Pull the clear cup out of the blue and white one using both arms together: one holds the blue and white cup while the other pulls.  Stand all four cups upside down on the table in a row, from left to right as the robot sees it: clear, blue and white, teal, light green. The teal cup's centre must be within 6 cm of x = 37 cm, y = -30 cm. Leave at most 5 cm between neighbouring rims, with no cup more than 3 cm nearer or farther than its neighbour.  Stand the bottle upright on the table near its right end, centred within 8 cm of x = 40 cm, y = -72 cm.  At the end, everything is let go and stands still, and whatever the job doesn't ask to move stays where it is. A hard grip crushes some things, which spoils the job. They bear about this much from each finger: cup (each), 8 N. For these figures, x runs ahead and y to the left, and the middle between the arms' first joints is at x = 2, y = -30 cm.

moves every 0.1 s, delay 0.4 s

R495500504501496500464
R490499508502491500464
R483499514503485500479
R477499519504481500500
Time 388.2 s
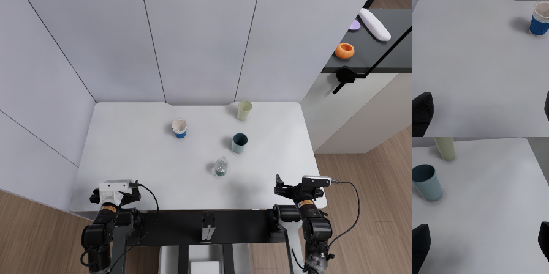C562 R582701315504555584600501495100 L424702311496559580600501504100

R472499522503479500500
R469499522503479500500
R466499520503479500500
R464500518503479500500
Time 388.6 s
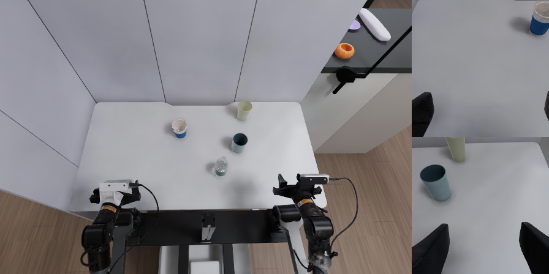C562 R579701318495553585600501505064 L424702311496559580600501504100

R461501514503478501500
R459501511503478501500
R459502507503479501500
R459503503503479500500
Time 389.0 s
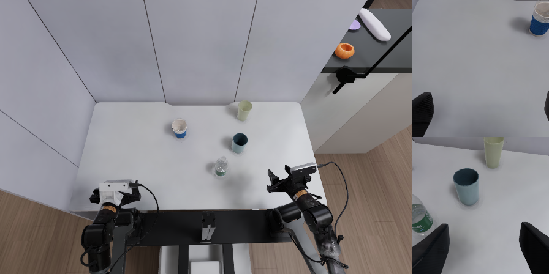C562 R569701324474551582596501530064 L424702311496559580600501504100

R459504500503480500500
R462505499503482501500
R468504499503485501500
R475507501502489500500
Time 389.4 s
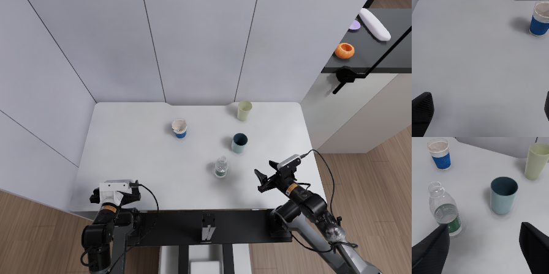C562 R555701326453549573585502553064 L424702311496559580600501504100

R481508503501493500500
R485509504500495500500
R488508504500497500500
R490507504501497500500
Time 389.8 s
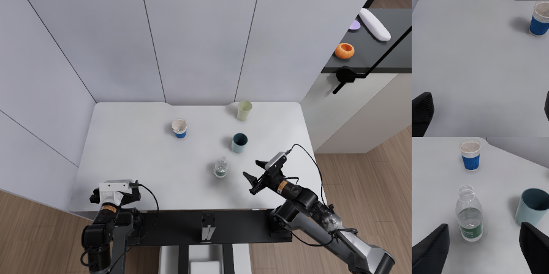C562 R544703326440547565573500568064 L424702311496559580600501504100

R492506504
R492506503
R492506503500498501500
R493505503
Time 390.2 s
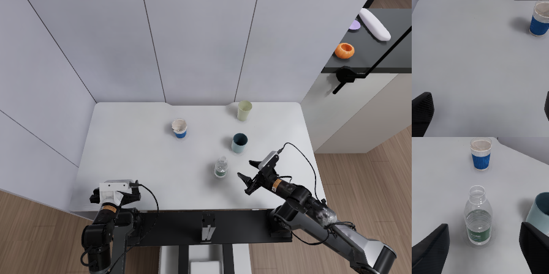C562 R539706326437548561570500572064 L424702311496559580600501504100

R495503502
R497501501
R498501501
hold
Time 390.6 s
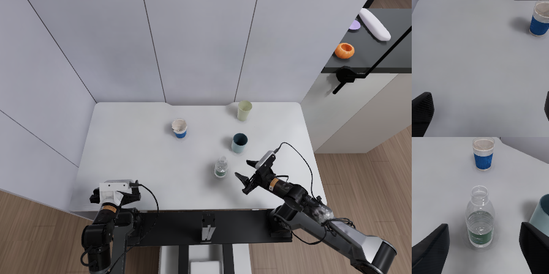C562 R537708327436548560569500573064 L424702311496559580600501504100

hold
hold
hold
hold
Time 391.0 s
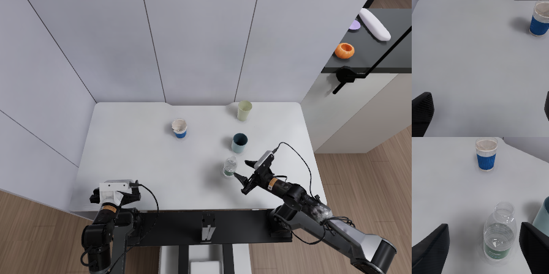C562 R536708327435547560568501574064 L424702311496559580600501504100

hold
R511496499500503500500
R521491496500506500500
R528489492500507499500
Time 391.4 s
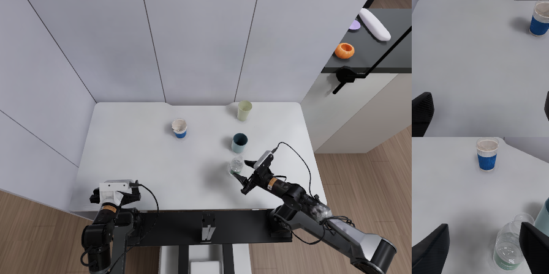C562 R535708327435547559567500574064 L424702311496559580600501504100

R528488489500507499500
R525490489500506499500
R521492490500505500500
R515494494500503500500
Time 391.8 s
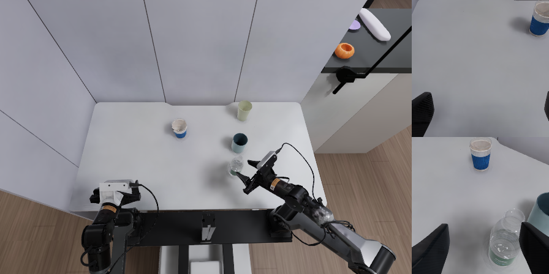C562 R539707327438547562571500571064 L424702311496559580600501504100

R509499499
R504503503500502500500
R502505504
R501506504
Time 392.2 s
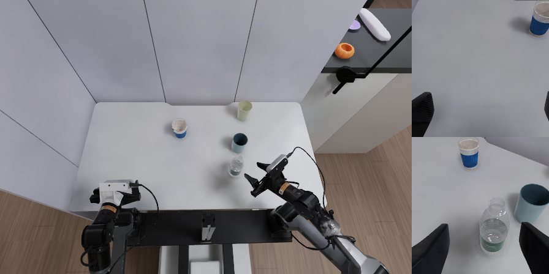C562 R547705324442547567576500565064 L424702311496559580600501504100

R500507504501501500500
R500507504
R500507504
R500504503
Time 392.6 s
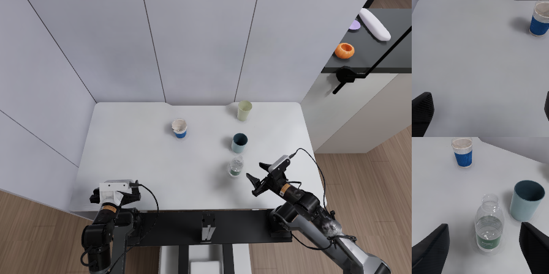C562 R548706325444547568578501563064 L424702311496559580600501504100

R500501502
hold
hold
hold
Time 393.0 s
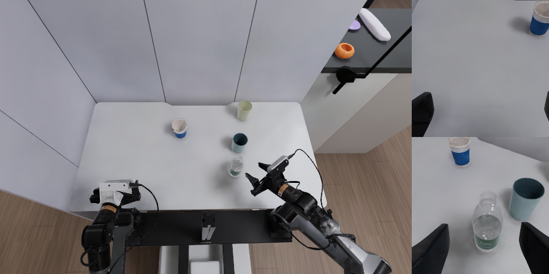C562 R548709326445547569579501562064 L424702311496559580600501504100

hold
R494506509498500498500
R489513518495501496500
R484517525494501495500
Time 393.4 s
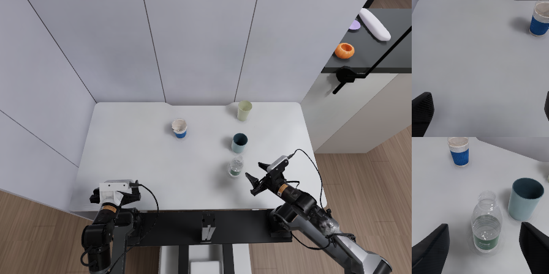C562 R548709326445547569579500562064 L424702311496559580600501504100

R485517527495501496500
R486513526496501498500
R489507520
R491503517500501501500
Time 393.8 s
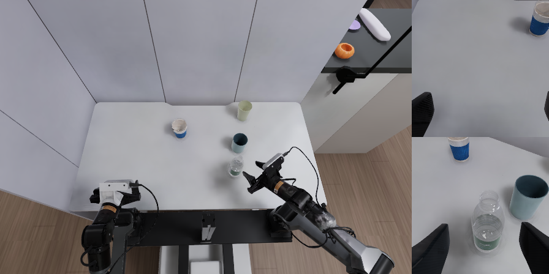C562 R546712329447552567578500562064 L424702311496559580600501504100

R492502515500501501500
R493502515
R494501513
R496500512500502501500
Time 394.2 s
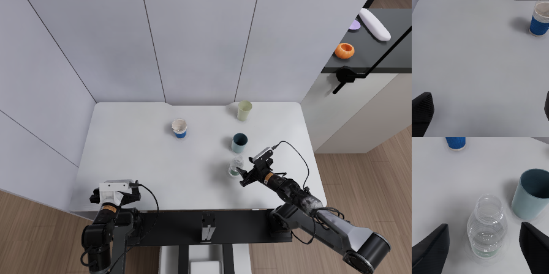C562 R541718336450558564578499562064 L424702311496559580600501504100

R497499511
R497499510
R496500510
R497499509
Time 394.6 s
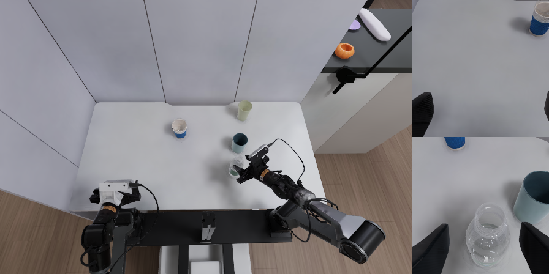C562 R539721339450559564578500562064 L424702311496559580600501504100

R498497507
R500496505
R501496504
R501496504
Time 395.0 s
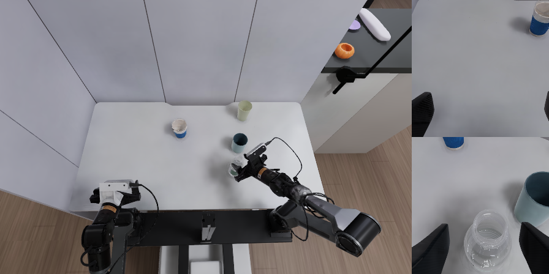C562 R537722341451560563579500562064 L424702311496559580600501504100

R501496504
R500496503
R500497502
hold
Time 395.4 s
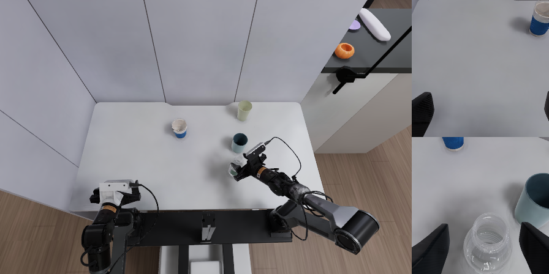C562 R537722342450559564579500562064 L424702311496559580600501504100

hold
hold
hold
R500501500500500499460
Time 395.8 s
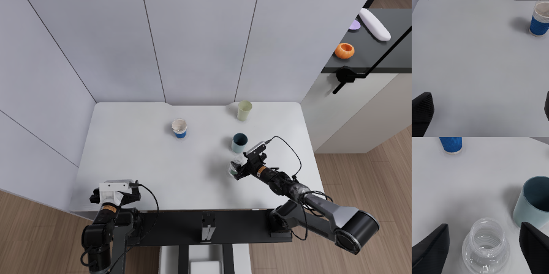C562 R537721343451558564579500561064 L424702311496559580600501504100

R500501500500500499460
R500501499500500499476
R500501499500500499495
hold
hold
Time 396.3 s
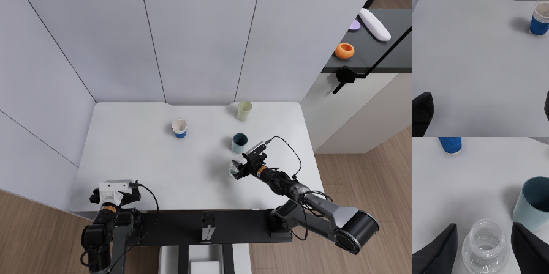C562 R537721343451558565580500560039 L424702311496559580600501504100

hold
R500501499500499499506
hold
hold
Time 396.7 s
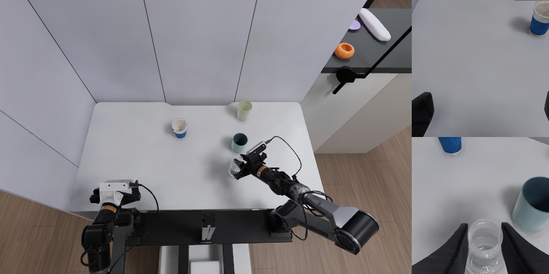C562 R537721343451558565580500560029 L424702311496559580600501504100

hold
R503490500503501502500
R506478500507502505500
R520478501509507506500
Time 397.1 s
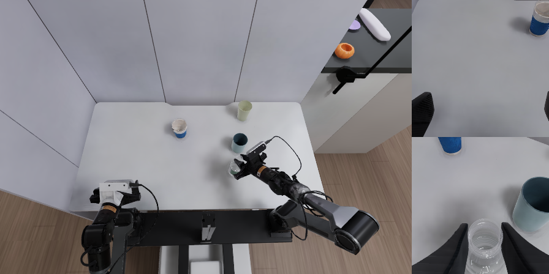C562 R537721343451558565580500561029 L424702311496559580600501504100

R532475504512513508500
R529479505511513508500
R532483506510514507500
R536484506510517507500
R531485506510515506500
R533485508509516505500
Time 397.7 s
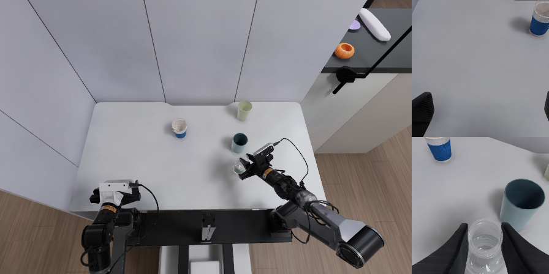C562 R544717343454553572584498555029 L424702311496559580600501504100

R537484510509518505500
R531484509509516504500
R532485512507516503500
R536484515506518503500
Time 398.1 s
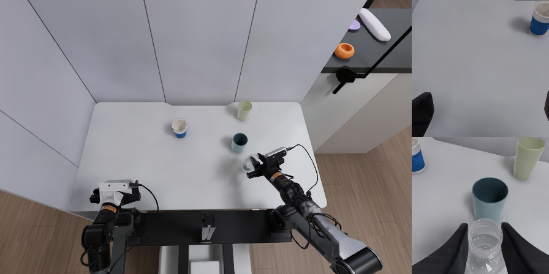C562 R555717344465547581591498540029 L424702311496559580600501504100

R531484515506516503500
R531483520504515502500
R533482525503516502500
R533482526503516502500
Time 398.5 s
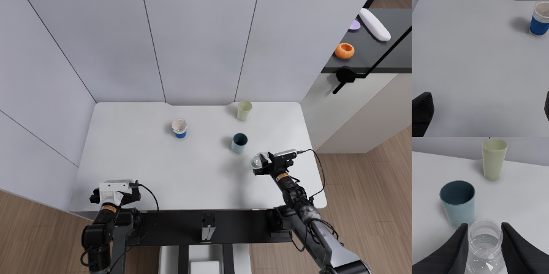C562 R566716346480544587597498523029 L424702311496559580600501504100

R533482530503514502500
R532483533502513502500
R533483536501513502500
R524483528503509501500
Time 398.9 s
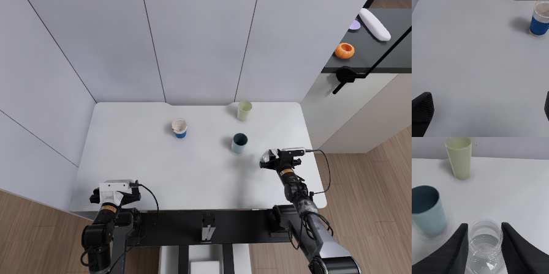C562 R576716351496547588600498506029 L424702311496559580600501504100

R524484529504508501500
R527485532504509501500
R532484537504510501500
R524483529505507501500
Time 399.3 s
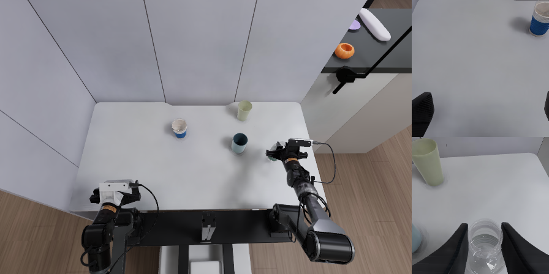C562 R586715360507553584600499492029 L424702311496559580600501504100

R524485529505507500500
R526489531505507501500
R528490532505507500500
R525488529506507501500
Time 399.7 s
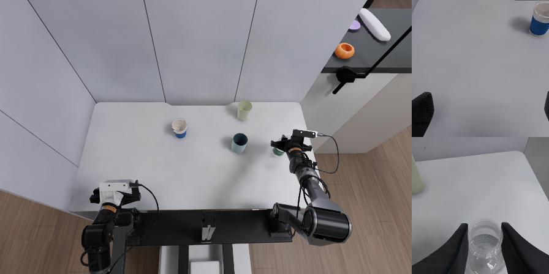C562 R594716369514556581599498484029 L424702311496559580600501504100

R518493522504505500500
R513497516503504501500
R510499512503503501500
R509498510503503501500
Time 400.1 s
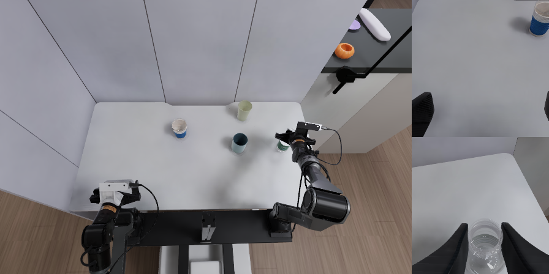C562 R601717377518559579598498478029 L424702311496559580600501504100

R508495510504503500500
R507496509504502500500
R507498508503502500500
R506501507502502501500
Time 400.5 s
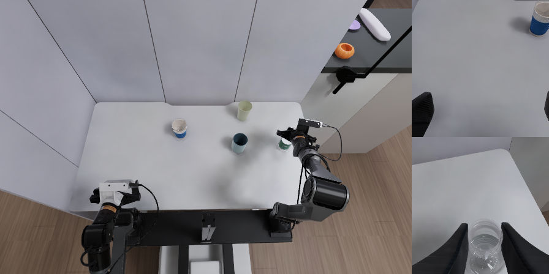C562 R604721380520561577597499476029 L424702311496559580600501504100

R506503505501502501500
R504503503
R503503501
R503502500
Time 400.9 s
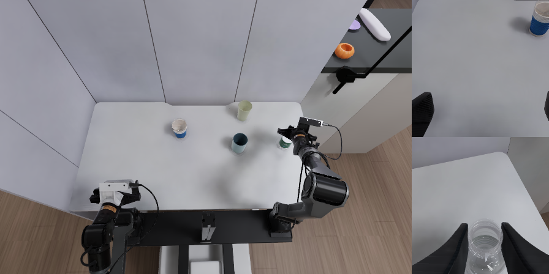C562 R605721382520560577597499475029 L424702311496559580600501504100

R502503500
R502503499
R502503499
R502503499
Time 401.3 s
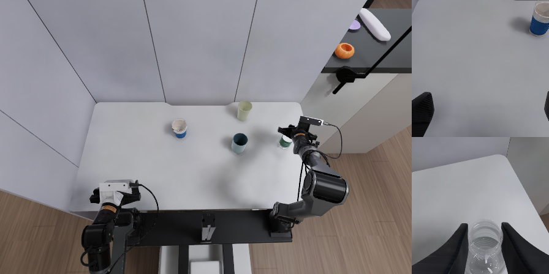C562 R606721384521560578597500474029 L424702311496559580600501504100

R501502499
R500502498
R500502498
R500502499
R499502499
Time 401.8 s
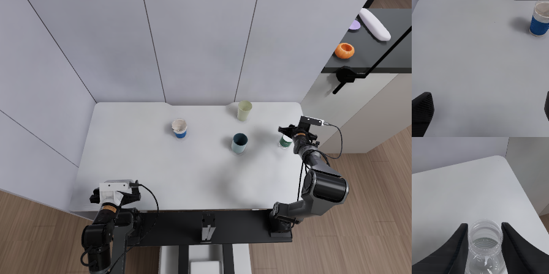C562 R607721384521559578596500473029 L424702311496559580600501504100

R499502499
R499502499
R499502499
R499502499
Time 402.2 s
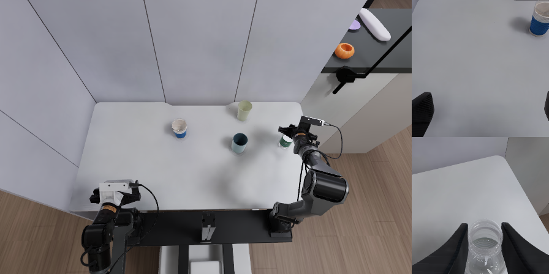C562 R607721384522559578596501473029 L424702311496559580600501504100

R499502499
hold
hold
hold
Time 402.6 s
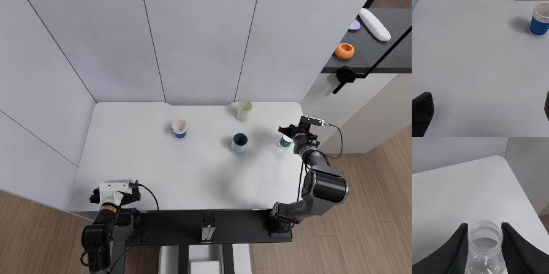C562 R607721384522559578596500473029 L424702311496559580600501504100

hold
R499501499499500500540
R499501499499500500540
R500496501501500501540
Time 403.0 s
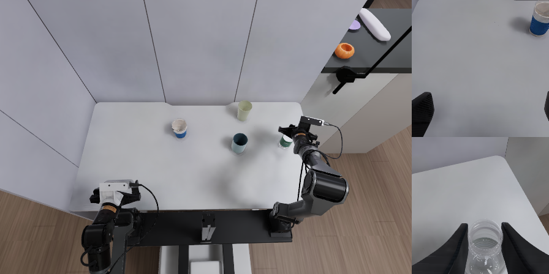C562 R607721384522559578596500473029 L424702311496559580600501504100

R502489505504501500533
R501489506504501500519
R502489505504500499506
R502490505503500499500
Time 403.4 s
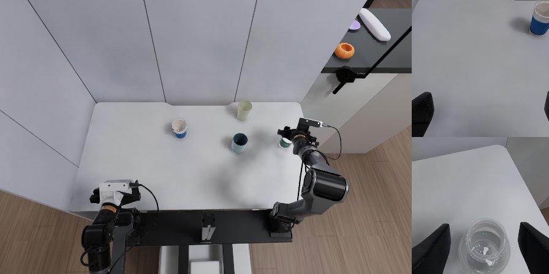C562 R606724382521563575597499474069 L424702311496559580600501504100

R501492504
R501494502
R500497501
hold
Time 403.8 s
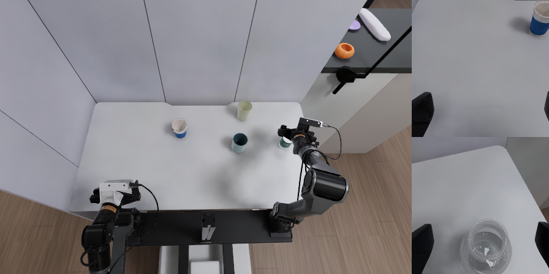C562 R606724383521562575596500473094 L424702311496559580600501504100

R497489491503500499500
R493479481506500499500
R481479476506497499500
R471486475504494500500
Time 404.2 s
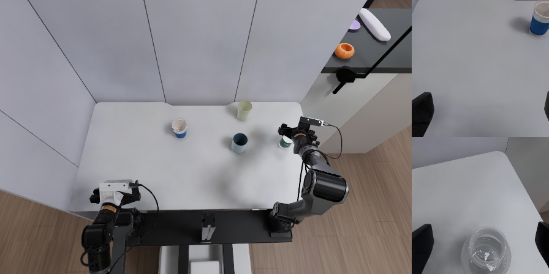C562 R607722384521561577596500474094 L424702311496559580600501504100

R465492477502491500500
R460499481500489501500
R456505484498487501500
R454509485497486501500
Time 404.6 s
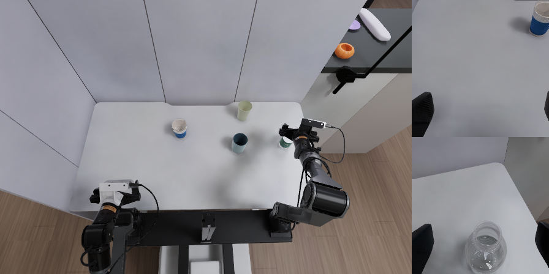C562 R604714379521554581597499475094 L424702311496559580600501504100

R468510488496490500500
R469510489496490500500
R464511489496488500500
R457512487495486501500
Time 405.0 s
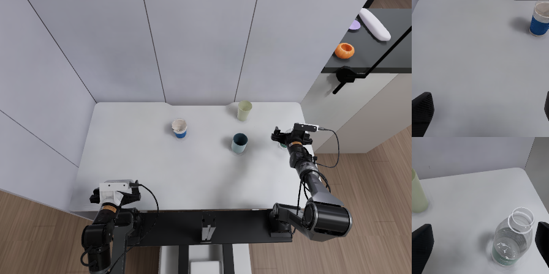C562 R591711373511551585599500487094 L424702311496559580600501504100

R470511489495490500500
R469511489495489500500
R464511488495487500500
R459512487495486500500
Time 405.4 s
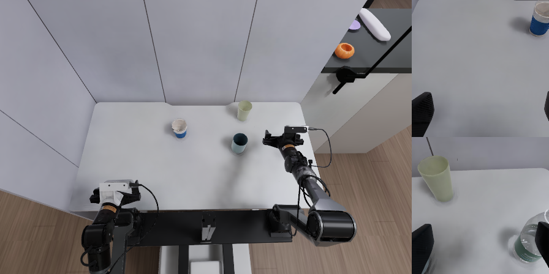C562 R580711371500551586600500501094 L424702311496559580600501504100

R457512488494485500500
R456512490494485499500
R457512492494485499500
R456511496493485498500
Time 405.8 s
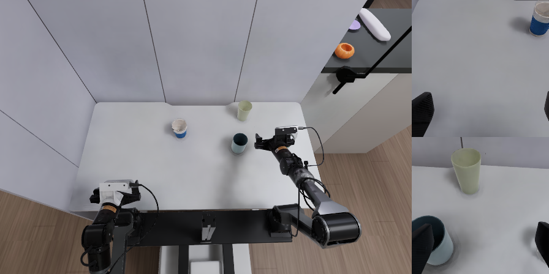C562 R568712368488553584599500515094 L424702311496559580600501504100

R456511499493486498500
R455511501493486498500
R469510500494491498500
R470510502495492498500
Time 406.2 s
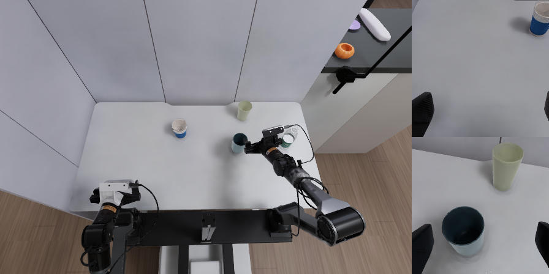C562 R554714366474556579595500532094 L424702311496559580600501504100

R466511505494491498500
R459511507494490497500
R470510504495493497500
R470510504495493498500
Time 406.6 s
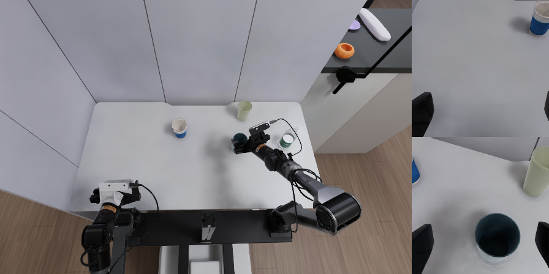C562 R541714366464559572590500544094 L424702311496559580600501504100

R466511506495493497500
R460511508496492497500
R472510505496494497500
R471510505497494497500
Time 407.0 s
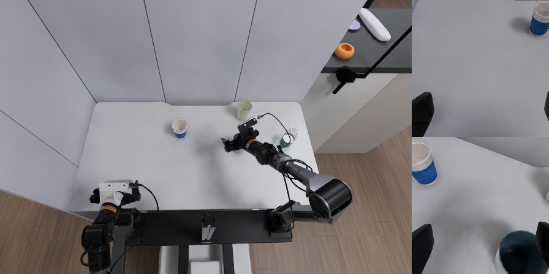C562 R530715369458561567585500553094 L424702311496559580600501504100

R467511506497494497500
R460511508497493498500
R472510505497495498500
R472511505497495498500
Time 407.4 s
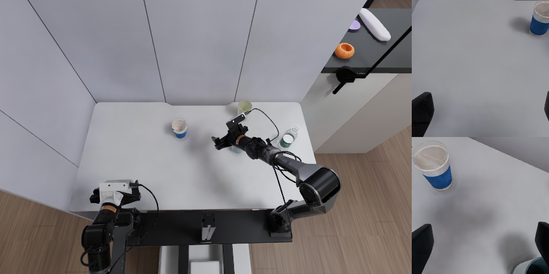C562 R519716373454563563581501559094 L424702311496559580600501504100

R468511507498495498500
R461511508498494498500
R472511504497496498500
R472512505498496498500
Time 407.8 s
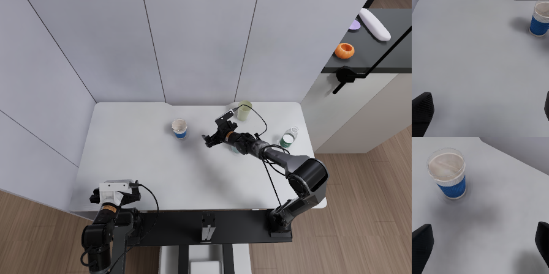C562 R508717376450563559577500564094 L424702311496559580600501504100

R470514507498496498500
R467514508498495498500
R472514505498496498500
R479516504498497498500
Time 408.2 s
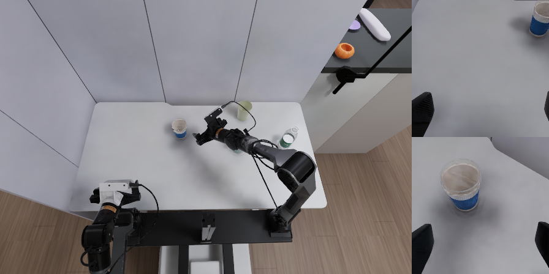C562 R497718379447563557573500568094 L424702311496559580600501504100

R484518503497498498500
R487518502497499497500
R490517501497499497500
R492515500497499498500
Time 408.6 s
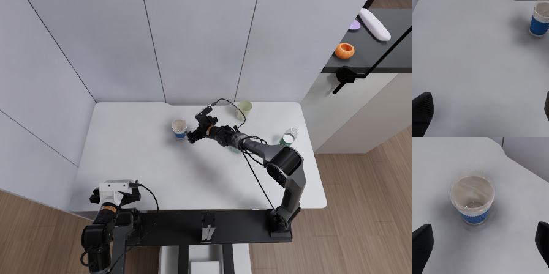C562 R487721383445563555570500571094 L424702311496559580600501504100

R493514500498499497500
R493514500498499498500
R493513499497499498500
R494513499498499498500
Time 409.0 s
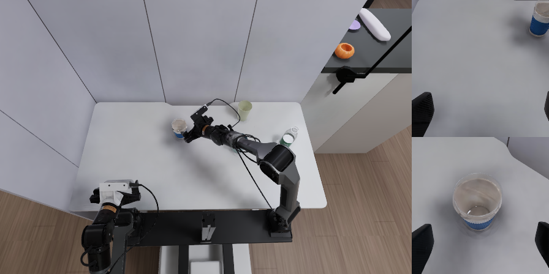C562 R483724385445564554570500571094 L424702311496559580600501504100

R495511498498499498500
R497510497497500498500
R498508497
R499508496
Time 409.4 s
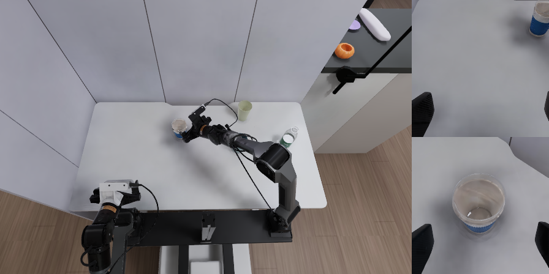C562 R481726386445564554569500572094 L424702311496559580600501504100

R500508496
R500508496498499498500
R500507496
R500505498
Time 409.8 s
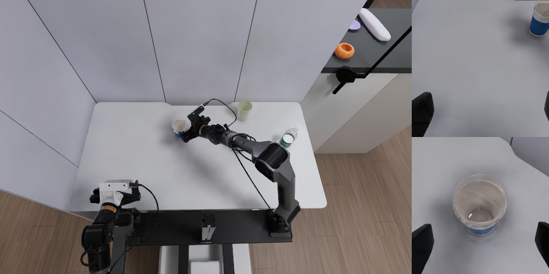C562 R480727386445564553570500572094 L424702311496559580600501504100

R500503498
R500502499
hold
hold
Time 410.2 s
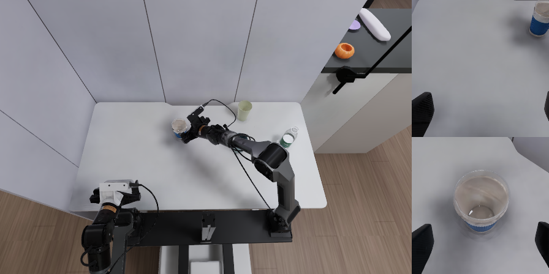C562 R480728386446566552569499572094 L424702311496559580600501504100

R494507506
R488514512
R482519518
R481518519
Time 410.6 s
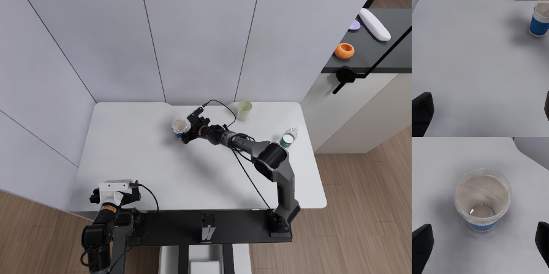C562 R480729385446566552569500572094 L424702311496559580600501504100

R482515517
R487509512
R489507510
R490505509
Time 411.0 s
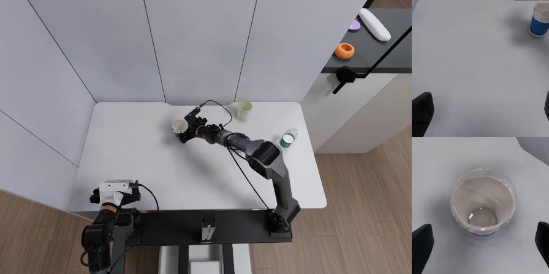C562 R477733388446567551569500572094 L424702311496559580600501504100

R491505509
R493504508
R494503507
R494502506
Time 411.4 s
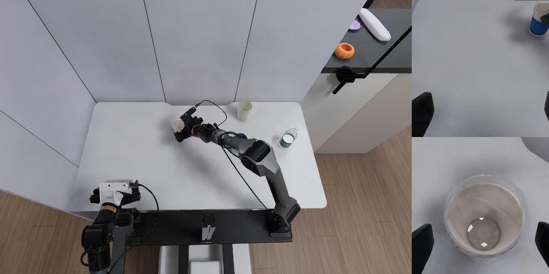C562 R472739393446567551569500573094 L424702311496559580600501504100

R494502506
R495502506
R496501505
R498499503
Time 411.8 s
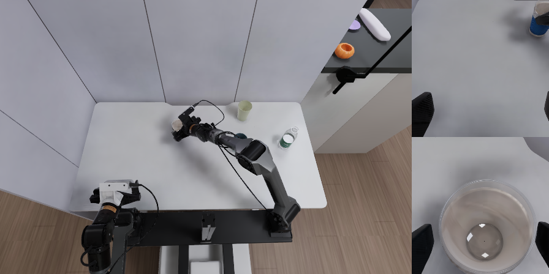C562 R469742395446567551569500572094 L424702311496559580600501504100

R499497502
R499496502
R499497502
R499497502
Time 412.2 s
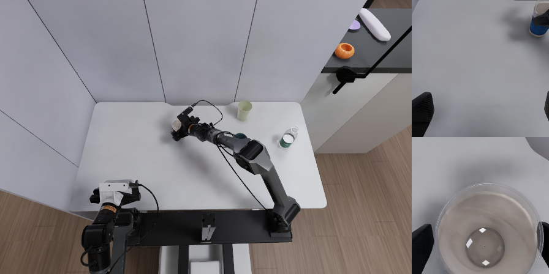C562 R468743396446567551569500572094 L424702311496559580600501504100

R500497501
hold
hold
hold
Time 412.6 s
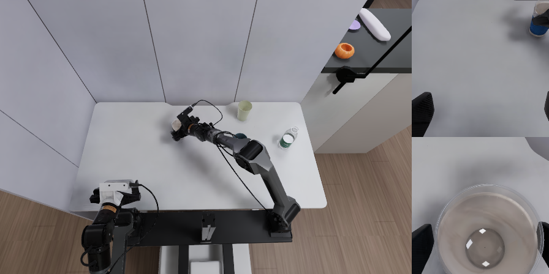C562 R468743396446567551569500572094 L424702311496559580600501504100

R500499501501499500479
R500499501501499500479
R500499500500500500490
hold
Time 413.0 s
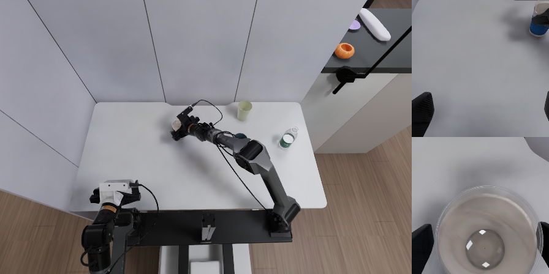C562 R468743396446567551569500572094 L424702311496559580600501504100

hold
hold
hold
hold
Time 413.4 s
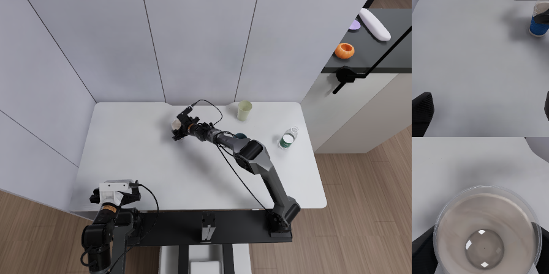C562 R468743396446567551568500573075 L424702311496559580600501504100

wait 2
R501486500501502504500 L504498508502501495480
R502473499501504508500 L508495516504502491480
R507467495499508513500 L513492528505501484490
R511465492498511517500 L517490536506500480500
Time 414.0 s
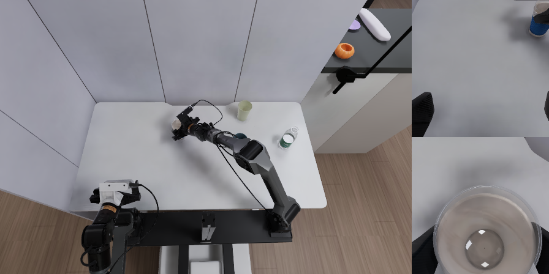C562 R468743396446567551569500572075 L424702311496559580600501504100

R516472488495513519500 L519489540505498477500
R518477486493513519500 L520489541504497475500
R520481485493514519500 L521489540503496474500
R521482486492514520500 L522489539503496474500
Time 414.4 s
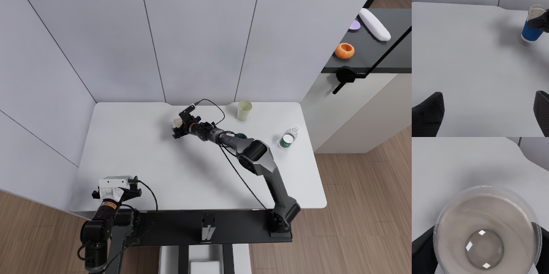C562 R469736395444563554572507569075 L427700316503556583600491502080

R522481487492514521500 L524491535503497474500
R522481486492514521500 L526494532503498474500
R522481486494512520500 L529497527501499473500
R522481487494512520500 L531498524500500473500
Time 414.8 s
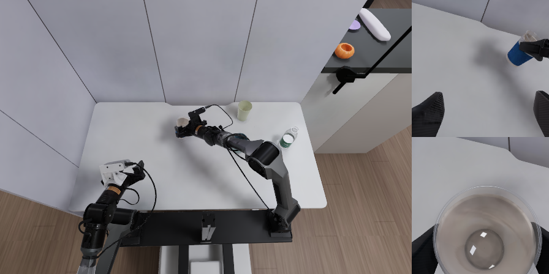C562 R475729390440556558578526556075 L432697329514550586594466504080

R522482487493512521500 L533499522499501474500
R522482487493512522500 L533499522498500474500
R523482486494511522500 L533499521497500474500
R523482486494511522500 L532500520497499474500
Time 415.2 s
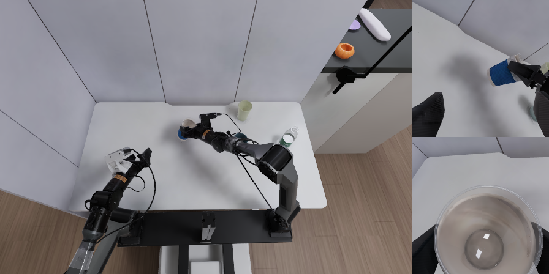C562 R481723384438548562578547541075 L441695339526542587581442504080

R523482486494510523500 L531501516496500475500
R523481487494510523500 L531502513496501475500
R524482487494510523500 L531503507495502474500
R523482486494509522500 L533504502495505475500
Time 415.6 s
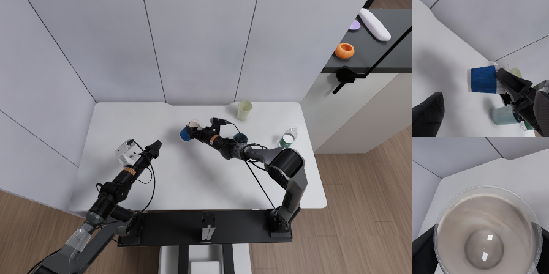C562 R488717379436539566569567528075 L452695346539535585562421504080

R524482486494508523500 L534505499494506476500
R524482486494508523500 L534505497494506477500
R517488491496506516500 L523503497496504484500
R515489493497505514500 L520503498496503487500
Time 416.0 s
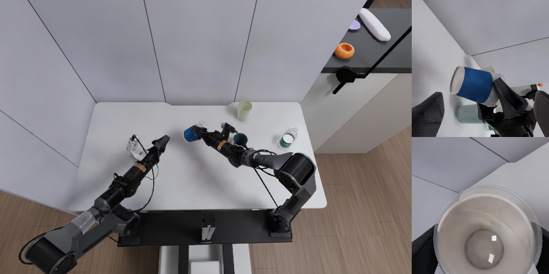C562 R495711373434529570553583515075 L462697351547527584537408509080

R515490493498504513500 L518504498495503487500
R515490493497504513500 L518504498495503487500
R512492495498503511500 L513503498496502489500
R510493496499503509500 L512503498497502492500
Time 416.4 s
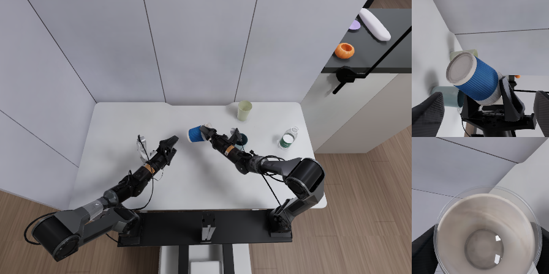C562 R501706369434520573535594506075 L472699350557521579518402513080

R509494496499502508500 L511503498497502493500
R510494496499502507500 L510503499497502493500
R510495496499502507500 L509503499497502493500
R509495496500502506500 L509503499497502494500
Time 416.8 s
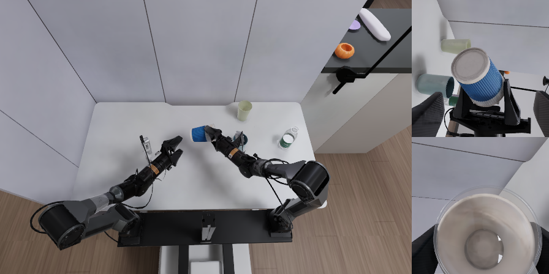C562 R504704367434514574522597501075 L477700350561517577505402517080

R509495497500502506500 L510503497497502494500
R507496498500502504500 L508502497498502496500
R505498500500502503500 L504501498
R504499501
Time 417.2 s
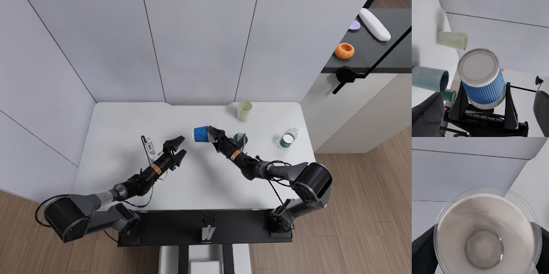C562 R506702365434511575515599499075 L480700350563515576498402521080

R505500501
R504500501
R504500501
R503500501
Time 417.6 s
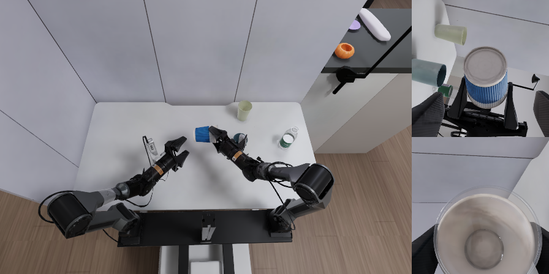C562 R507701364435509575511599498075 L482701350565514575494403522080

R502500501
hold
hold
hold
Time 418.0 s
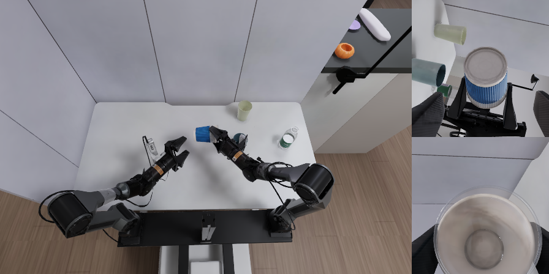C562 R508701364435508576510599498075 L482701350565513575494403523080

hold
L506501508
L512502515499499501500
L517501523
L518497526500498499500
L516496524
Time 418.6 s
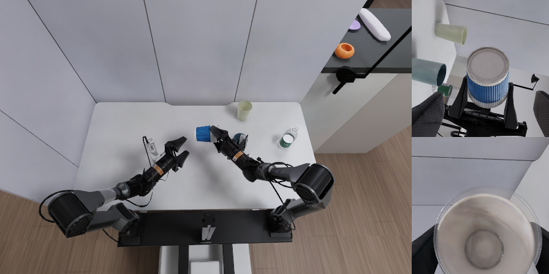C562 R508701365436508576510600498075 L482702350566514574494403523080

L510495518501498498500
L507495516501498498500
L506495515501498498500
L506495515501498498500
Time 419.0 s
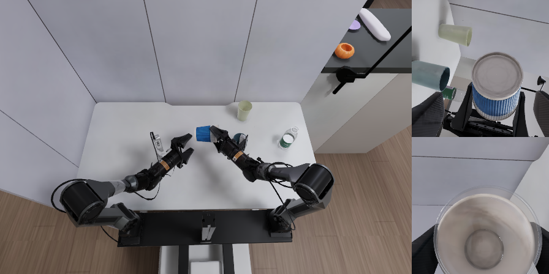C562 R508701365436508576510600498075 L487704355566517574496403525080

L505494514501498498500
L504494513501497498500
L504494513501497498500
L504495513501498498500
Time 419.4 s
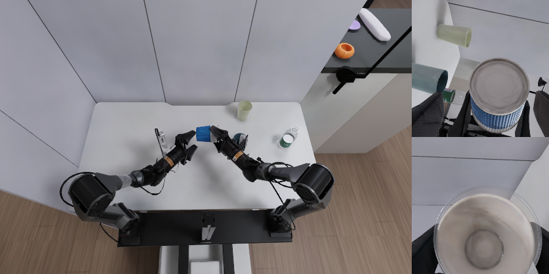C562 R508701365436508576510600498075 L490705359566517574496403525080

L503494511502498498500
L501494508502498498500
L500493506
L499493506
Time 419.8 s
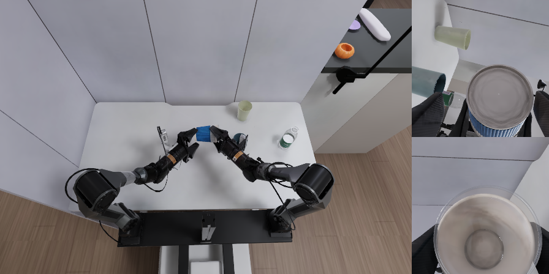C562 R508701365436508576510600498075 L492705362565517574495403526080

L499493506
L499493506
L499495504
L499497503
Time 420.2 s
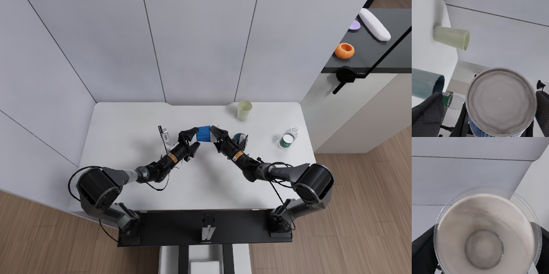C562 R508701365436508576510600498075 L493706363565516575495403525080

L499498502
hold
hold
hold
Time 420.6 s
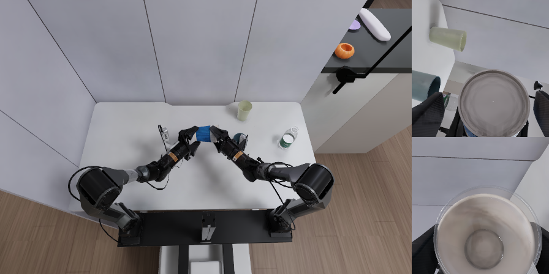C562 R508701365436508576510600498075 L493704364564514575493403524080

L500499500500500500478
L500498500500500500478
L500498500500500500489
hold
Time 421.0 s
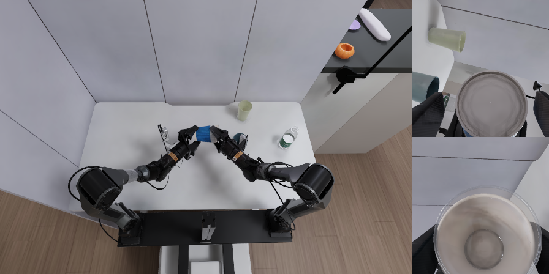C562 R508701365436508576510600498075 L493704364564514576493403524080

hold
hold
R500500500500500500513
R500500500500500500513
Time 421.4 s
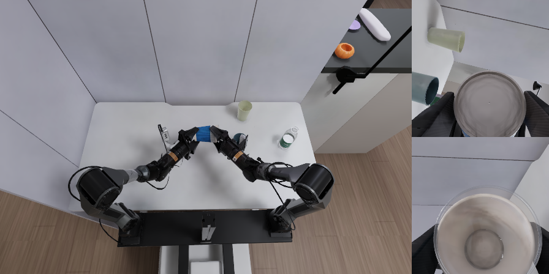C562 R508701365436508576510599498075 L493704364564514576493403524060

R500500500500500500507
hold
hold
hold
R505499500
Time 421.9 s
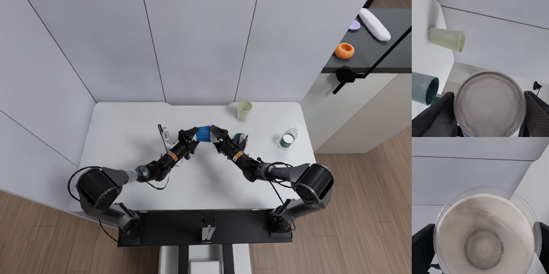C562 R508701365436508576510600498087 L493704364564514576493403524060

R509499500
R511499499
R510498498
R509497498
R509497498
R509498498
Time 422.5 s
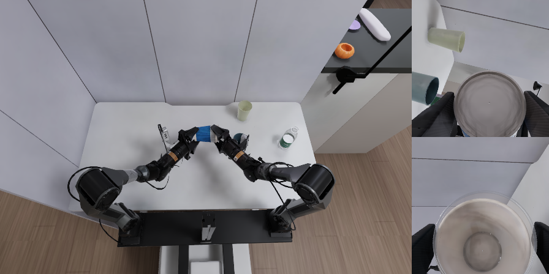C562 R510701365436508577510599498087 L493704364564514576493403524060

R506499498
R503499498
R501499498
R501500498
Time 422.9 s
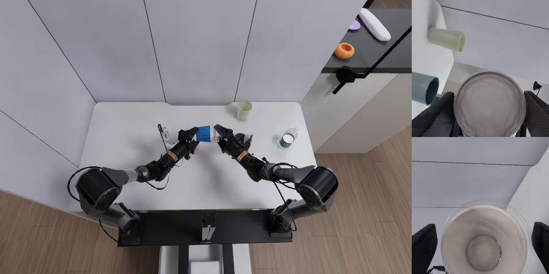C562 R513700365436507577510600499087 L493704364564514576493403524060

R501501498
R501501498
hold
hold
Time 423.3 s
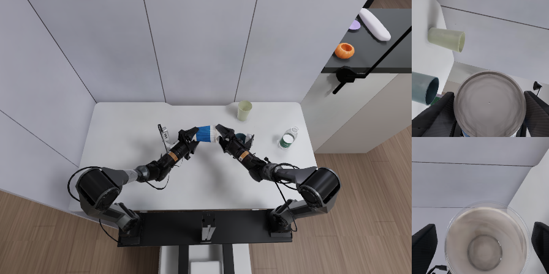C562 R514700365436507577509600499087 L493704364564514576493403524060

hold
hold
hold
R500500500500500499486
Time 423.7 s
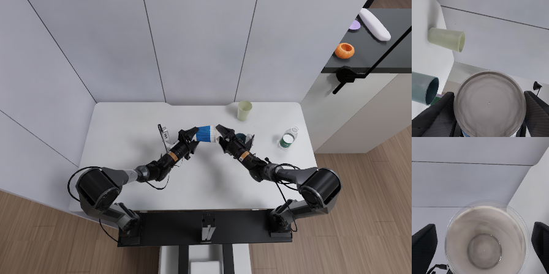C562 R515700365436507576509600498087 L493704364564514576493403524060

R500500500500500499486
R499500500500500500494
hold
hold
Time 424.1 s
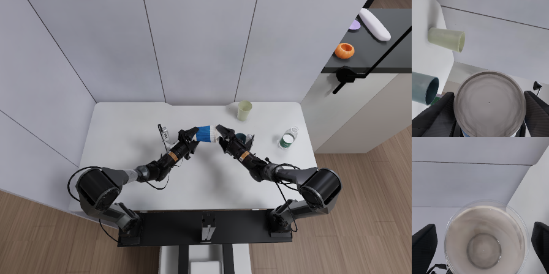C562 R515700364436508576510600498084 L493704364564514576493403524060

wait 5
R512498501
R525497501
R536497499
R540497497
R533497496
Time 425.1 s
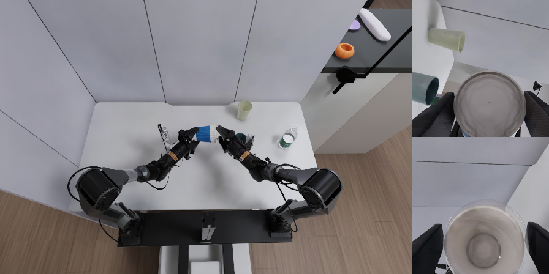C562 R515700364436508576510599498075 L493704364564514576493403524060

R533497495
R536496496
R527497496
R512498495 L492501493501501503500
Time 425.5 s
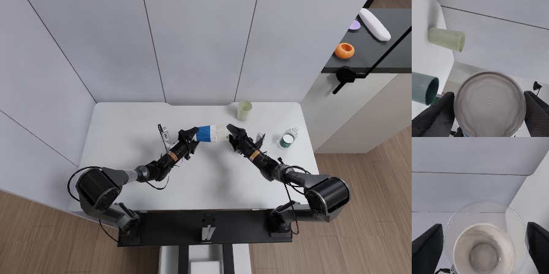C562 R527699366437507577510600498075 L493704364564514576493403524060

R502498495 L485502486502501506500
R500498497 L484509488505501513500
R500498497 L487518492507502520500
R500499498 L491522499508502523500
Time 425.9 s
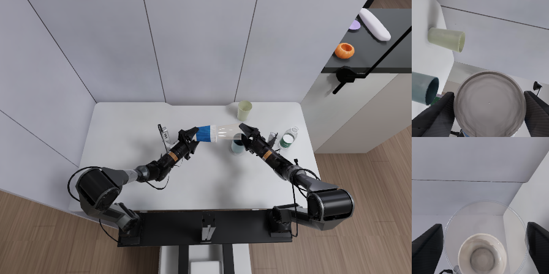C562 R538698366437508577510599498075 L493703364564514576493403524060

R500499498 L493522502509502525500
R500499498 L494522503509503525500
L494524504508504525500
L494525505508504525500
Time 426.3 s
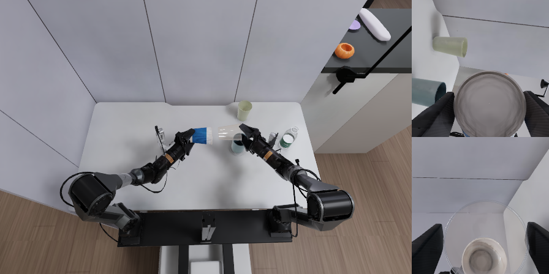C562 R538698365436508576510599498075 L488703362562516577504402518060

L496524505508504525500
L497522506508505525500
L496521506508505525500
L495521507507506525500
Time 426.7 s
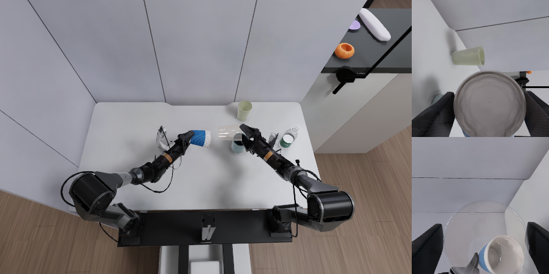C562 R538697365436507576509600498075 L485708364559524577529405507060

L495521507507506525500
L495521507507506524500
L496522506507508524500
L495522506507508524500
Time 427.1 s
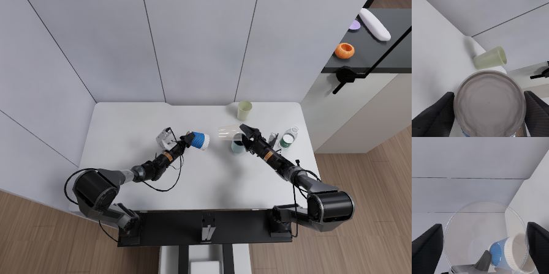C562 R538697365436507576509600498075 L484714366555532577554416496060

L495521506506508524500
L496521506506509524500
L496521506506509524500
L496522505506510524500
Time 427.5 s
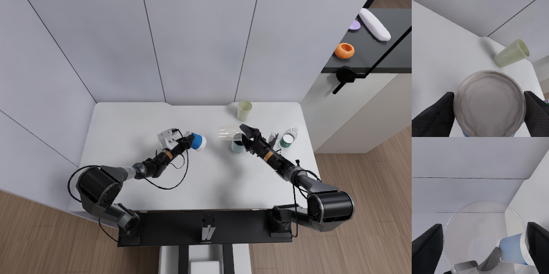C562 R538697365436507576509600498075 L482719369551539576572432486060

L496522505506510524500
L495523505505511524500
L495524505504511524500
L496527504502511522500
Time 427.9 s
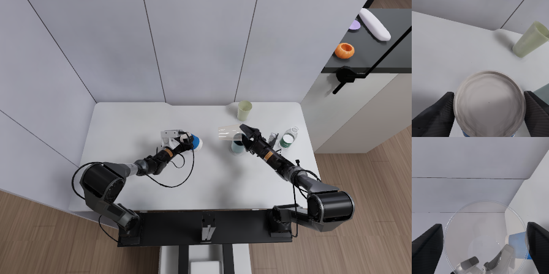C562 R538697365436507576509600498075 L480724371547546575585454475060

L498527502501511520500
L498525500500509516500
L499522499500507513500
L499519499499506510500
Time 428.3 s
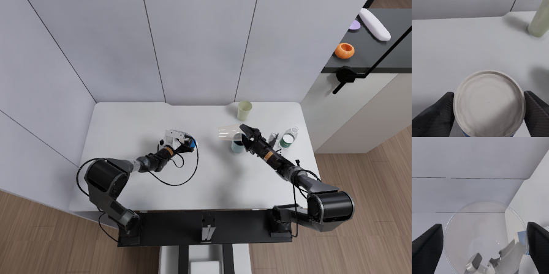C562 R538697365436507576509600498075 L478729373543553573590478463060

L500516498499505508500
L500515498498504507500
L500515498499504507500
L499515498498504506500
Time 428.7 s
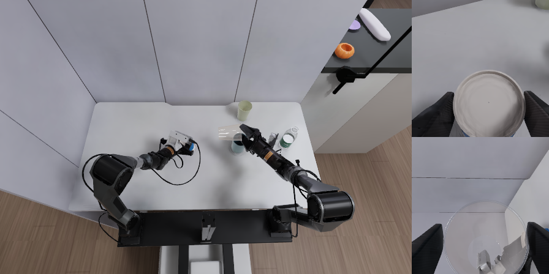C562 R538697365436507576509600498075 L478736374541559570588493454060

L499514498498503506500
L499511499498502504500
L500508498499502503500
L500507498
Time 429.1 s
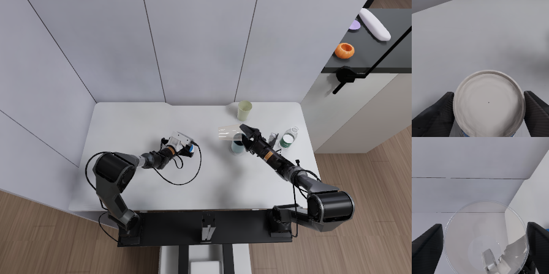C562 R538697365436507576509600498075 L478739374540562568587499450060

L500506498
L499506498
L499506498
L500505498
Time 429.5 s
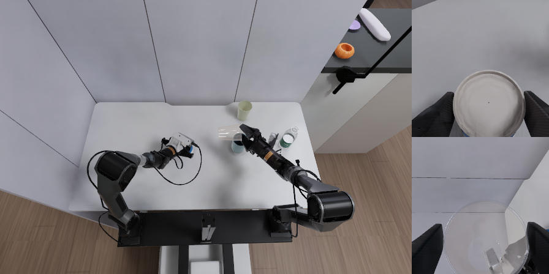C562 R538697365436507576509600498075 L478741374539563567586501449060

L500505498
L499505498
L499504499
L499504498
L499504498
L499504498
L499503498499500501520
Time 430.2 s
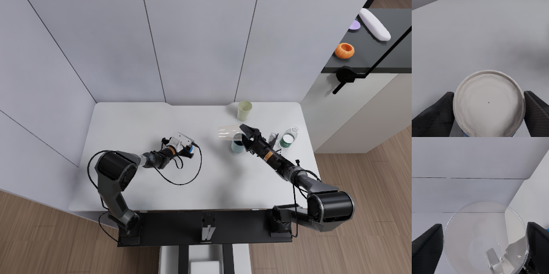C562 R538697365436507576509600498075 L478741374539563567586502448060

L499503498499500500520
L499500499499500500511
L500496501
L500496501
L501495501
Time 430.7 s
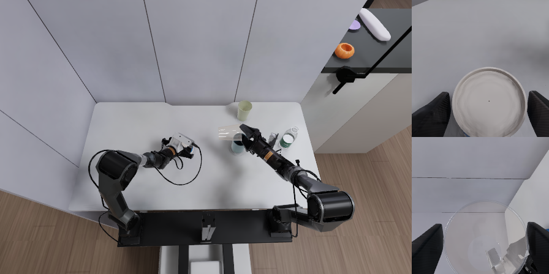C562 R538697365436507576509600498075 L478742373539565566585502448073

L501495501
L498489496500496495500
L494483491499493491500
L491478485498490486500
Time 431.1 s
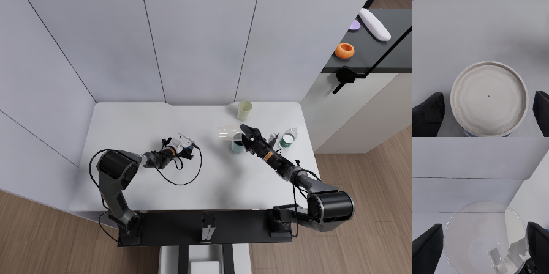C562 R538697365436507576509600498075 L478743373538566565585502447080

L490474482497488482500
L492473483497487479500
L495472484497487478500
L499473487497488477500
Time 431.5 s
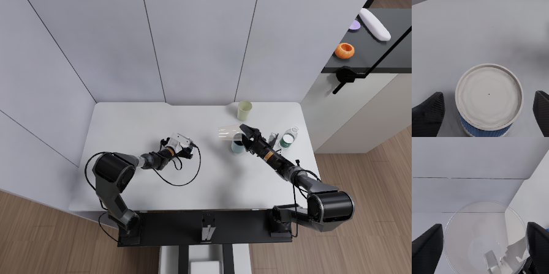C562 R538697365436507576509600498075 L476739371539564566587497451080

L502475488496490477500
L504476489496490476500
L505477489495491476500
L506477488496492477500
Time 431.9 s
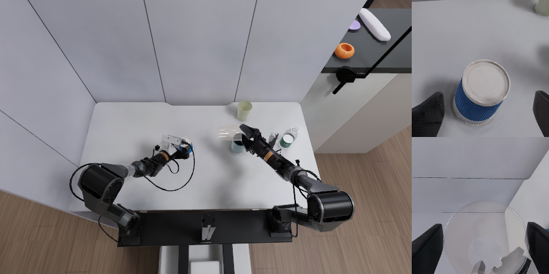C562 R538697365436507576509600498075 L473731365542558570591476465080

L506477489495493477500
R494501500 L506476489495494477500
R488502500499499501500 L505477489495493476500
R482503501498499502500 L506477488495494476500
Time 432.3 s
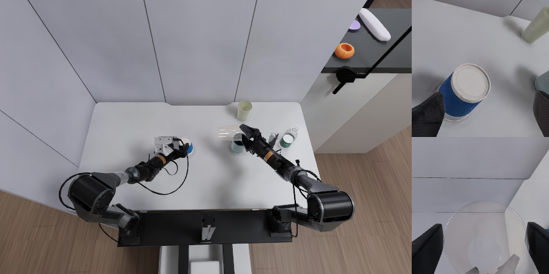C562 R538697365436507576509600498075 L473724362546550573585452479080

R479505502497500503500 L505477488495495476500
R476507504496501503500 L504477489494495475500
R473507505496501503500 L505477489494496475500
R471507505495501502500 L506477489494497476500
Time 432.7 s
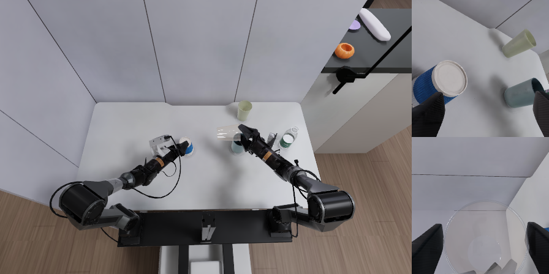C562 R536697364434506575508600499075 L474717358552542575571431490080

R470507505495502502500 L506476488494498476500
R470507505495502502500 L505477488493498476500
R470507505495503501500 L506477488493499476500
R472507505495503501500 L508479491493500477500
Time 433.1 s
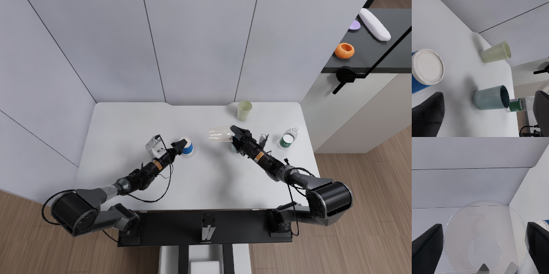C562 R527698364433506574504600496075 L475711355556533576550413501080

R474507504495503500500 L510480494492500478500
R484506503496502500500 L519488508492500483500
R492505502 L525494519492500488500
R496504502 L528496525494500491500
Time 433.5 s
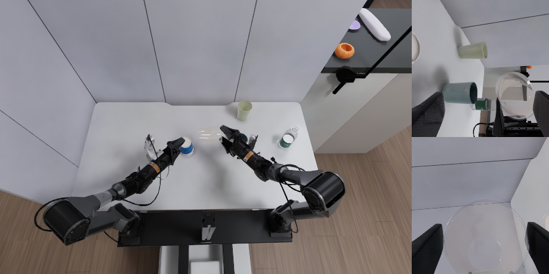C562 R518700364434507574502600492075 L476705352560525576528404509080

R496504501 L521496519497500494500
R496504501 L518497516499500496500
R496504501 L516498515
R497503501 L516497515
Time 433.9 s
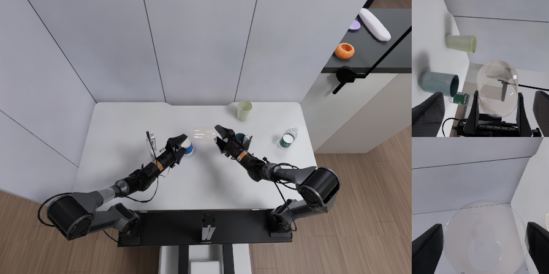C562 R513700365436509576501599489075 L481702354563521574508403521080

R499502501 L514497514
L512496512502500498500
L511496510502500498500
L510496509
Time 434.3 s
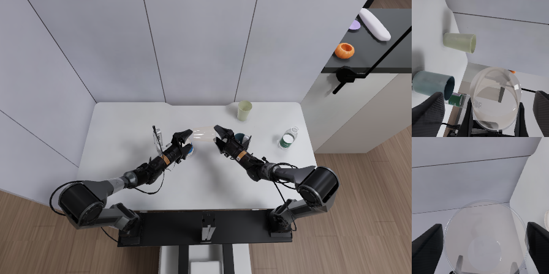C562 R512701365435510576501599488075 L486703360564522574505403525080

L510496509
L510496508
L509496507
L507496505
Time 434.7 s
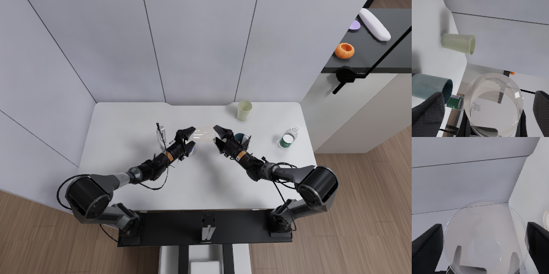C562 R512701365435511576502599488075 L489704363564522574505403525080

L505495503
L504495503
L504495502
L504495502
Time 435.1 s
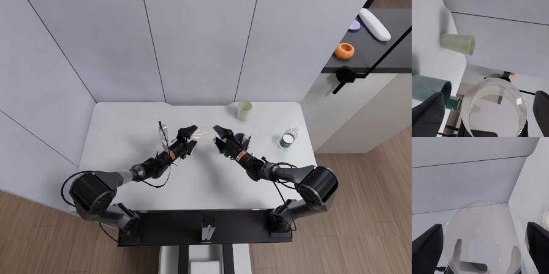C562 R512702365435511576502599488075 L491704365564522574505403525080

L503496502
L502497501
hold
hold
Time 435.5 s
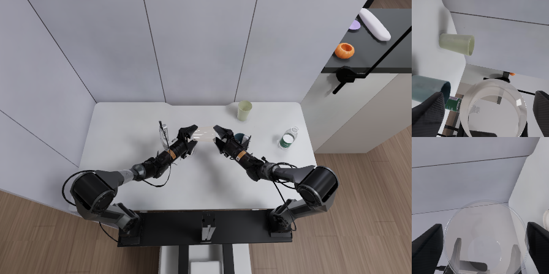C562 R512702365435511576502599488075 L491704365564521574504403525080

hold
hold
L500500500500500500473
L500500500500500500473
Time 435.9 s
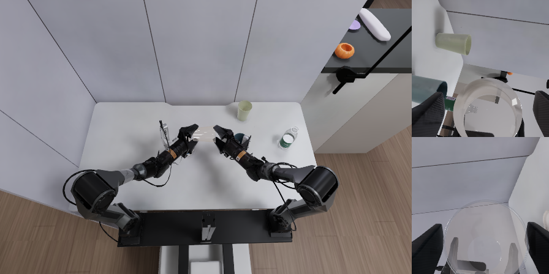C562 R512702365435511576502599488075 L492703366564520574503403523080

L500500500500500500486
hold
hold
hold
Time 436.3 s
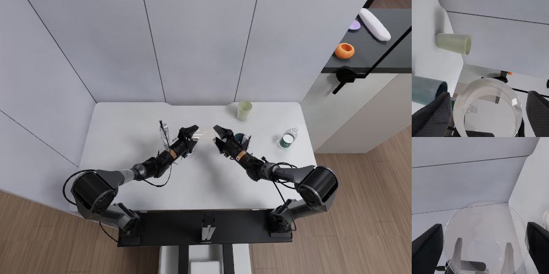C562 R512701365435510576502599488075 L492703366564520574504403523061

hold
hold
hold
hold
L500500500500500500506
L500500500500500500506
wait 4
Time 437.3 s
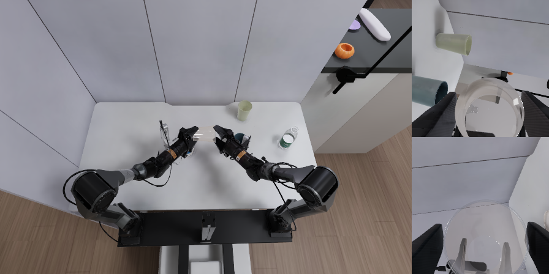C562 R512701365435510576501599488075 L492703366564520574504403523057

hold
hold
hold
hold
L500500500500500500493
L500500500500500500493
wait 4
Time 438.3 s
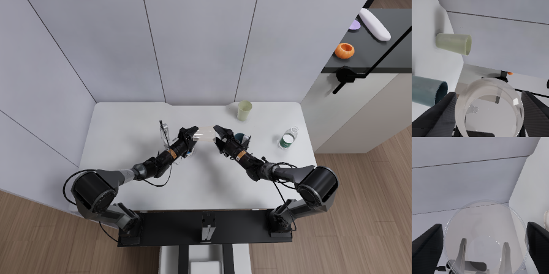C562 R512701365435510576501599488075 L492703366564520574504403523055

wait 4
R500500500500500500520
R500500500500500500520
R500500500500500500509
hold
hold
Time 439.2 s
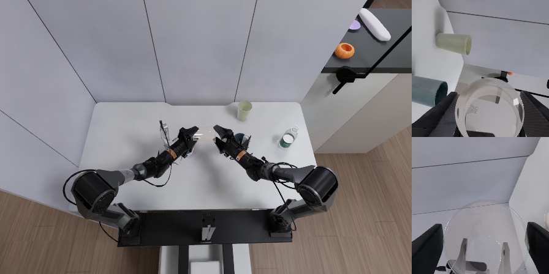C562 R512701365435510576501599488075 L492703366564520574504403523054

hold
R508499495503501495500
R517499491505501491500
R526500488508502485500 L491499493502500502500
R531500487510502481500 L482497487504500504500
R531502490511502478500 L477500489507499510500
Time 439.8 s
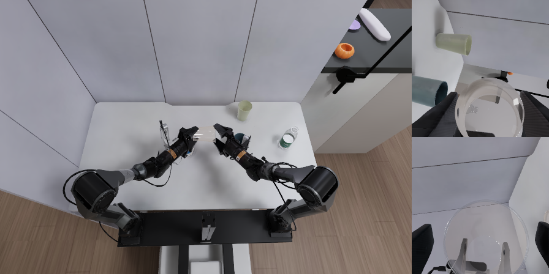C562 R512701365435511576502599488094 L492703366564520574504403523054

R528505492511502477500 L475504495510498515500
R524508495510501477500 L476507502511498519500
R521509497509501476500 L477509505511498521500
R520510499508500476500 L477510506510498522500
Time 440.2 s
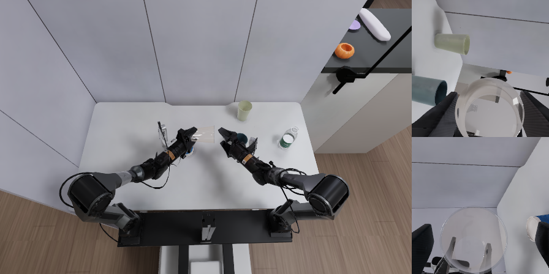C562 R519702361438514577518598496094 L490702363564519575505402520054

R520511499507500476500 L478511505510498523500
R520512500506499476500 L478512505509498523500
R519512499506498476500 L478512505509498523500
R519512499506498476500 L477512506508498522500
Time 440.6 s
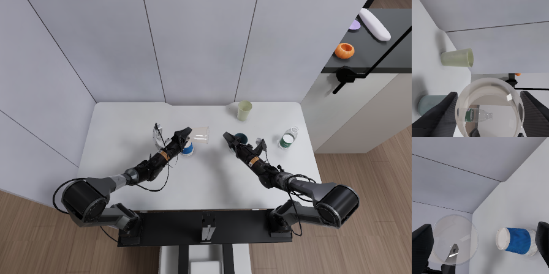C562 R527705359443521579543590506094 L483701364559519578523403506054

R518511498506497475500 L477512506508498523500
R518511498506496475500 L477512506508499523500
R519511499505496476500 L478511505507499523500
R519512499504496476500 L478511505507499523500
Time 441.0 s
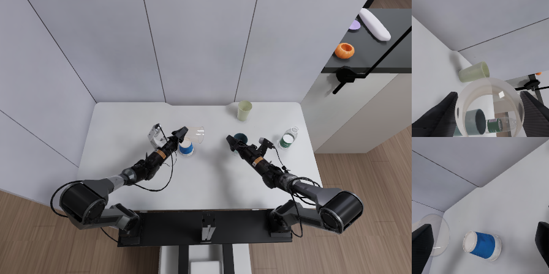C562 R533709359449530581564576512094 L477702367554522582545411494054

R518512498504495476500 L478511505506499524500
R517512498503494476500 L478511505506499524500
R518511498502494476500 L478511505506500524500
R518511498502494476500 L478509506506500523500
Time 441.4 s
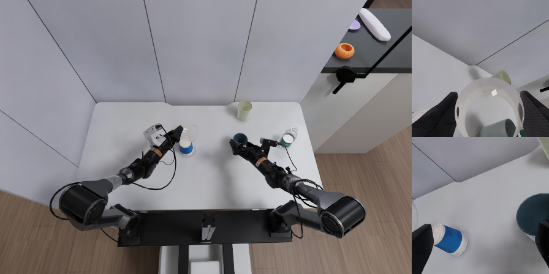C562 R539713359455539581581555519094 L471703370547525585565425486054

R517510499502493476500 L478509506505500523500
R515512503500493478500 L479509506505500524500
R513514506498493479500 L480509506504501524500
R507519511495493482500 L481514506502501524500
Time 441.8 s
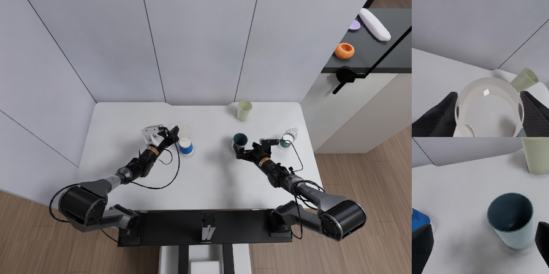C562 R545719358462548579592531525094 L465705372540529587582446480054

R501524514493493484500 L482520506500502524500
R499516511494496491500 L486533504496503522500
R499507507498497495500 L489544503492503520500
R501500503 L493539501491502515500
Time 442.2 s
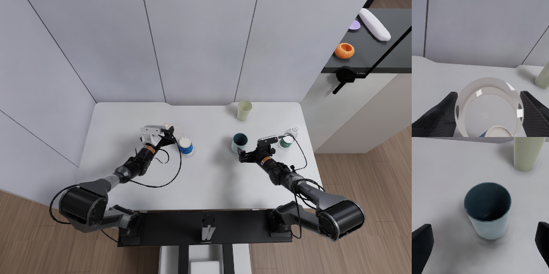C562 R550724359469558575594508533094 L459707374533532589592470476054

R501498503 L495540499490503512500
R500498502 L496541499489502510500
R500498502 L496541499489502509500
R500498502 L497534498491502507500
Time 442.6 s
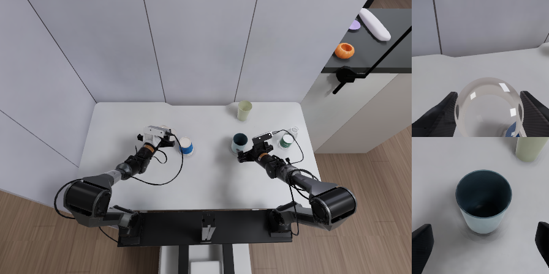C562 R549729361471566570592500538094 L455715376528541587596492473054

R500498502 L497528498492501505500
L497525498493500504500
L497522498493500503500
L497519498494500503500
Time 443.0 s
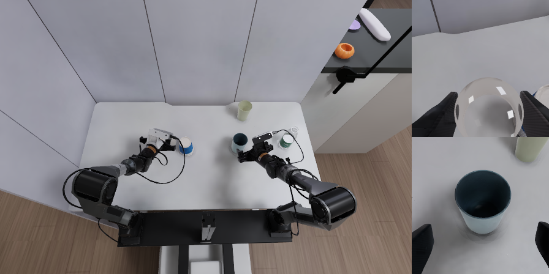C562 R550729362471565570592500538094 L455727376526553581595499470054

L496516499495500502500
L497515498495500502500
L497515498495499502500
L497514498495500502500
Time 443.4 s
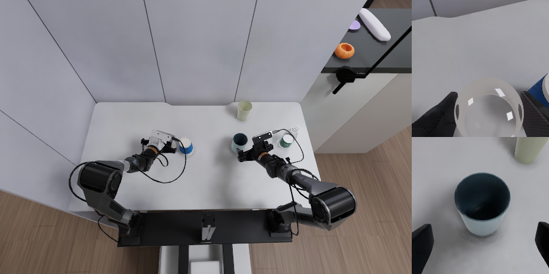C562 R550729362471565570592499538094 L455734376525558577595501469054

L497514498495500502500
L497511497496499501500
L497509497497499501500
L497506497
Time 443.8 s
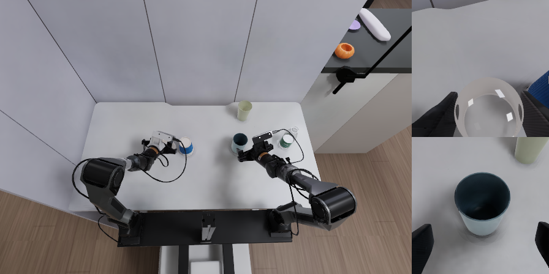C562 R550729362471565570592499538094 L454738376524561575595502469054

L497505498
L497505498
L497505497
L498504498
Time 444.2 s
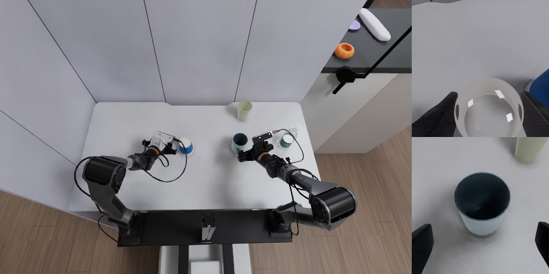C562 R550729362471565570592499538094 L454740376523563574595502468054

L498503498
L498503498
L498502498
L499502498
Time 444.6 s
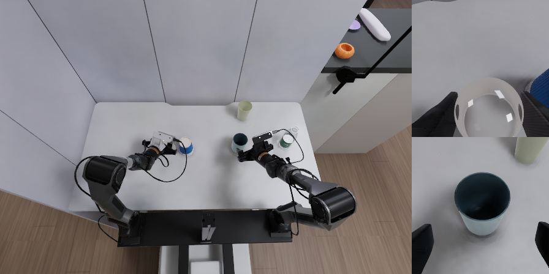C562 R550729362471565570592499538094 L454740376523563574595503469054

L499502498
L499502498
L499502498
L499502499
L499502499
L499502499
L500501499
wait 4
R498504505 L500501499499500500519
R496509510499500500500 L500501499499500500519
R493513517 L498489493503500499510
R491513522 L496477488506500497500
R491512523 L494467483509500496500
R492511522 L494463483511500496500
R493509519 L496465485511501497500
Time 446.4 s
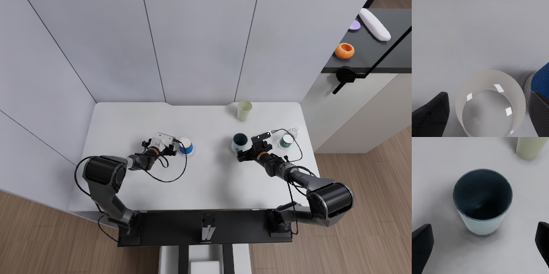C562 R549732363472567569592500538094 L454742374522566572595502469071

R494505514 L498473491509501497500
R496503511 L499476494509501498500
R496502510 L499478495508501498500
R496502509 L499479496508500498500
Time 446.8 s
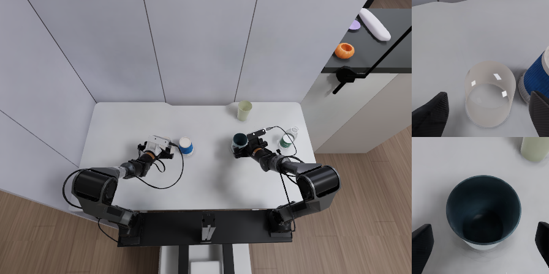C562 R546737370472568568592500538095 L451734368523561576595502470072

R497501508 L500480498508500498500
R497500507 L501482498507501498500
R497499506 L500483499507501498500
R497499506 L501483499507501498500
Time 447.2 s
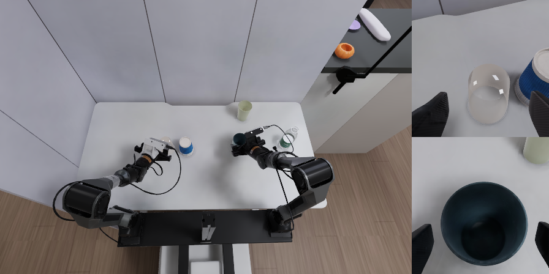C562 R545740373472568568592500538095 L450728364524556579595502470072

R497500506 L501483499507501498500
R498499505 L501484500506501498500
R498498503 L502486502506501499500
R499497503 L502489502505500499500
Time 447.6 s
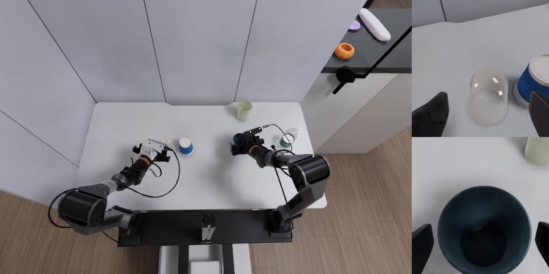C562 R544741375472567568592500538095 L449725363525553581595502470072

R499497502 L502491502504500499500
R499497502 L502491503504501499500
R499497502 L503491503504501499500
R499498502 L502491503504501499500
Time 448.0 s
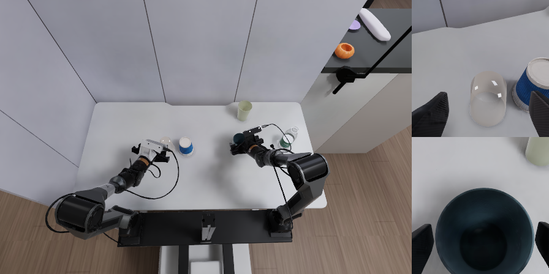C562 R544742376472567568592500538095 L449723362525550583595502470072

L502492503504501499500
L502493502503500499500
L501496501
hold
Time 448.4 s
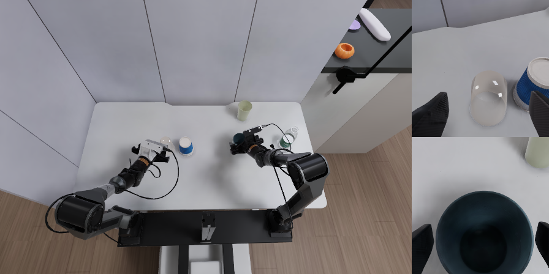C562 R544741376472567569592500538095 L449722362525550583595502470072

hold
hold
hold
R500500500501500500475
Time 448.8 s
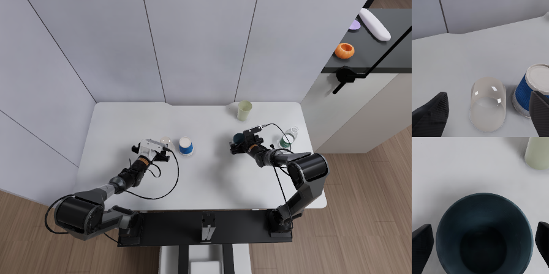C562 R544741376472566569592500538095 L449721362526547584595502470072

R500500500501500500475
R500500499500500500488
hold
R501501498
hold
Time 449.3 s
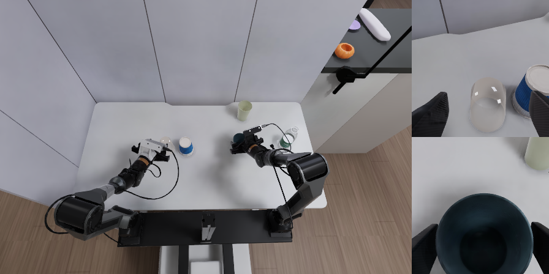C562 R544741377471566570592500538076 L449721363526547584595501470072

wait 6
R500489499502502504500 L503498498500500496517
R499478499505504508500 L506495496499499491517
R494470499506507514500 L510492493498498485509
R489465500507508518500 L513490490498497481500
R483467499506508522500 L514490489497497479500
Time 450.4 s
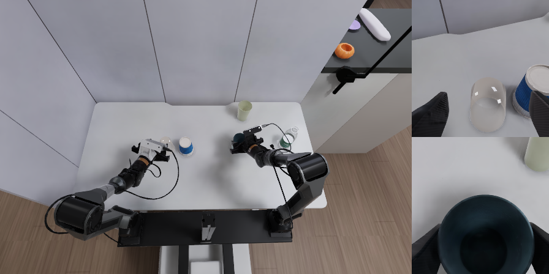C562 R544741376471565570593500538071 L449721362526547584595501470076

R480470497505507523500 L514490489497497478500
R479473496503507524500 L513490489496497477500
R478474495502506524500 L514489489495497477500
R478474495502505525500 L514489489495498477500
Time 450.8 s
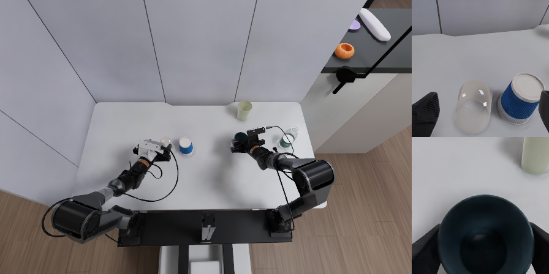C562 R543734374469560574594511531071 L453718360531544585595486473089

R478474495501505525500 L514489489495499478500
R478474495501505525500 L513490490494498477500
R477474494500504525500 L514489489494499478500
R478474494500503525500 L514489489493500478500
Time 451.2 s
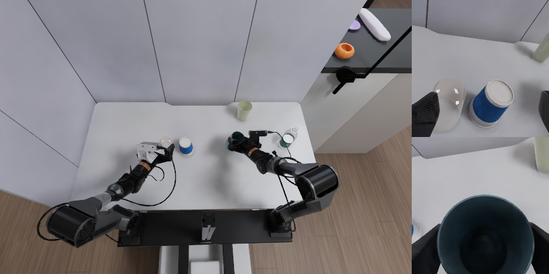C562 R537728372461552576591535522071 L457714357538538584590463477089

R479474495499503525500 L513490489493500478500
R479474494499502525500 L513490490492500477500
R479474494498502525500 L514490489492501478500
R479474493498501525500 L514489489492502479500
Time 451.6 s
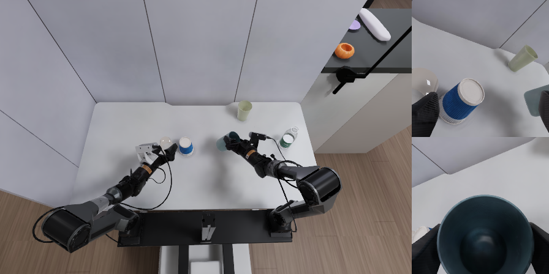C562 R531722369454543577580558515071 L462711354545532583578440481089

R478474493497501525500 L515489488491502479500
R478475493497500525500 L515490488491502480500
R479474493497500525500 L514490489491502480500
R480474493496499525500 L512490490490502479500
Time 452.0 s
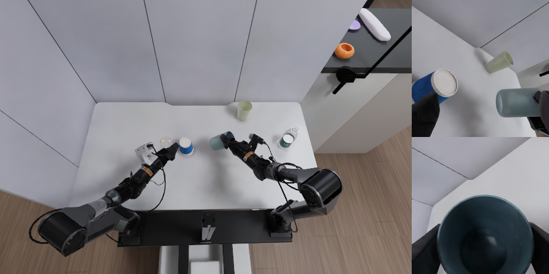C562 R525717366447535577563577508071 L466707351551527581560421488089

R480475493495499525500 L512490490489502479500
R480475492495498524500 L513490490488503480500
R478474491495497524500 L515490490489504481500
R479474492495497523500 L518491494488504482500
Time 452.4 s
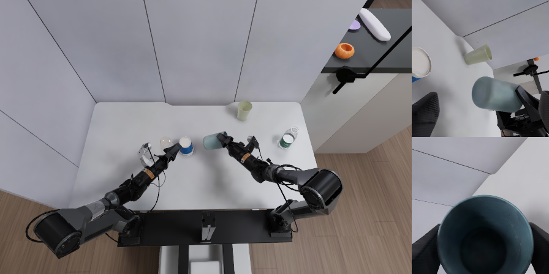C562 R519712363441527576542591500071 L471704347559521578541409494089

R479474493496497522500 L521491499487503482500
R485478496499498515500 L526495512488502487500
R489482499502498509500 L529498522491501491500
R494487502503499505500 L528502525493500495500
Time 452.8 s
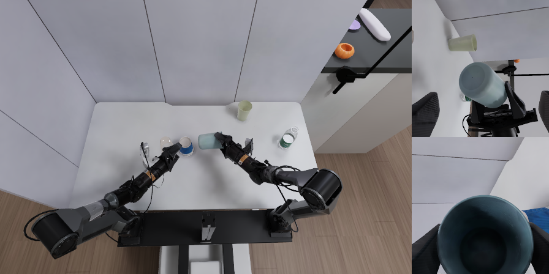C562 R514707360435520574518598490071 L475701344564517575518402507089

R495488502503499504500 L521501519495500497500
R495488502504499503500 L518500516498501498500
R495489502504499503500 L515501515
R496491502503499502500 L514501514
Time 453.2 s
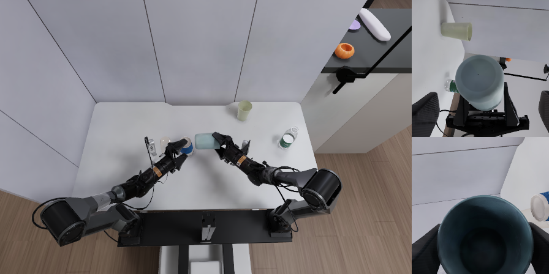C562 R511704358432515572505599485071 L483701347568518571505402519089

R497495500 L512500512
R498498500 L510499511
L509499509
L508499509
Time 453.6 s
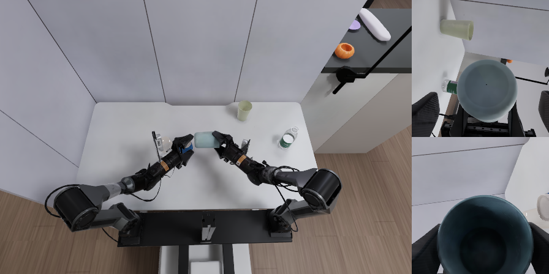C562 R510702359432512572503599486071 L488702353568519571503403523089

L508499509
L508500509
L507499507
L504499505
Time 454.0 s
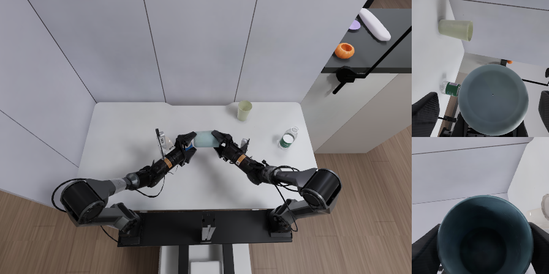C562 R509701359431511572502599488071 L490703355568519571503403523089

L503498503
L503498502
L503498502
L502498503
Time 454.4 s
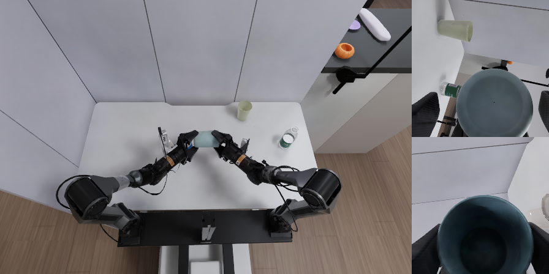C562 R509701359431510572502599488071 L492703357568519571503403523089

L502499502
hold
hold
hold
hold
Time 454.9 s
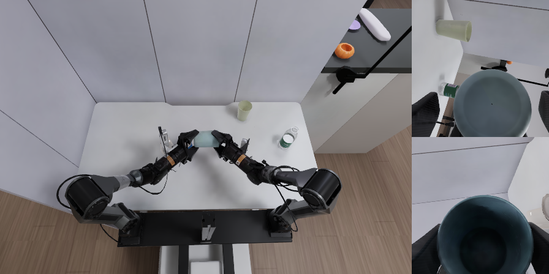C562 R509701359431510572502599488071 L493703358568518571503403522089

L500499500500499499476
L500498501500499499476
L499498501500499500488
hold
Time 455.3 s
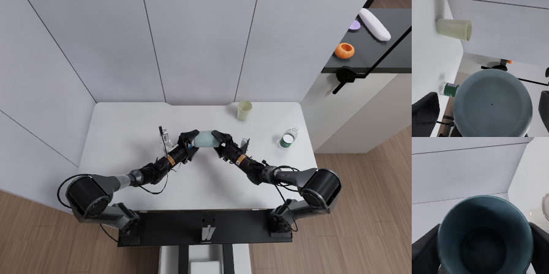C562 R509701359431510572502599488071 L493703358569518570503403522089

hold
hold
R500501500500500500524
R500501500500500500524
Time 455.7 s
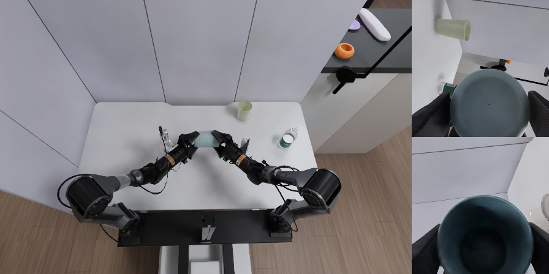C562 R509701359431511572502599487071 L493702358569518570503402522067

R500501500500500500512
hold
L501498499
L501498499
R514499495503502496500
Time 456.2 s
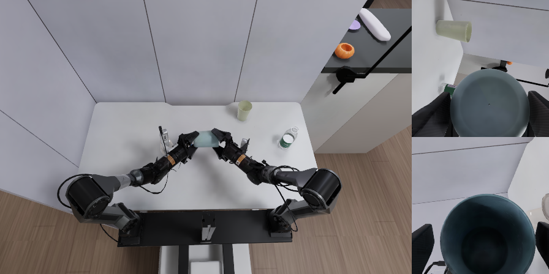C562 R509701359431511572502599487094 L493703358568519571503403523067

R528499490506503491500
R537501493508505485500 L493500494502501502500
R541505501509508480500 L487500488503501505500
R536509511508508477500 L489507491506502511500
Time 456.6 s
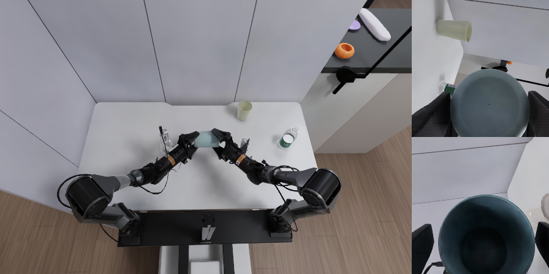C562 R509701359431511572502599488094 L493703358568519571503403522067

R532511518507508476500 L495516496507503518500
R529512524505508476500 L501520503508504522500
R527510527505507476500 L504521506509504524500
R526509529504506476500 L506520510509505524500
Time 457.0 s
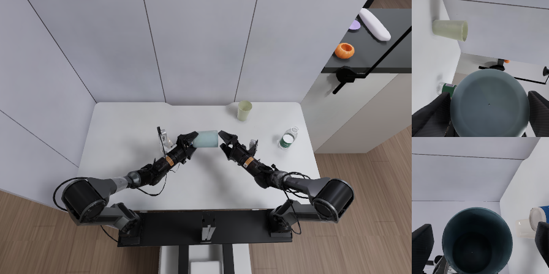C562 R519700357435513575517599498094 L492701356568517571505402519067

R525511529503506476500 L506520511509506524500
R525513528502504475500 L506520511508506523500
R525514528501504475500 L506521510508506523500
R526514528500503475500 L506521510509507523500
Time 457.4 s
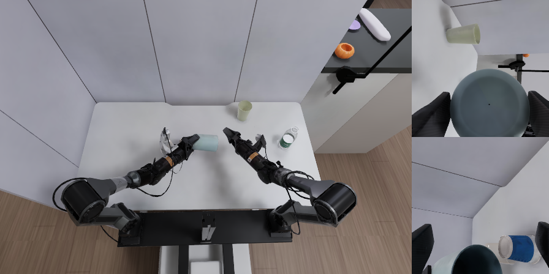C562 R527703365445522581542591503094 L492705357567526570527404509067

R525513528500502474500 L506521511509507523500
R526513528499501475500 L505520511508508522500
R526513528498500475500 L505520511508508522500
R527513528497500476500 L505520511508508522500
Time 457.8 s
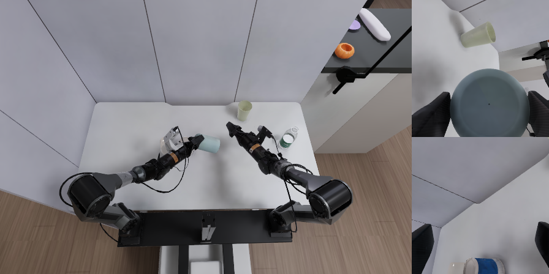C562 R533706374456531584564576506094 L494709360565535568550414497067

R526513527497498476500 L505520511508509522500
R525513527497497476500 L505520511507510521500
R525513527496497476500 L505520511507510521500
R525513527496495476500 L505521510507510521500
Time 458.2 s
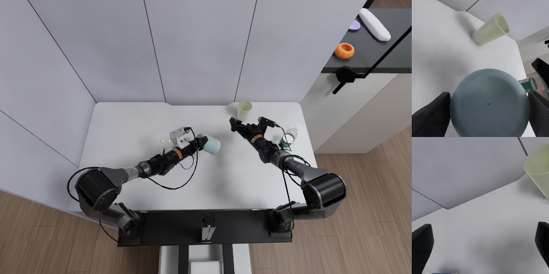C562 R540710384466541584583556506094 L497714363562543566568429483067

R526512526495495477500 L504521510508511522500
R526514527494495479500 L504521510507511521500
R524516527494493478500 L504520511507512520500
R518524526493493481500 L504521510506512520500
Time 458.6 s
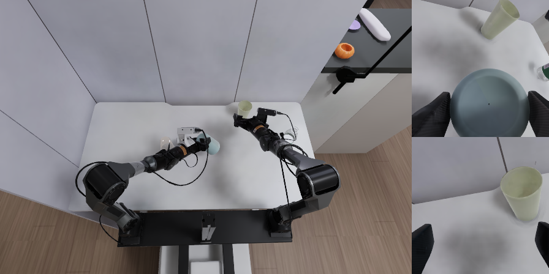C562 R547713394474551582594531510094 L499719366559551563580448468067

R512529523492494485500 L503521509505511519500
R508525516493496490500 L501518507504509515500
R506515507496499495500 L500521506502508514500
R506505501 L499524505501508513500
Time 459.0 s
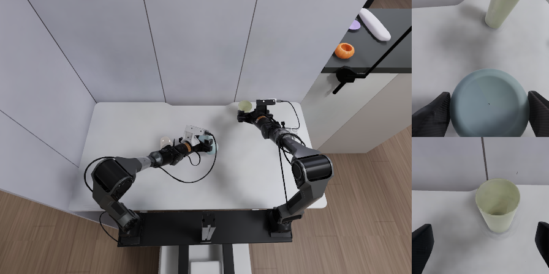C562 R554718404481559578598510516094 L502724369555559560583470453067

R505501500 L499523504501508513500
R505500500 L497522503501507511500
R505500500 L497519502500505509500
R505500500 L496517502500504507500
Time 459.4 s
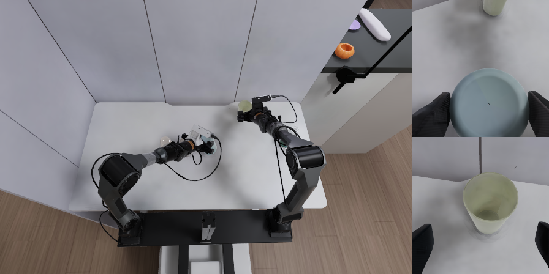C562 R555725409484565574598500521094 L504729371552565556580486442067

R504500500 L496516501500503507500
R503500499 L496515501499503506500
R502500499 L496514502499503506500
L496514502499502505500
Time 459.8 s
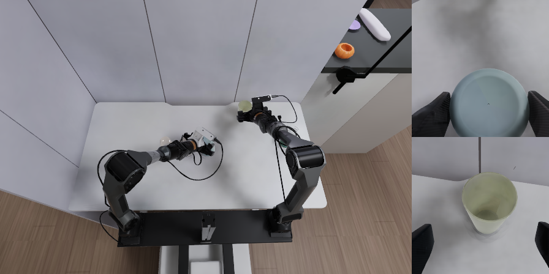C562 R555725409484565574598500521094 L504734372549569553576495436067

L496512501499501504500
L496509501
L496507501
L496506502
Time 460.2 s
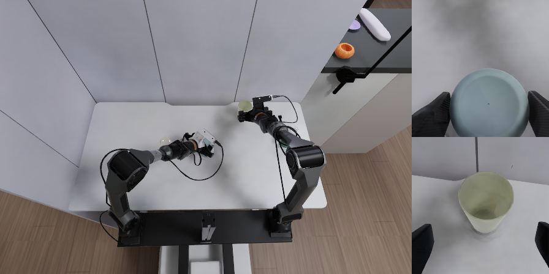C562 R556725409485566574598500520094 L504737372547572551573501432067

L496506502
L496506502
L496505501
L497503501
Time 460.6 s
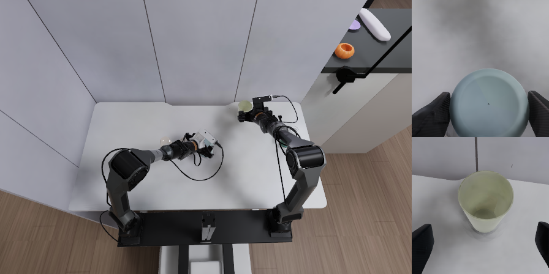C562 R556725409485566574598500520094 L504738372546573551572502431067

L498502500
L499502499
L499502499
L499502499
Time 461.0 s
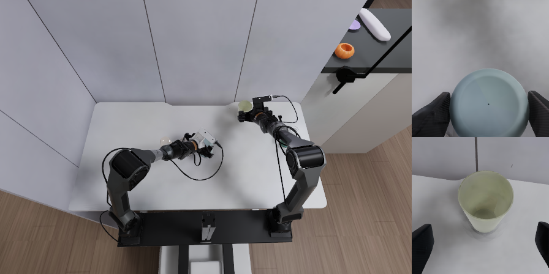C562 R556725409485566574598500520094 L504739372546573551573502431067

hold
L499502499
hold
hold
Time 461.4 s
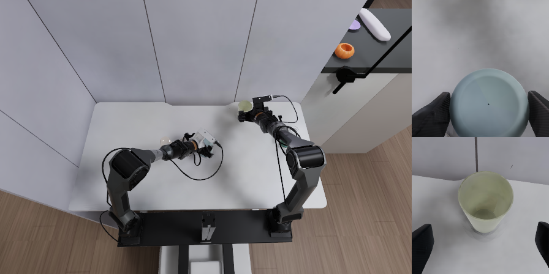C562 R556725409485566574598500520094 L504739372546573551573502431067

hold
R499505506 L499501499499500500519
R498509512 L500501499499500500519
R497514520 L495490494501500499510
R497519524499500500500 L491478490503500497500
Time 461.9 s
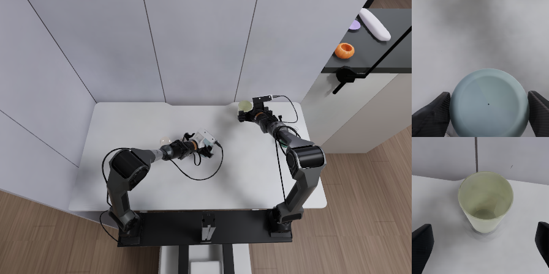C562 R556725409485566574598500520094 L504739372546573551573502431067

R497519526 L487467486505500496500
R497517525 L487463486506500495500
R497515521 L488465487506500495500
R498511516 L492474491504500496500
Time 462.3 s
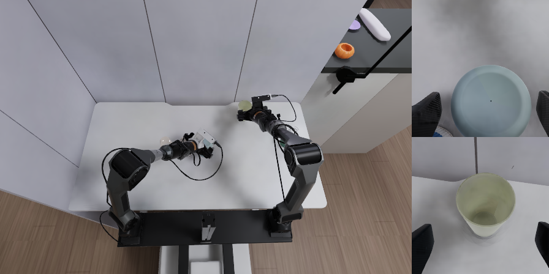C562 R556728412485567573598500520094 L502739371545574550573502432086

R498508513 L494478493504500496500
R498506512 L495480494504500497500
R498506511 L496482494503500497500
R498506510 L497484495503500497500
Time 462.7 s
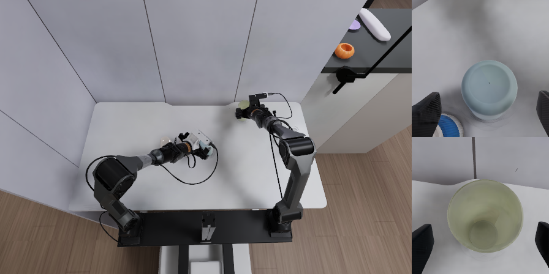C562 R555734419486568572598499520094 L498729367548569554573502432086

R499505509 L497486496503500497500
R499504509 L497488496503500498500
R499503508 L497487497503500498500
R499503508 L498487497503500498500
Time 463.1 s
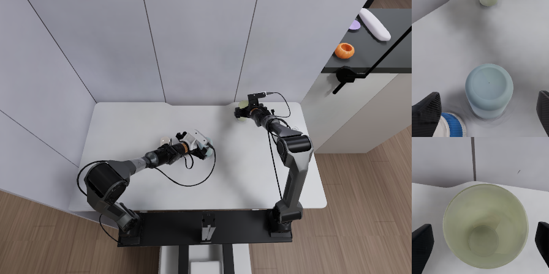C562 R554736422486568572598499520094 L497723365550566556573502432086

R499503507 L498488497502500498500
R499502506 L499491497
R499502505 L499494498
R499501504 L499496498
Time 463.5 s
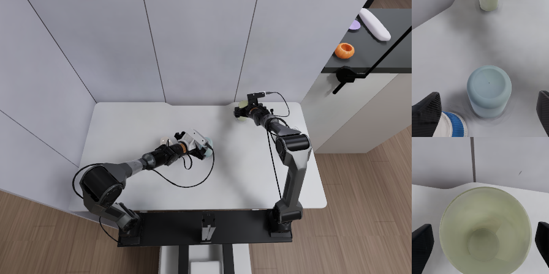C562 R554737423486568572598499520094 L496720364551564557574502432086

R499501504 L500496498
R500501504 L500496499
R500501504 L500496499
R500500503 L500497499
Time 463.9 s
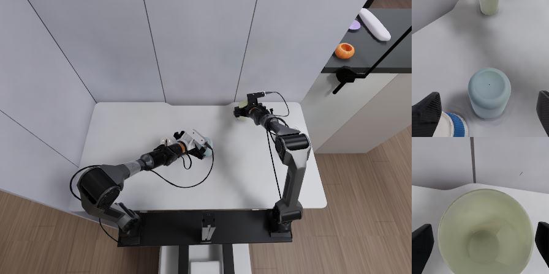C562 R554738424486568572598499520094 L495719364551563558574502433086

R500500502 L500498499
hold
hold
hold
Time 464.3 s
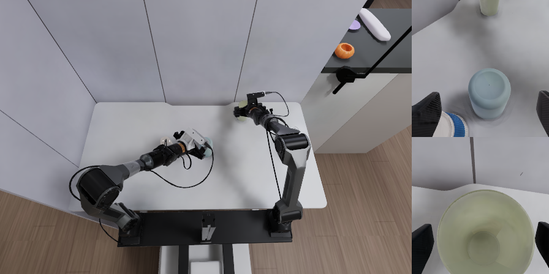C562 R554738425485567572598500520094 L495718364551563558574502433086

hold
R500500500500500500475
R500500500500500500475
R500500500500500500488
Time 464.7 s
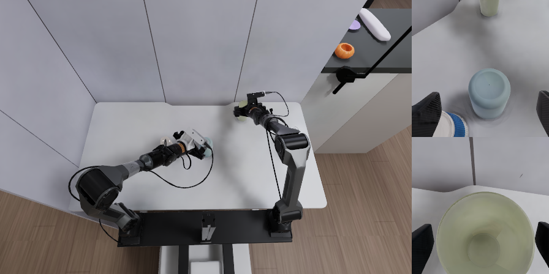C562 R554738425485567573598500520094 L495718364551563558574502433086

hold
hold
hold
hold
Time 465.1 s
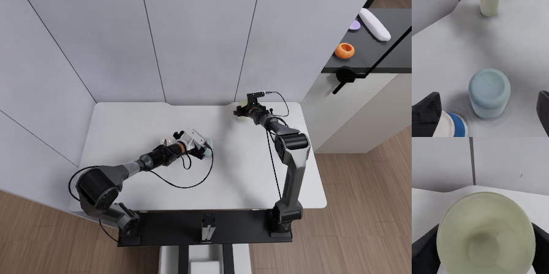C562 R554738425485567573598500520071 L495718364551563558574502433086

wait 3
R499487499503502503500 L498498498499497496494
R498473497505504506500 L496496497497495492494
R491467488507506512500 L494493496495491487500
R484464480507508517500 L493490495494488484500
R478470473506508521500 L492489495493488482500
R473477469504508523500 L491489495493487481500
R471480467503507524500 L491489496492487480500
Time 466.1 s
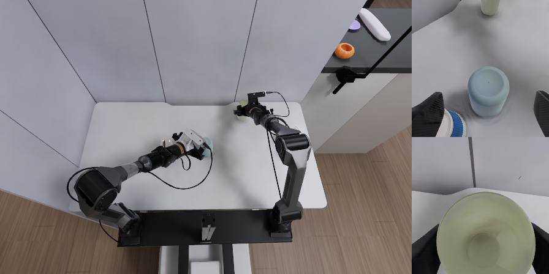C562 R554735424485565575598502518071 L494717363552562559576498435081

R471481467503505523500 L491489496493488480500
R472480467503505523500 L491488496492488480500
R472480467503504523500 L490488496492488480500
R472480467503503523500 L490488496492489480500
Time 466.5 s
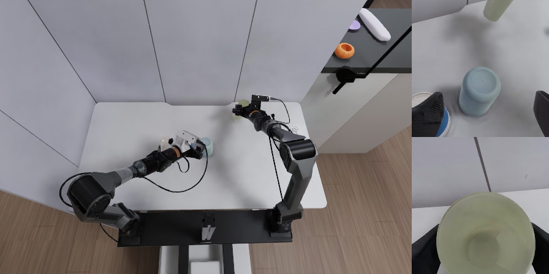C562 R549727416480557580597524507071 L492715360555556562582478447080

R473481467502503524500 L490489496492489480500
R473481467501502525500 L491489496492489479500
R473482467501501525500 L491489496492490479500
R474482468501501525500 L490489496492490479500
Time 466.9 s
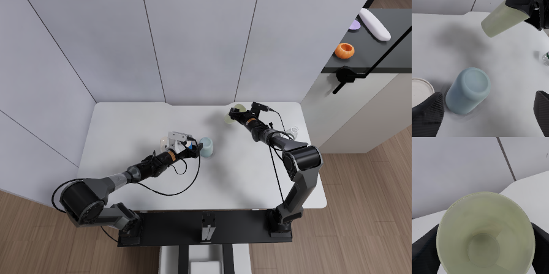C562 R541721406472550582588547501071 L489711357558550565581456461080

R474482467500500524500 L490488496492490479500
R474482467499499524500 L490488495492491479500
R475482468499498525500 L490488495492492479500
R475483468498497525500 L490489495491492478500
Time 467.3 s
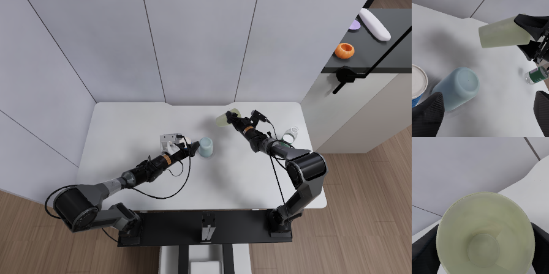C562 R533716395464541584572569498071 L486708355560543568573436475080

R476483468498497524500 L491489495491493478500
R475483467497496524500 L491489495492494479500
R475483467497495523500 L491489495492494479500
R477484468496494524500 L492489495492494479500
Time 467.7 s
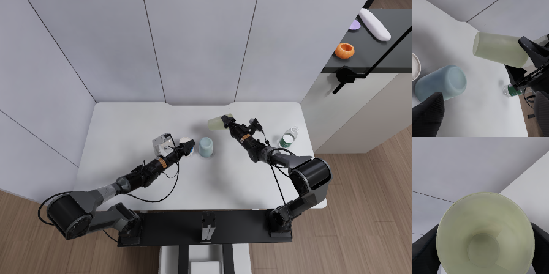C562 R526712386455531583552586496071 L482705353562535571558419490080

R478484468496494524500 L492489495492495478500
R479485469495494522500 L495491500491495479500
R479485470495493520500 L499492504489495479500
R486489480497495514500 L511497515490497484500
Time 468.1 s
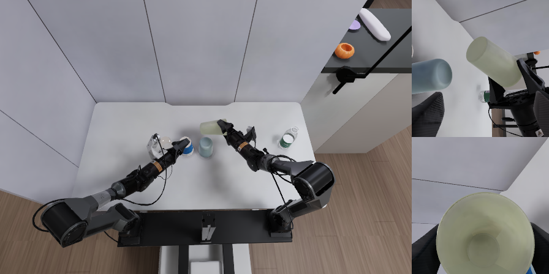C562 R518707376445522581528596494071 L479702350563527573537407502080

R493493489498497508500 L519502524491498488500
R497496494500499503500 L523502528493499491500
R499498495 L518498522496499494500
R499498495 L515498519499500496500
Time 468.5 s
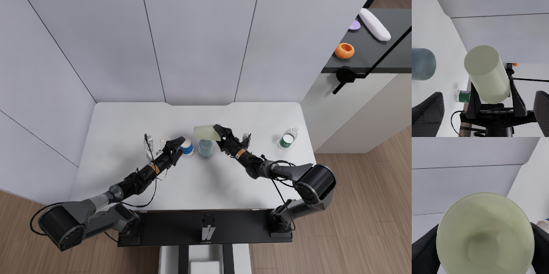C562 R512703367437513576506599489071 L478700350564520574514402514080

R499498495 L513499517
R499498496 L513499516
R499499498 L511499515
L510498513
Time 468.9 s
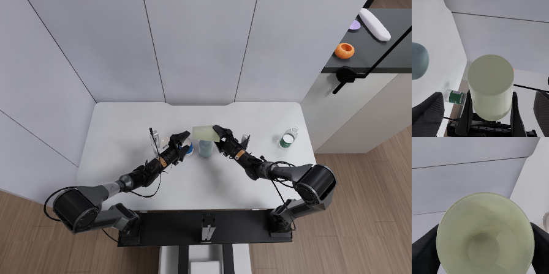C562 R511702366436511576502599488071 L484702357564521574506403523080

L509498511
L508498510
L509498510
L509498510
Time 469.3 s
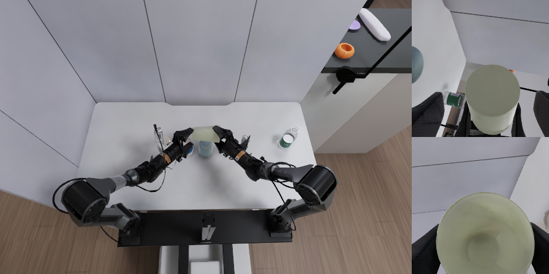C562 R511702365435510576502599488071 L487703361565521573505403523080

L507498508
L505497506
L504497504
L504497504
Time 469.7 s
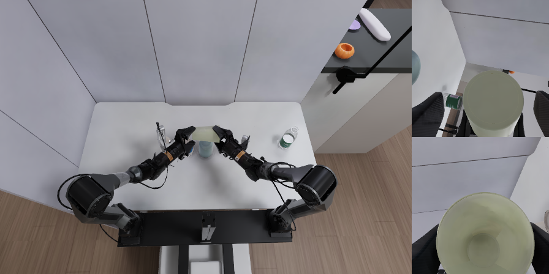C562 R511702365435510575502599488071 L489704363565521573505403524080

L503497504
L503497503
L502497502
L502498501
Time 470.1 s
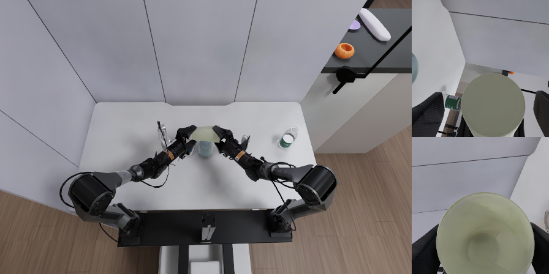C562 R511702365435510575502599488071 L490704364565521573505403524080

hold
hold
hold
hold
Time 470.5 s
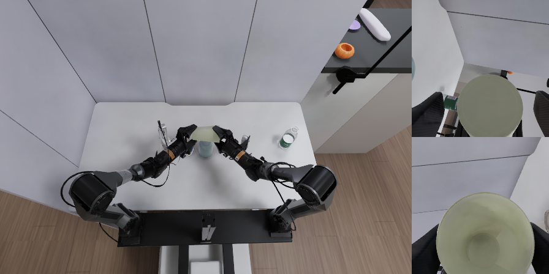C562 R511702365435510575502599488071 L490703365565520574504403523080

L500500500500500499474
L500500500500500499474
L500500500500500500487
hold
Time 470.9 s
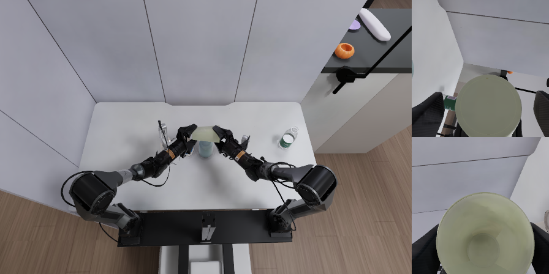C562 R511702365435510575502599488071 L491703365565520574504403523080

hold
hold
hold
hold
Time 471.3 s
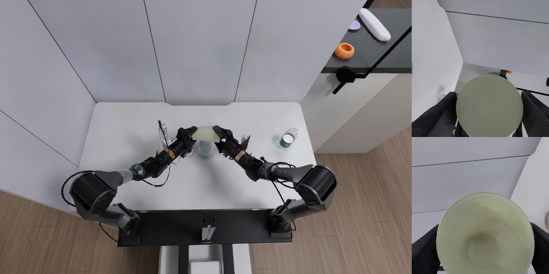C562 R511701365435510576501599488071 L491703365565519574504403522056

hold
hold
R500500500500500500519
R500500500500500500519
R500500500500500500509
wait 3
R511500495502501496500
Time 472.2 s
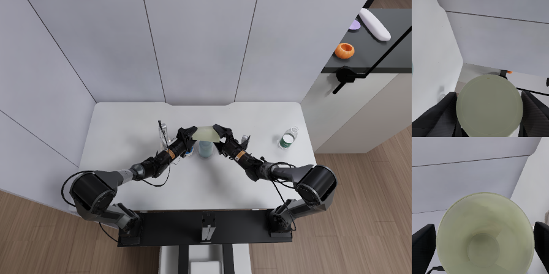C562 R511701365435510576501599488089 L491703365565519574504403522056

R522499489505501491500
R532499488509503486500 L496499493501500502500
R537500489511504482500 L493499486503501505500
R535500493512504479500 L501502488506504511500
R533500497512505478500 L510507494508506516500
R530500501512505478500 L518509500510508519500
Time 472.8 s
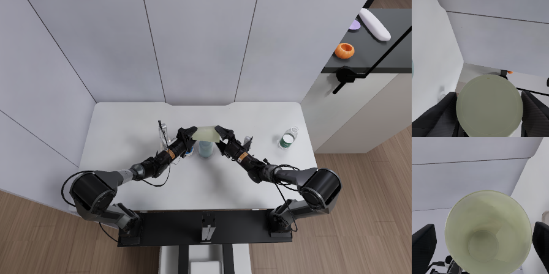C562 R514700363436510576506600492089 L491703365565520574504403522056

R528500503512505478500 L523508505511508520500
R528500505511505478500 L525508506512509520500
R527500505510505478500 L526509506512509520500
R526500505510505478500 L526509507512509520500
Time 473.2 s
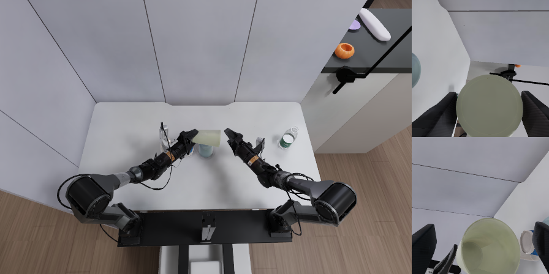C562 R526699361442511581526596506089 L492703362566523572517403515056

R525501504509505478500 L526509507512509520500
R525501504509505478500 L526509507512509519500
R525500504508505478500 L525510507512509519500
R525500504507505478500 L525510507513510519500
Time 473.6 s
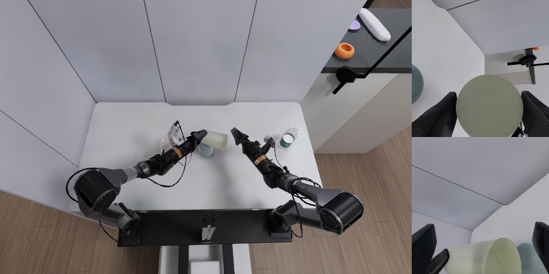C562 R535698363450511586547587516089 L500705364568529568539408500056

R525500504506505478500 L525509507513510518500
R524501504506505478500 L526509507513510518500
R523500504505504478500 L527509506513511518500
R520500503504504480500 L526509506513511518500
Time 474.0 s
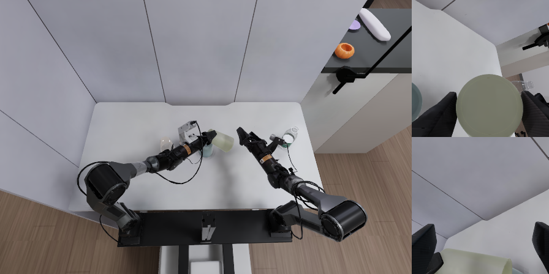C562 R543697364458512590567571522089 L508708367568535564557420482056

R518500503504504482500 L526509506513511517500
R511499502503502488500 L525510506514511518500
R507499502501501494500 L523511506514511518500
R504499501 L519515504513511518500
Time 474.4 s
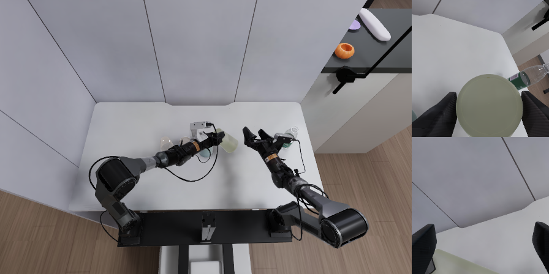C562 R551697366466513593582553522089 L517711369569540561569437464056

R502500501 L515517504512511518500
L510522502510511519500
L506525501509511520500
L503529500508511520500
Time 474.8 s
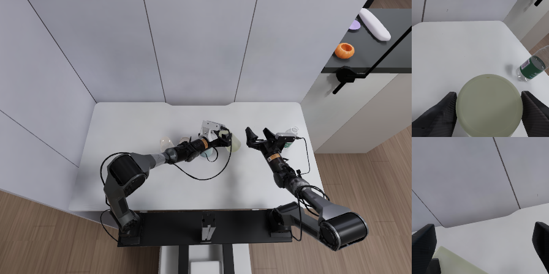C562 R554697366470514594588541522089 L525714371568545558573458446056

L502530499507511518500
L501525499505509514500
L501521500504506511500
L500517501503505508500
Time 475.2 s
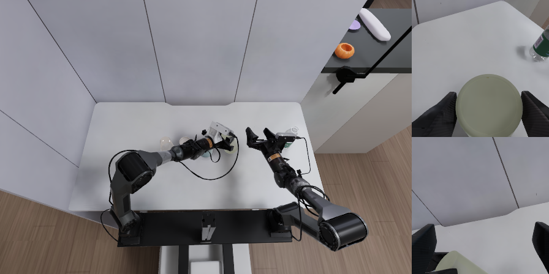C562 R554697366470515594589541522089 L528721372565553555572480434056

L501514501502504506500
L501512500500502504500
L501510501500502504500
L500510501500501504500
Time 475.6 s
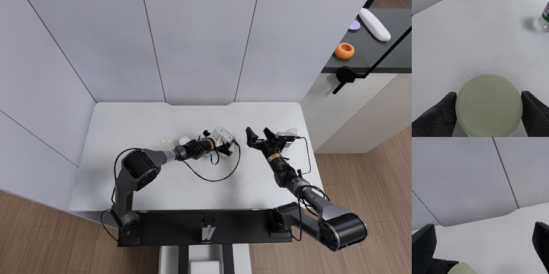C562 R554697367470515594589541522089 L528729372561560551567495426056

L500510501501502504500
L500510501501502504500
L500507501
L500505501
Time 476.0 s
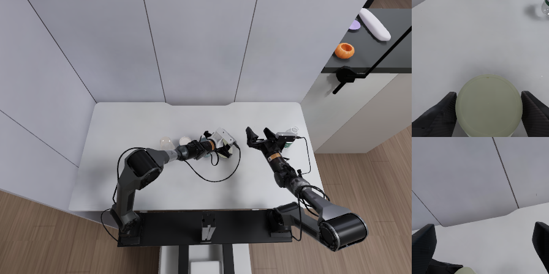C562 R554697367470515594589541522089 L528733371559563550565499424056

L500504501
L500503500
L500503500
L500503500
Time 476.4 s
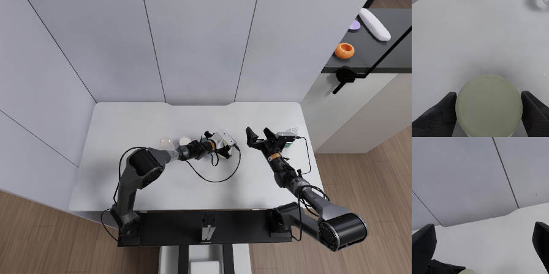C562 R554697367470515594589541522089 L528735371558564549563502422056

L500503500
L500503500
L499503499
L499503499
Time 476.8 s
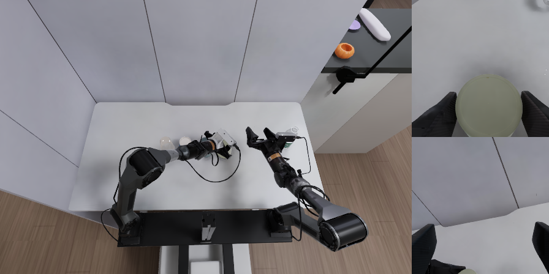C562 R554697367470515594589541522089 L528735372558564549563502422056

L499503499
L499503499
L499502499
L499502499
L500502499
L499502499
L499502499
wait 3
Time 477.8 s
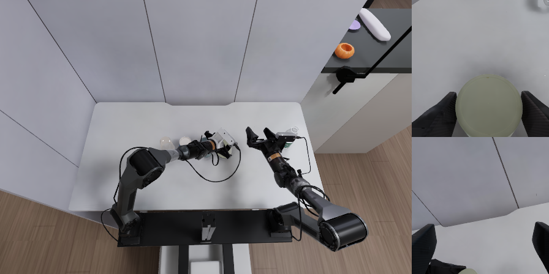C562 R554697367470515594589541522089 L528735372558564550563502423056

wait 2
L500501500500500500519
L500501500500500500519
L500499500500500500510
L501495501
L501494501
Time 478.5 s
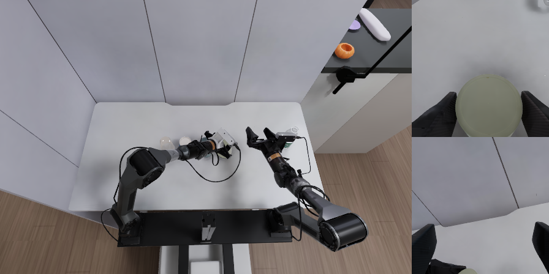C562 R554697367470515594589541522089 L528735372558565549563502423060

L501494502
L495485496
L488476491502500498500
L481465485503500497500
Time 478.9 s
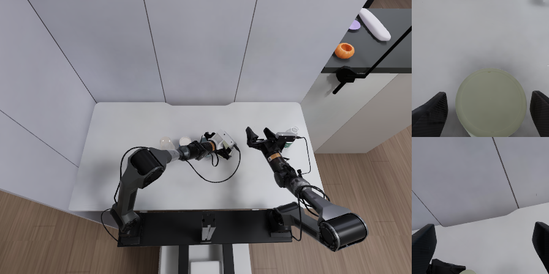C562 R554697367470515594589541522089 L528737371557566549563502423074

L477458482504500496500
L478455483505500494500
L480455484505500494500
L488470490504501496500
L495485495502501498500
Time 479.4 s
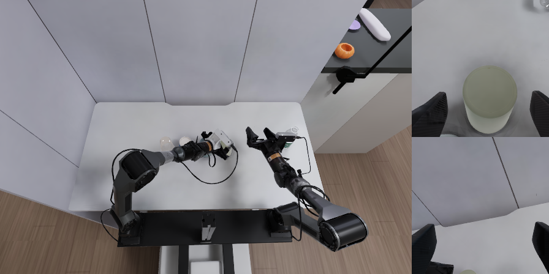C562 R554697367470515594589541522089 L523729368559564550564502423074

L499497498
hold
hold
hold
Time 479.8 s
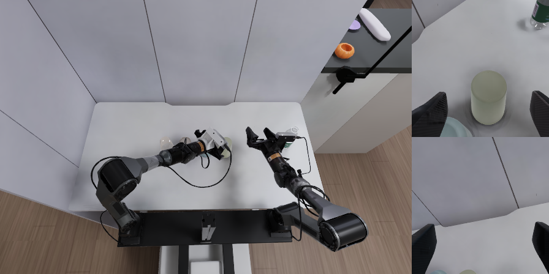C562 R554697367470515594589541522089 L518716364562557553564502423074

hold
hold
hold
hold
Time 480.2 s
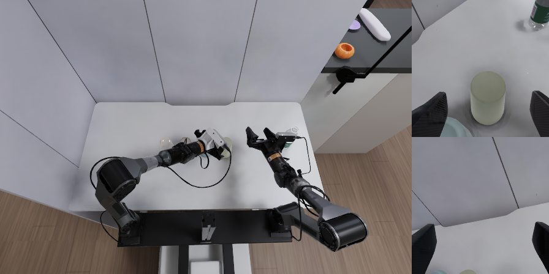C562 R554697367470515594589541522089 L518716363563557553563502423074

hold
hold
hold
hold
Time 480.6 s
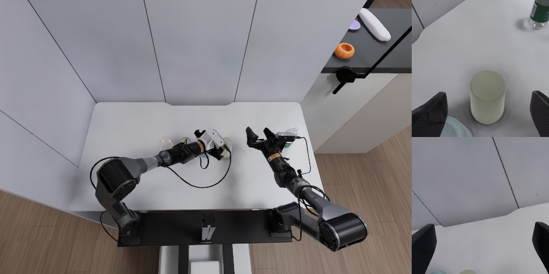C562 R554697367470515594589541522089 L518716363563557553563502423074

hold
hold
hold
hold
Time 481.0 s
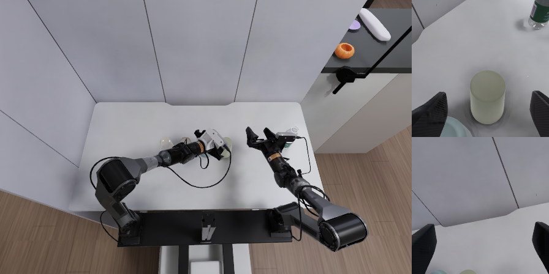C562 R554697367470515594589541522089 L518716363563557553563502423074

hold
hold
hold
hold
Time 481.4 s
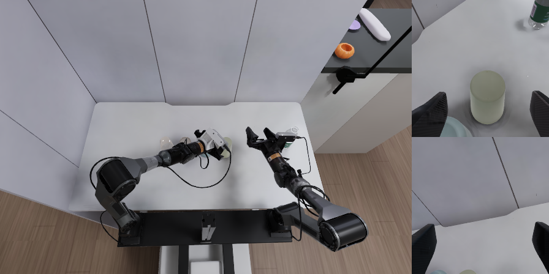C562 R554697367470515594589541522089 L518716363563557553563502423074

done
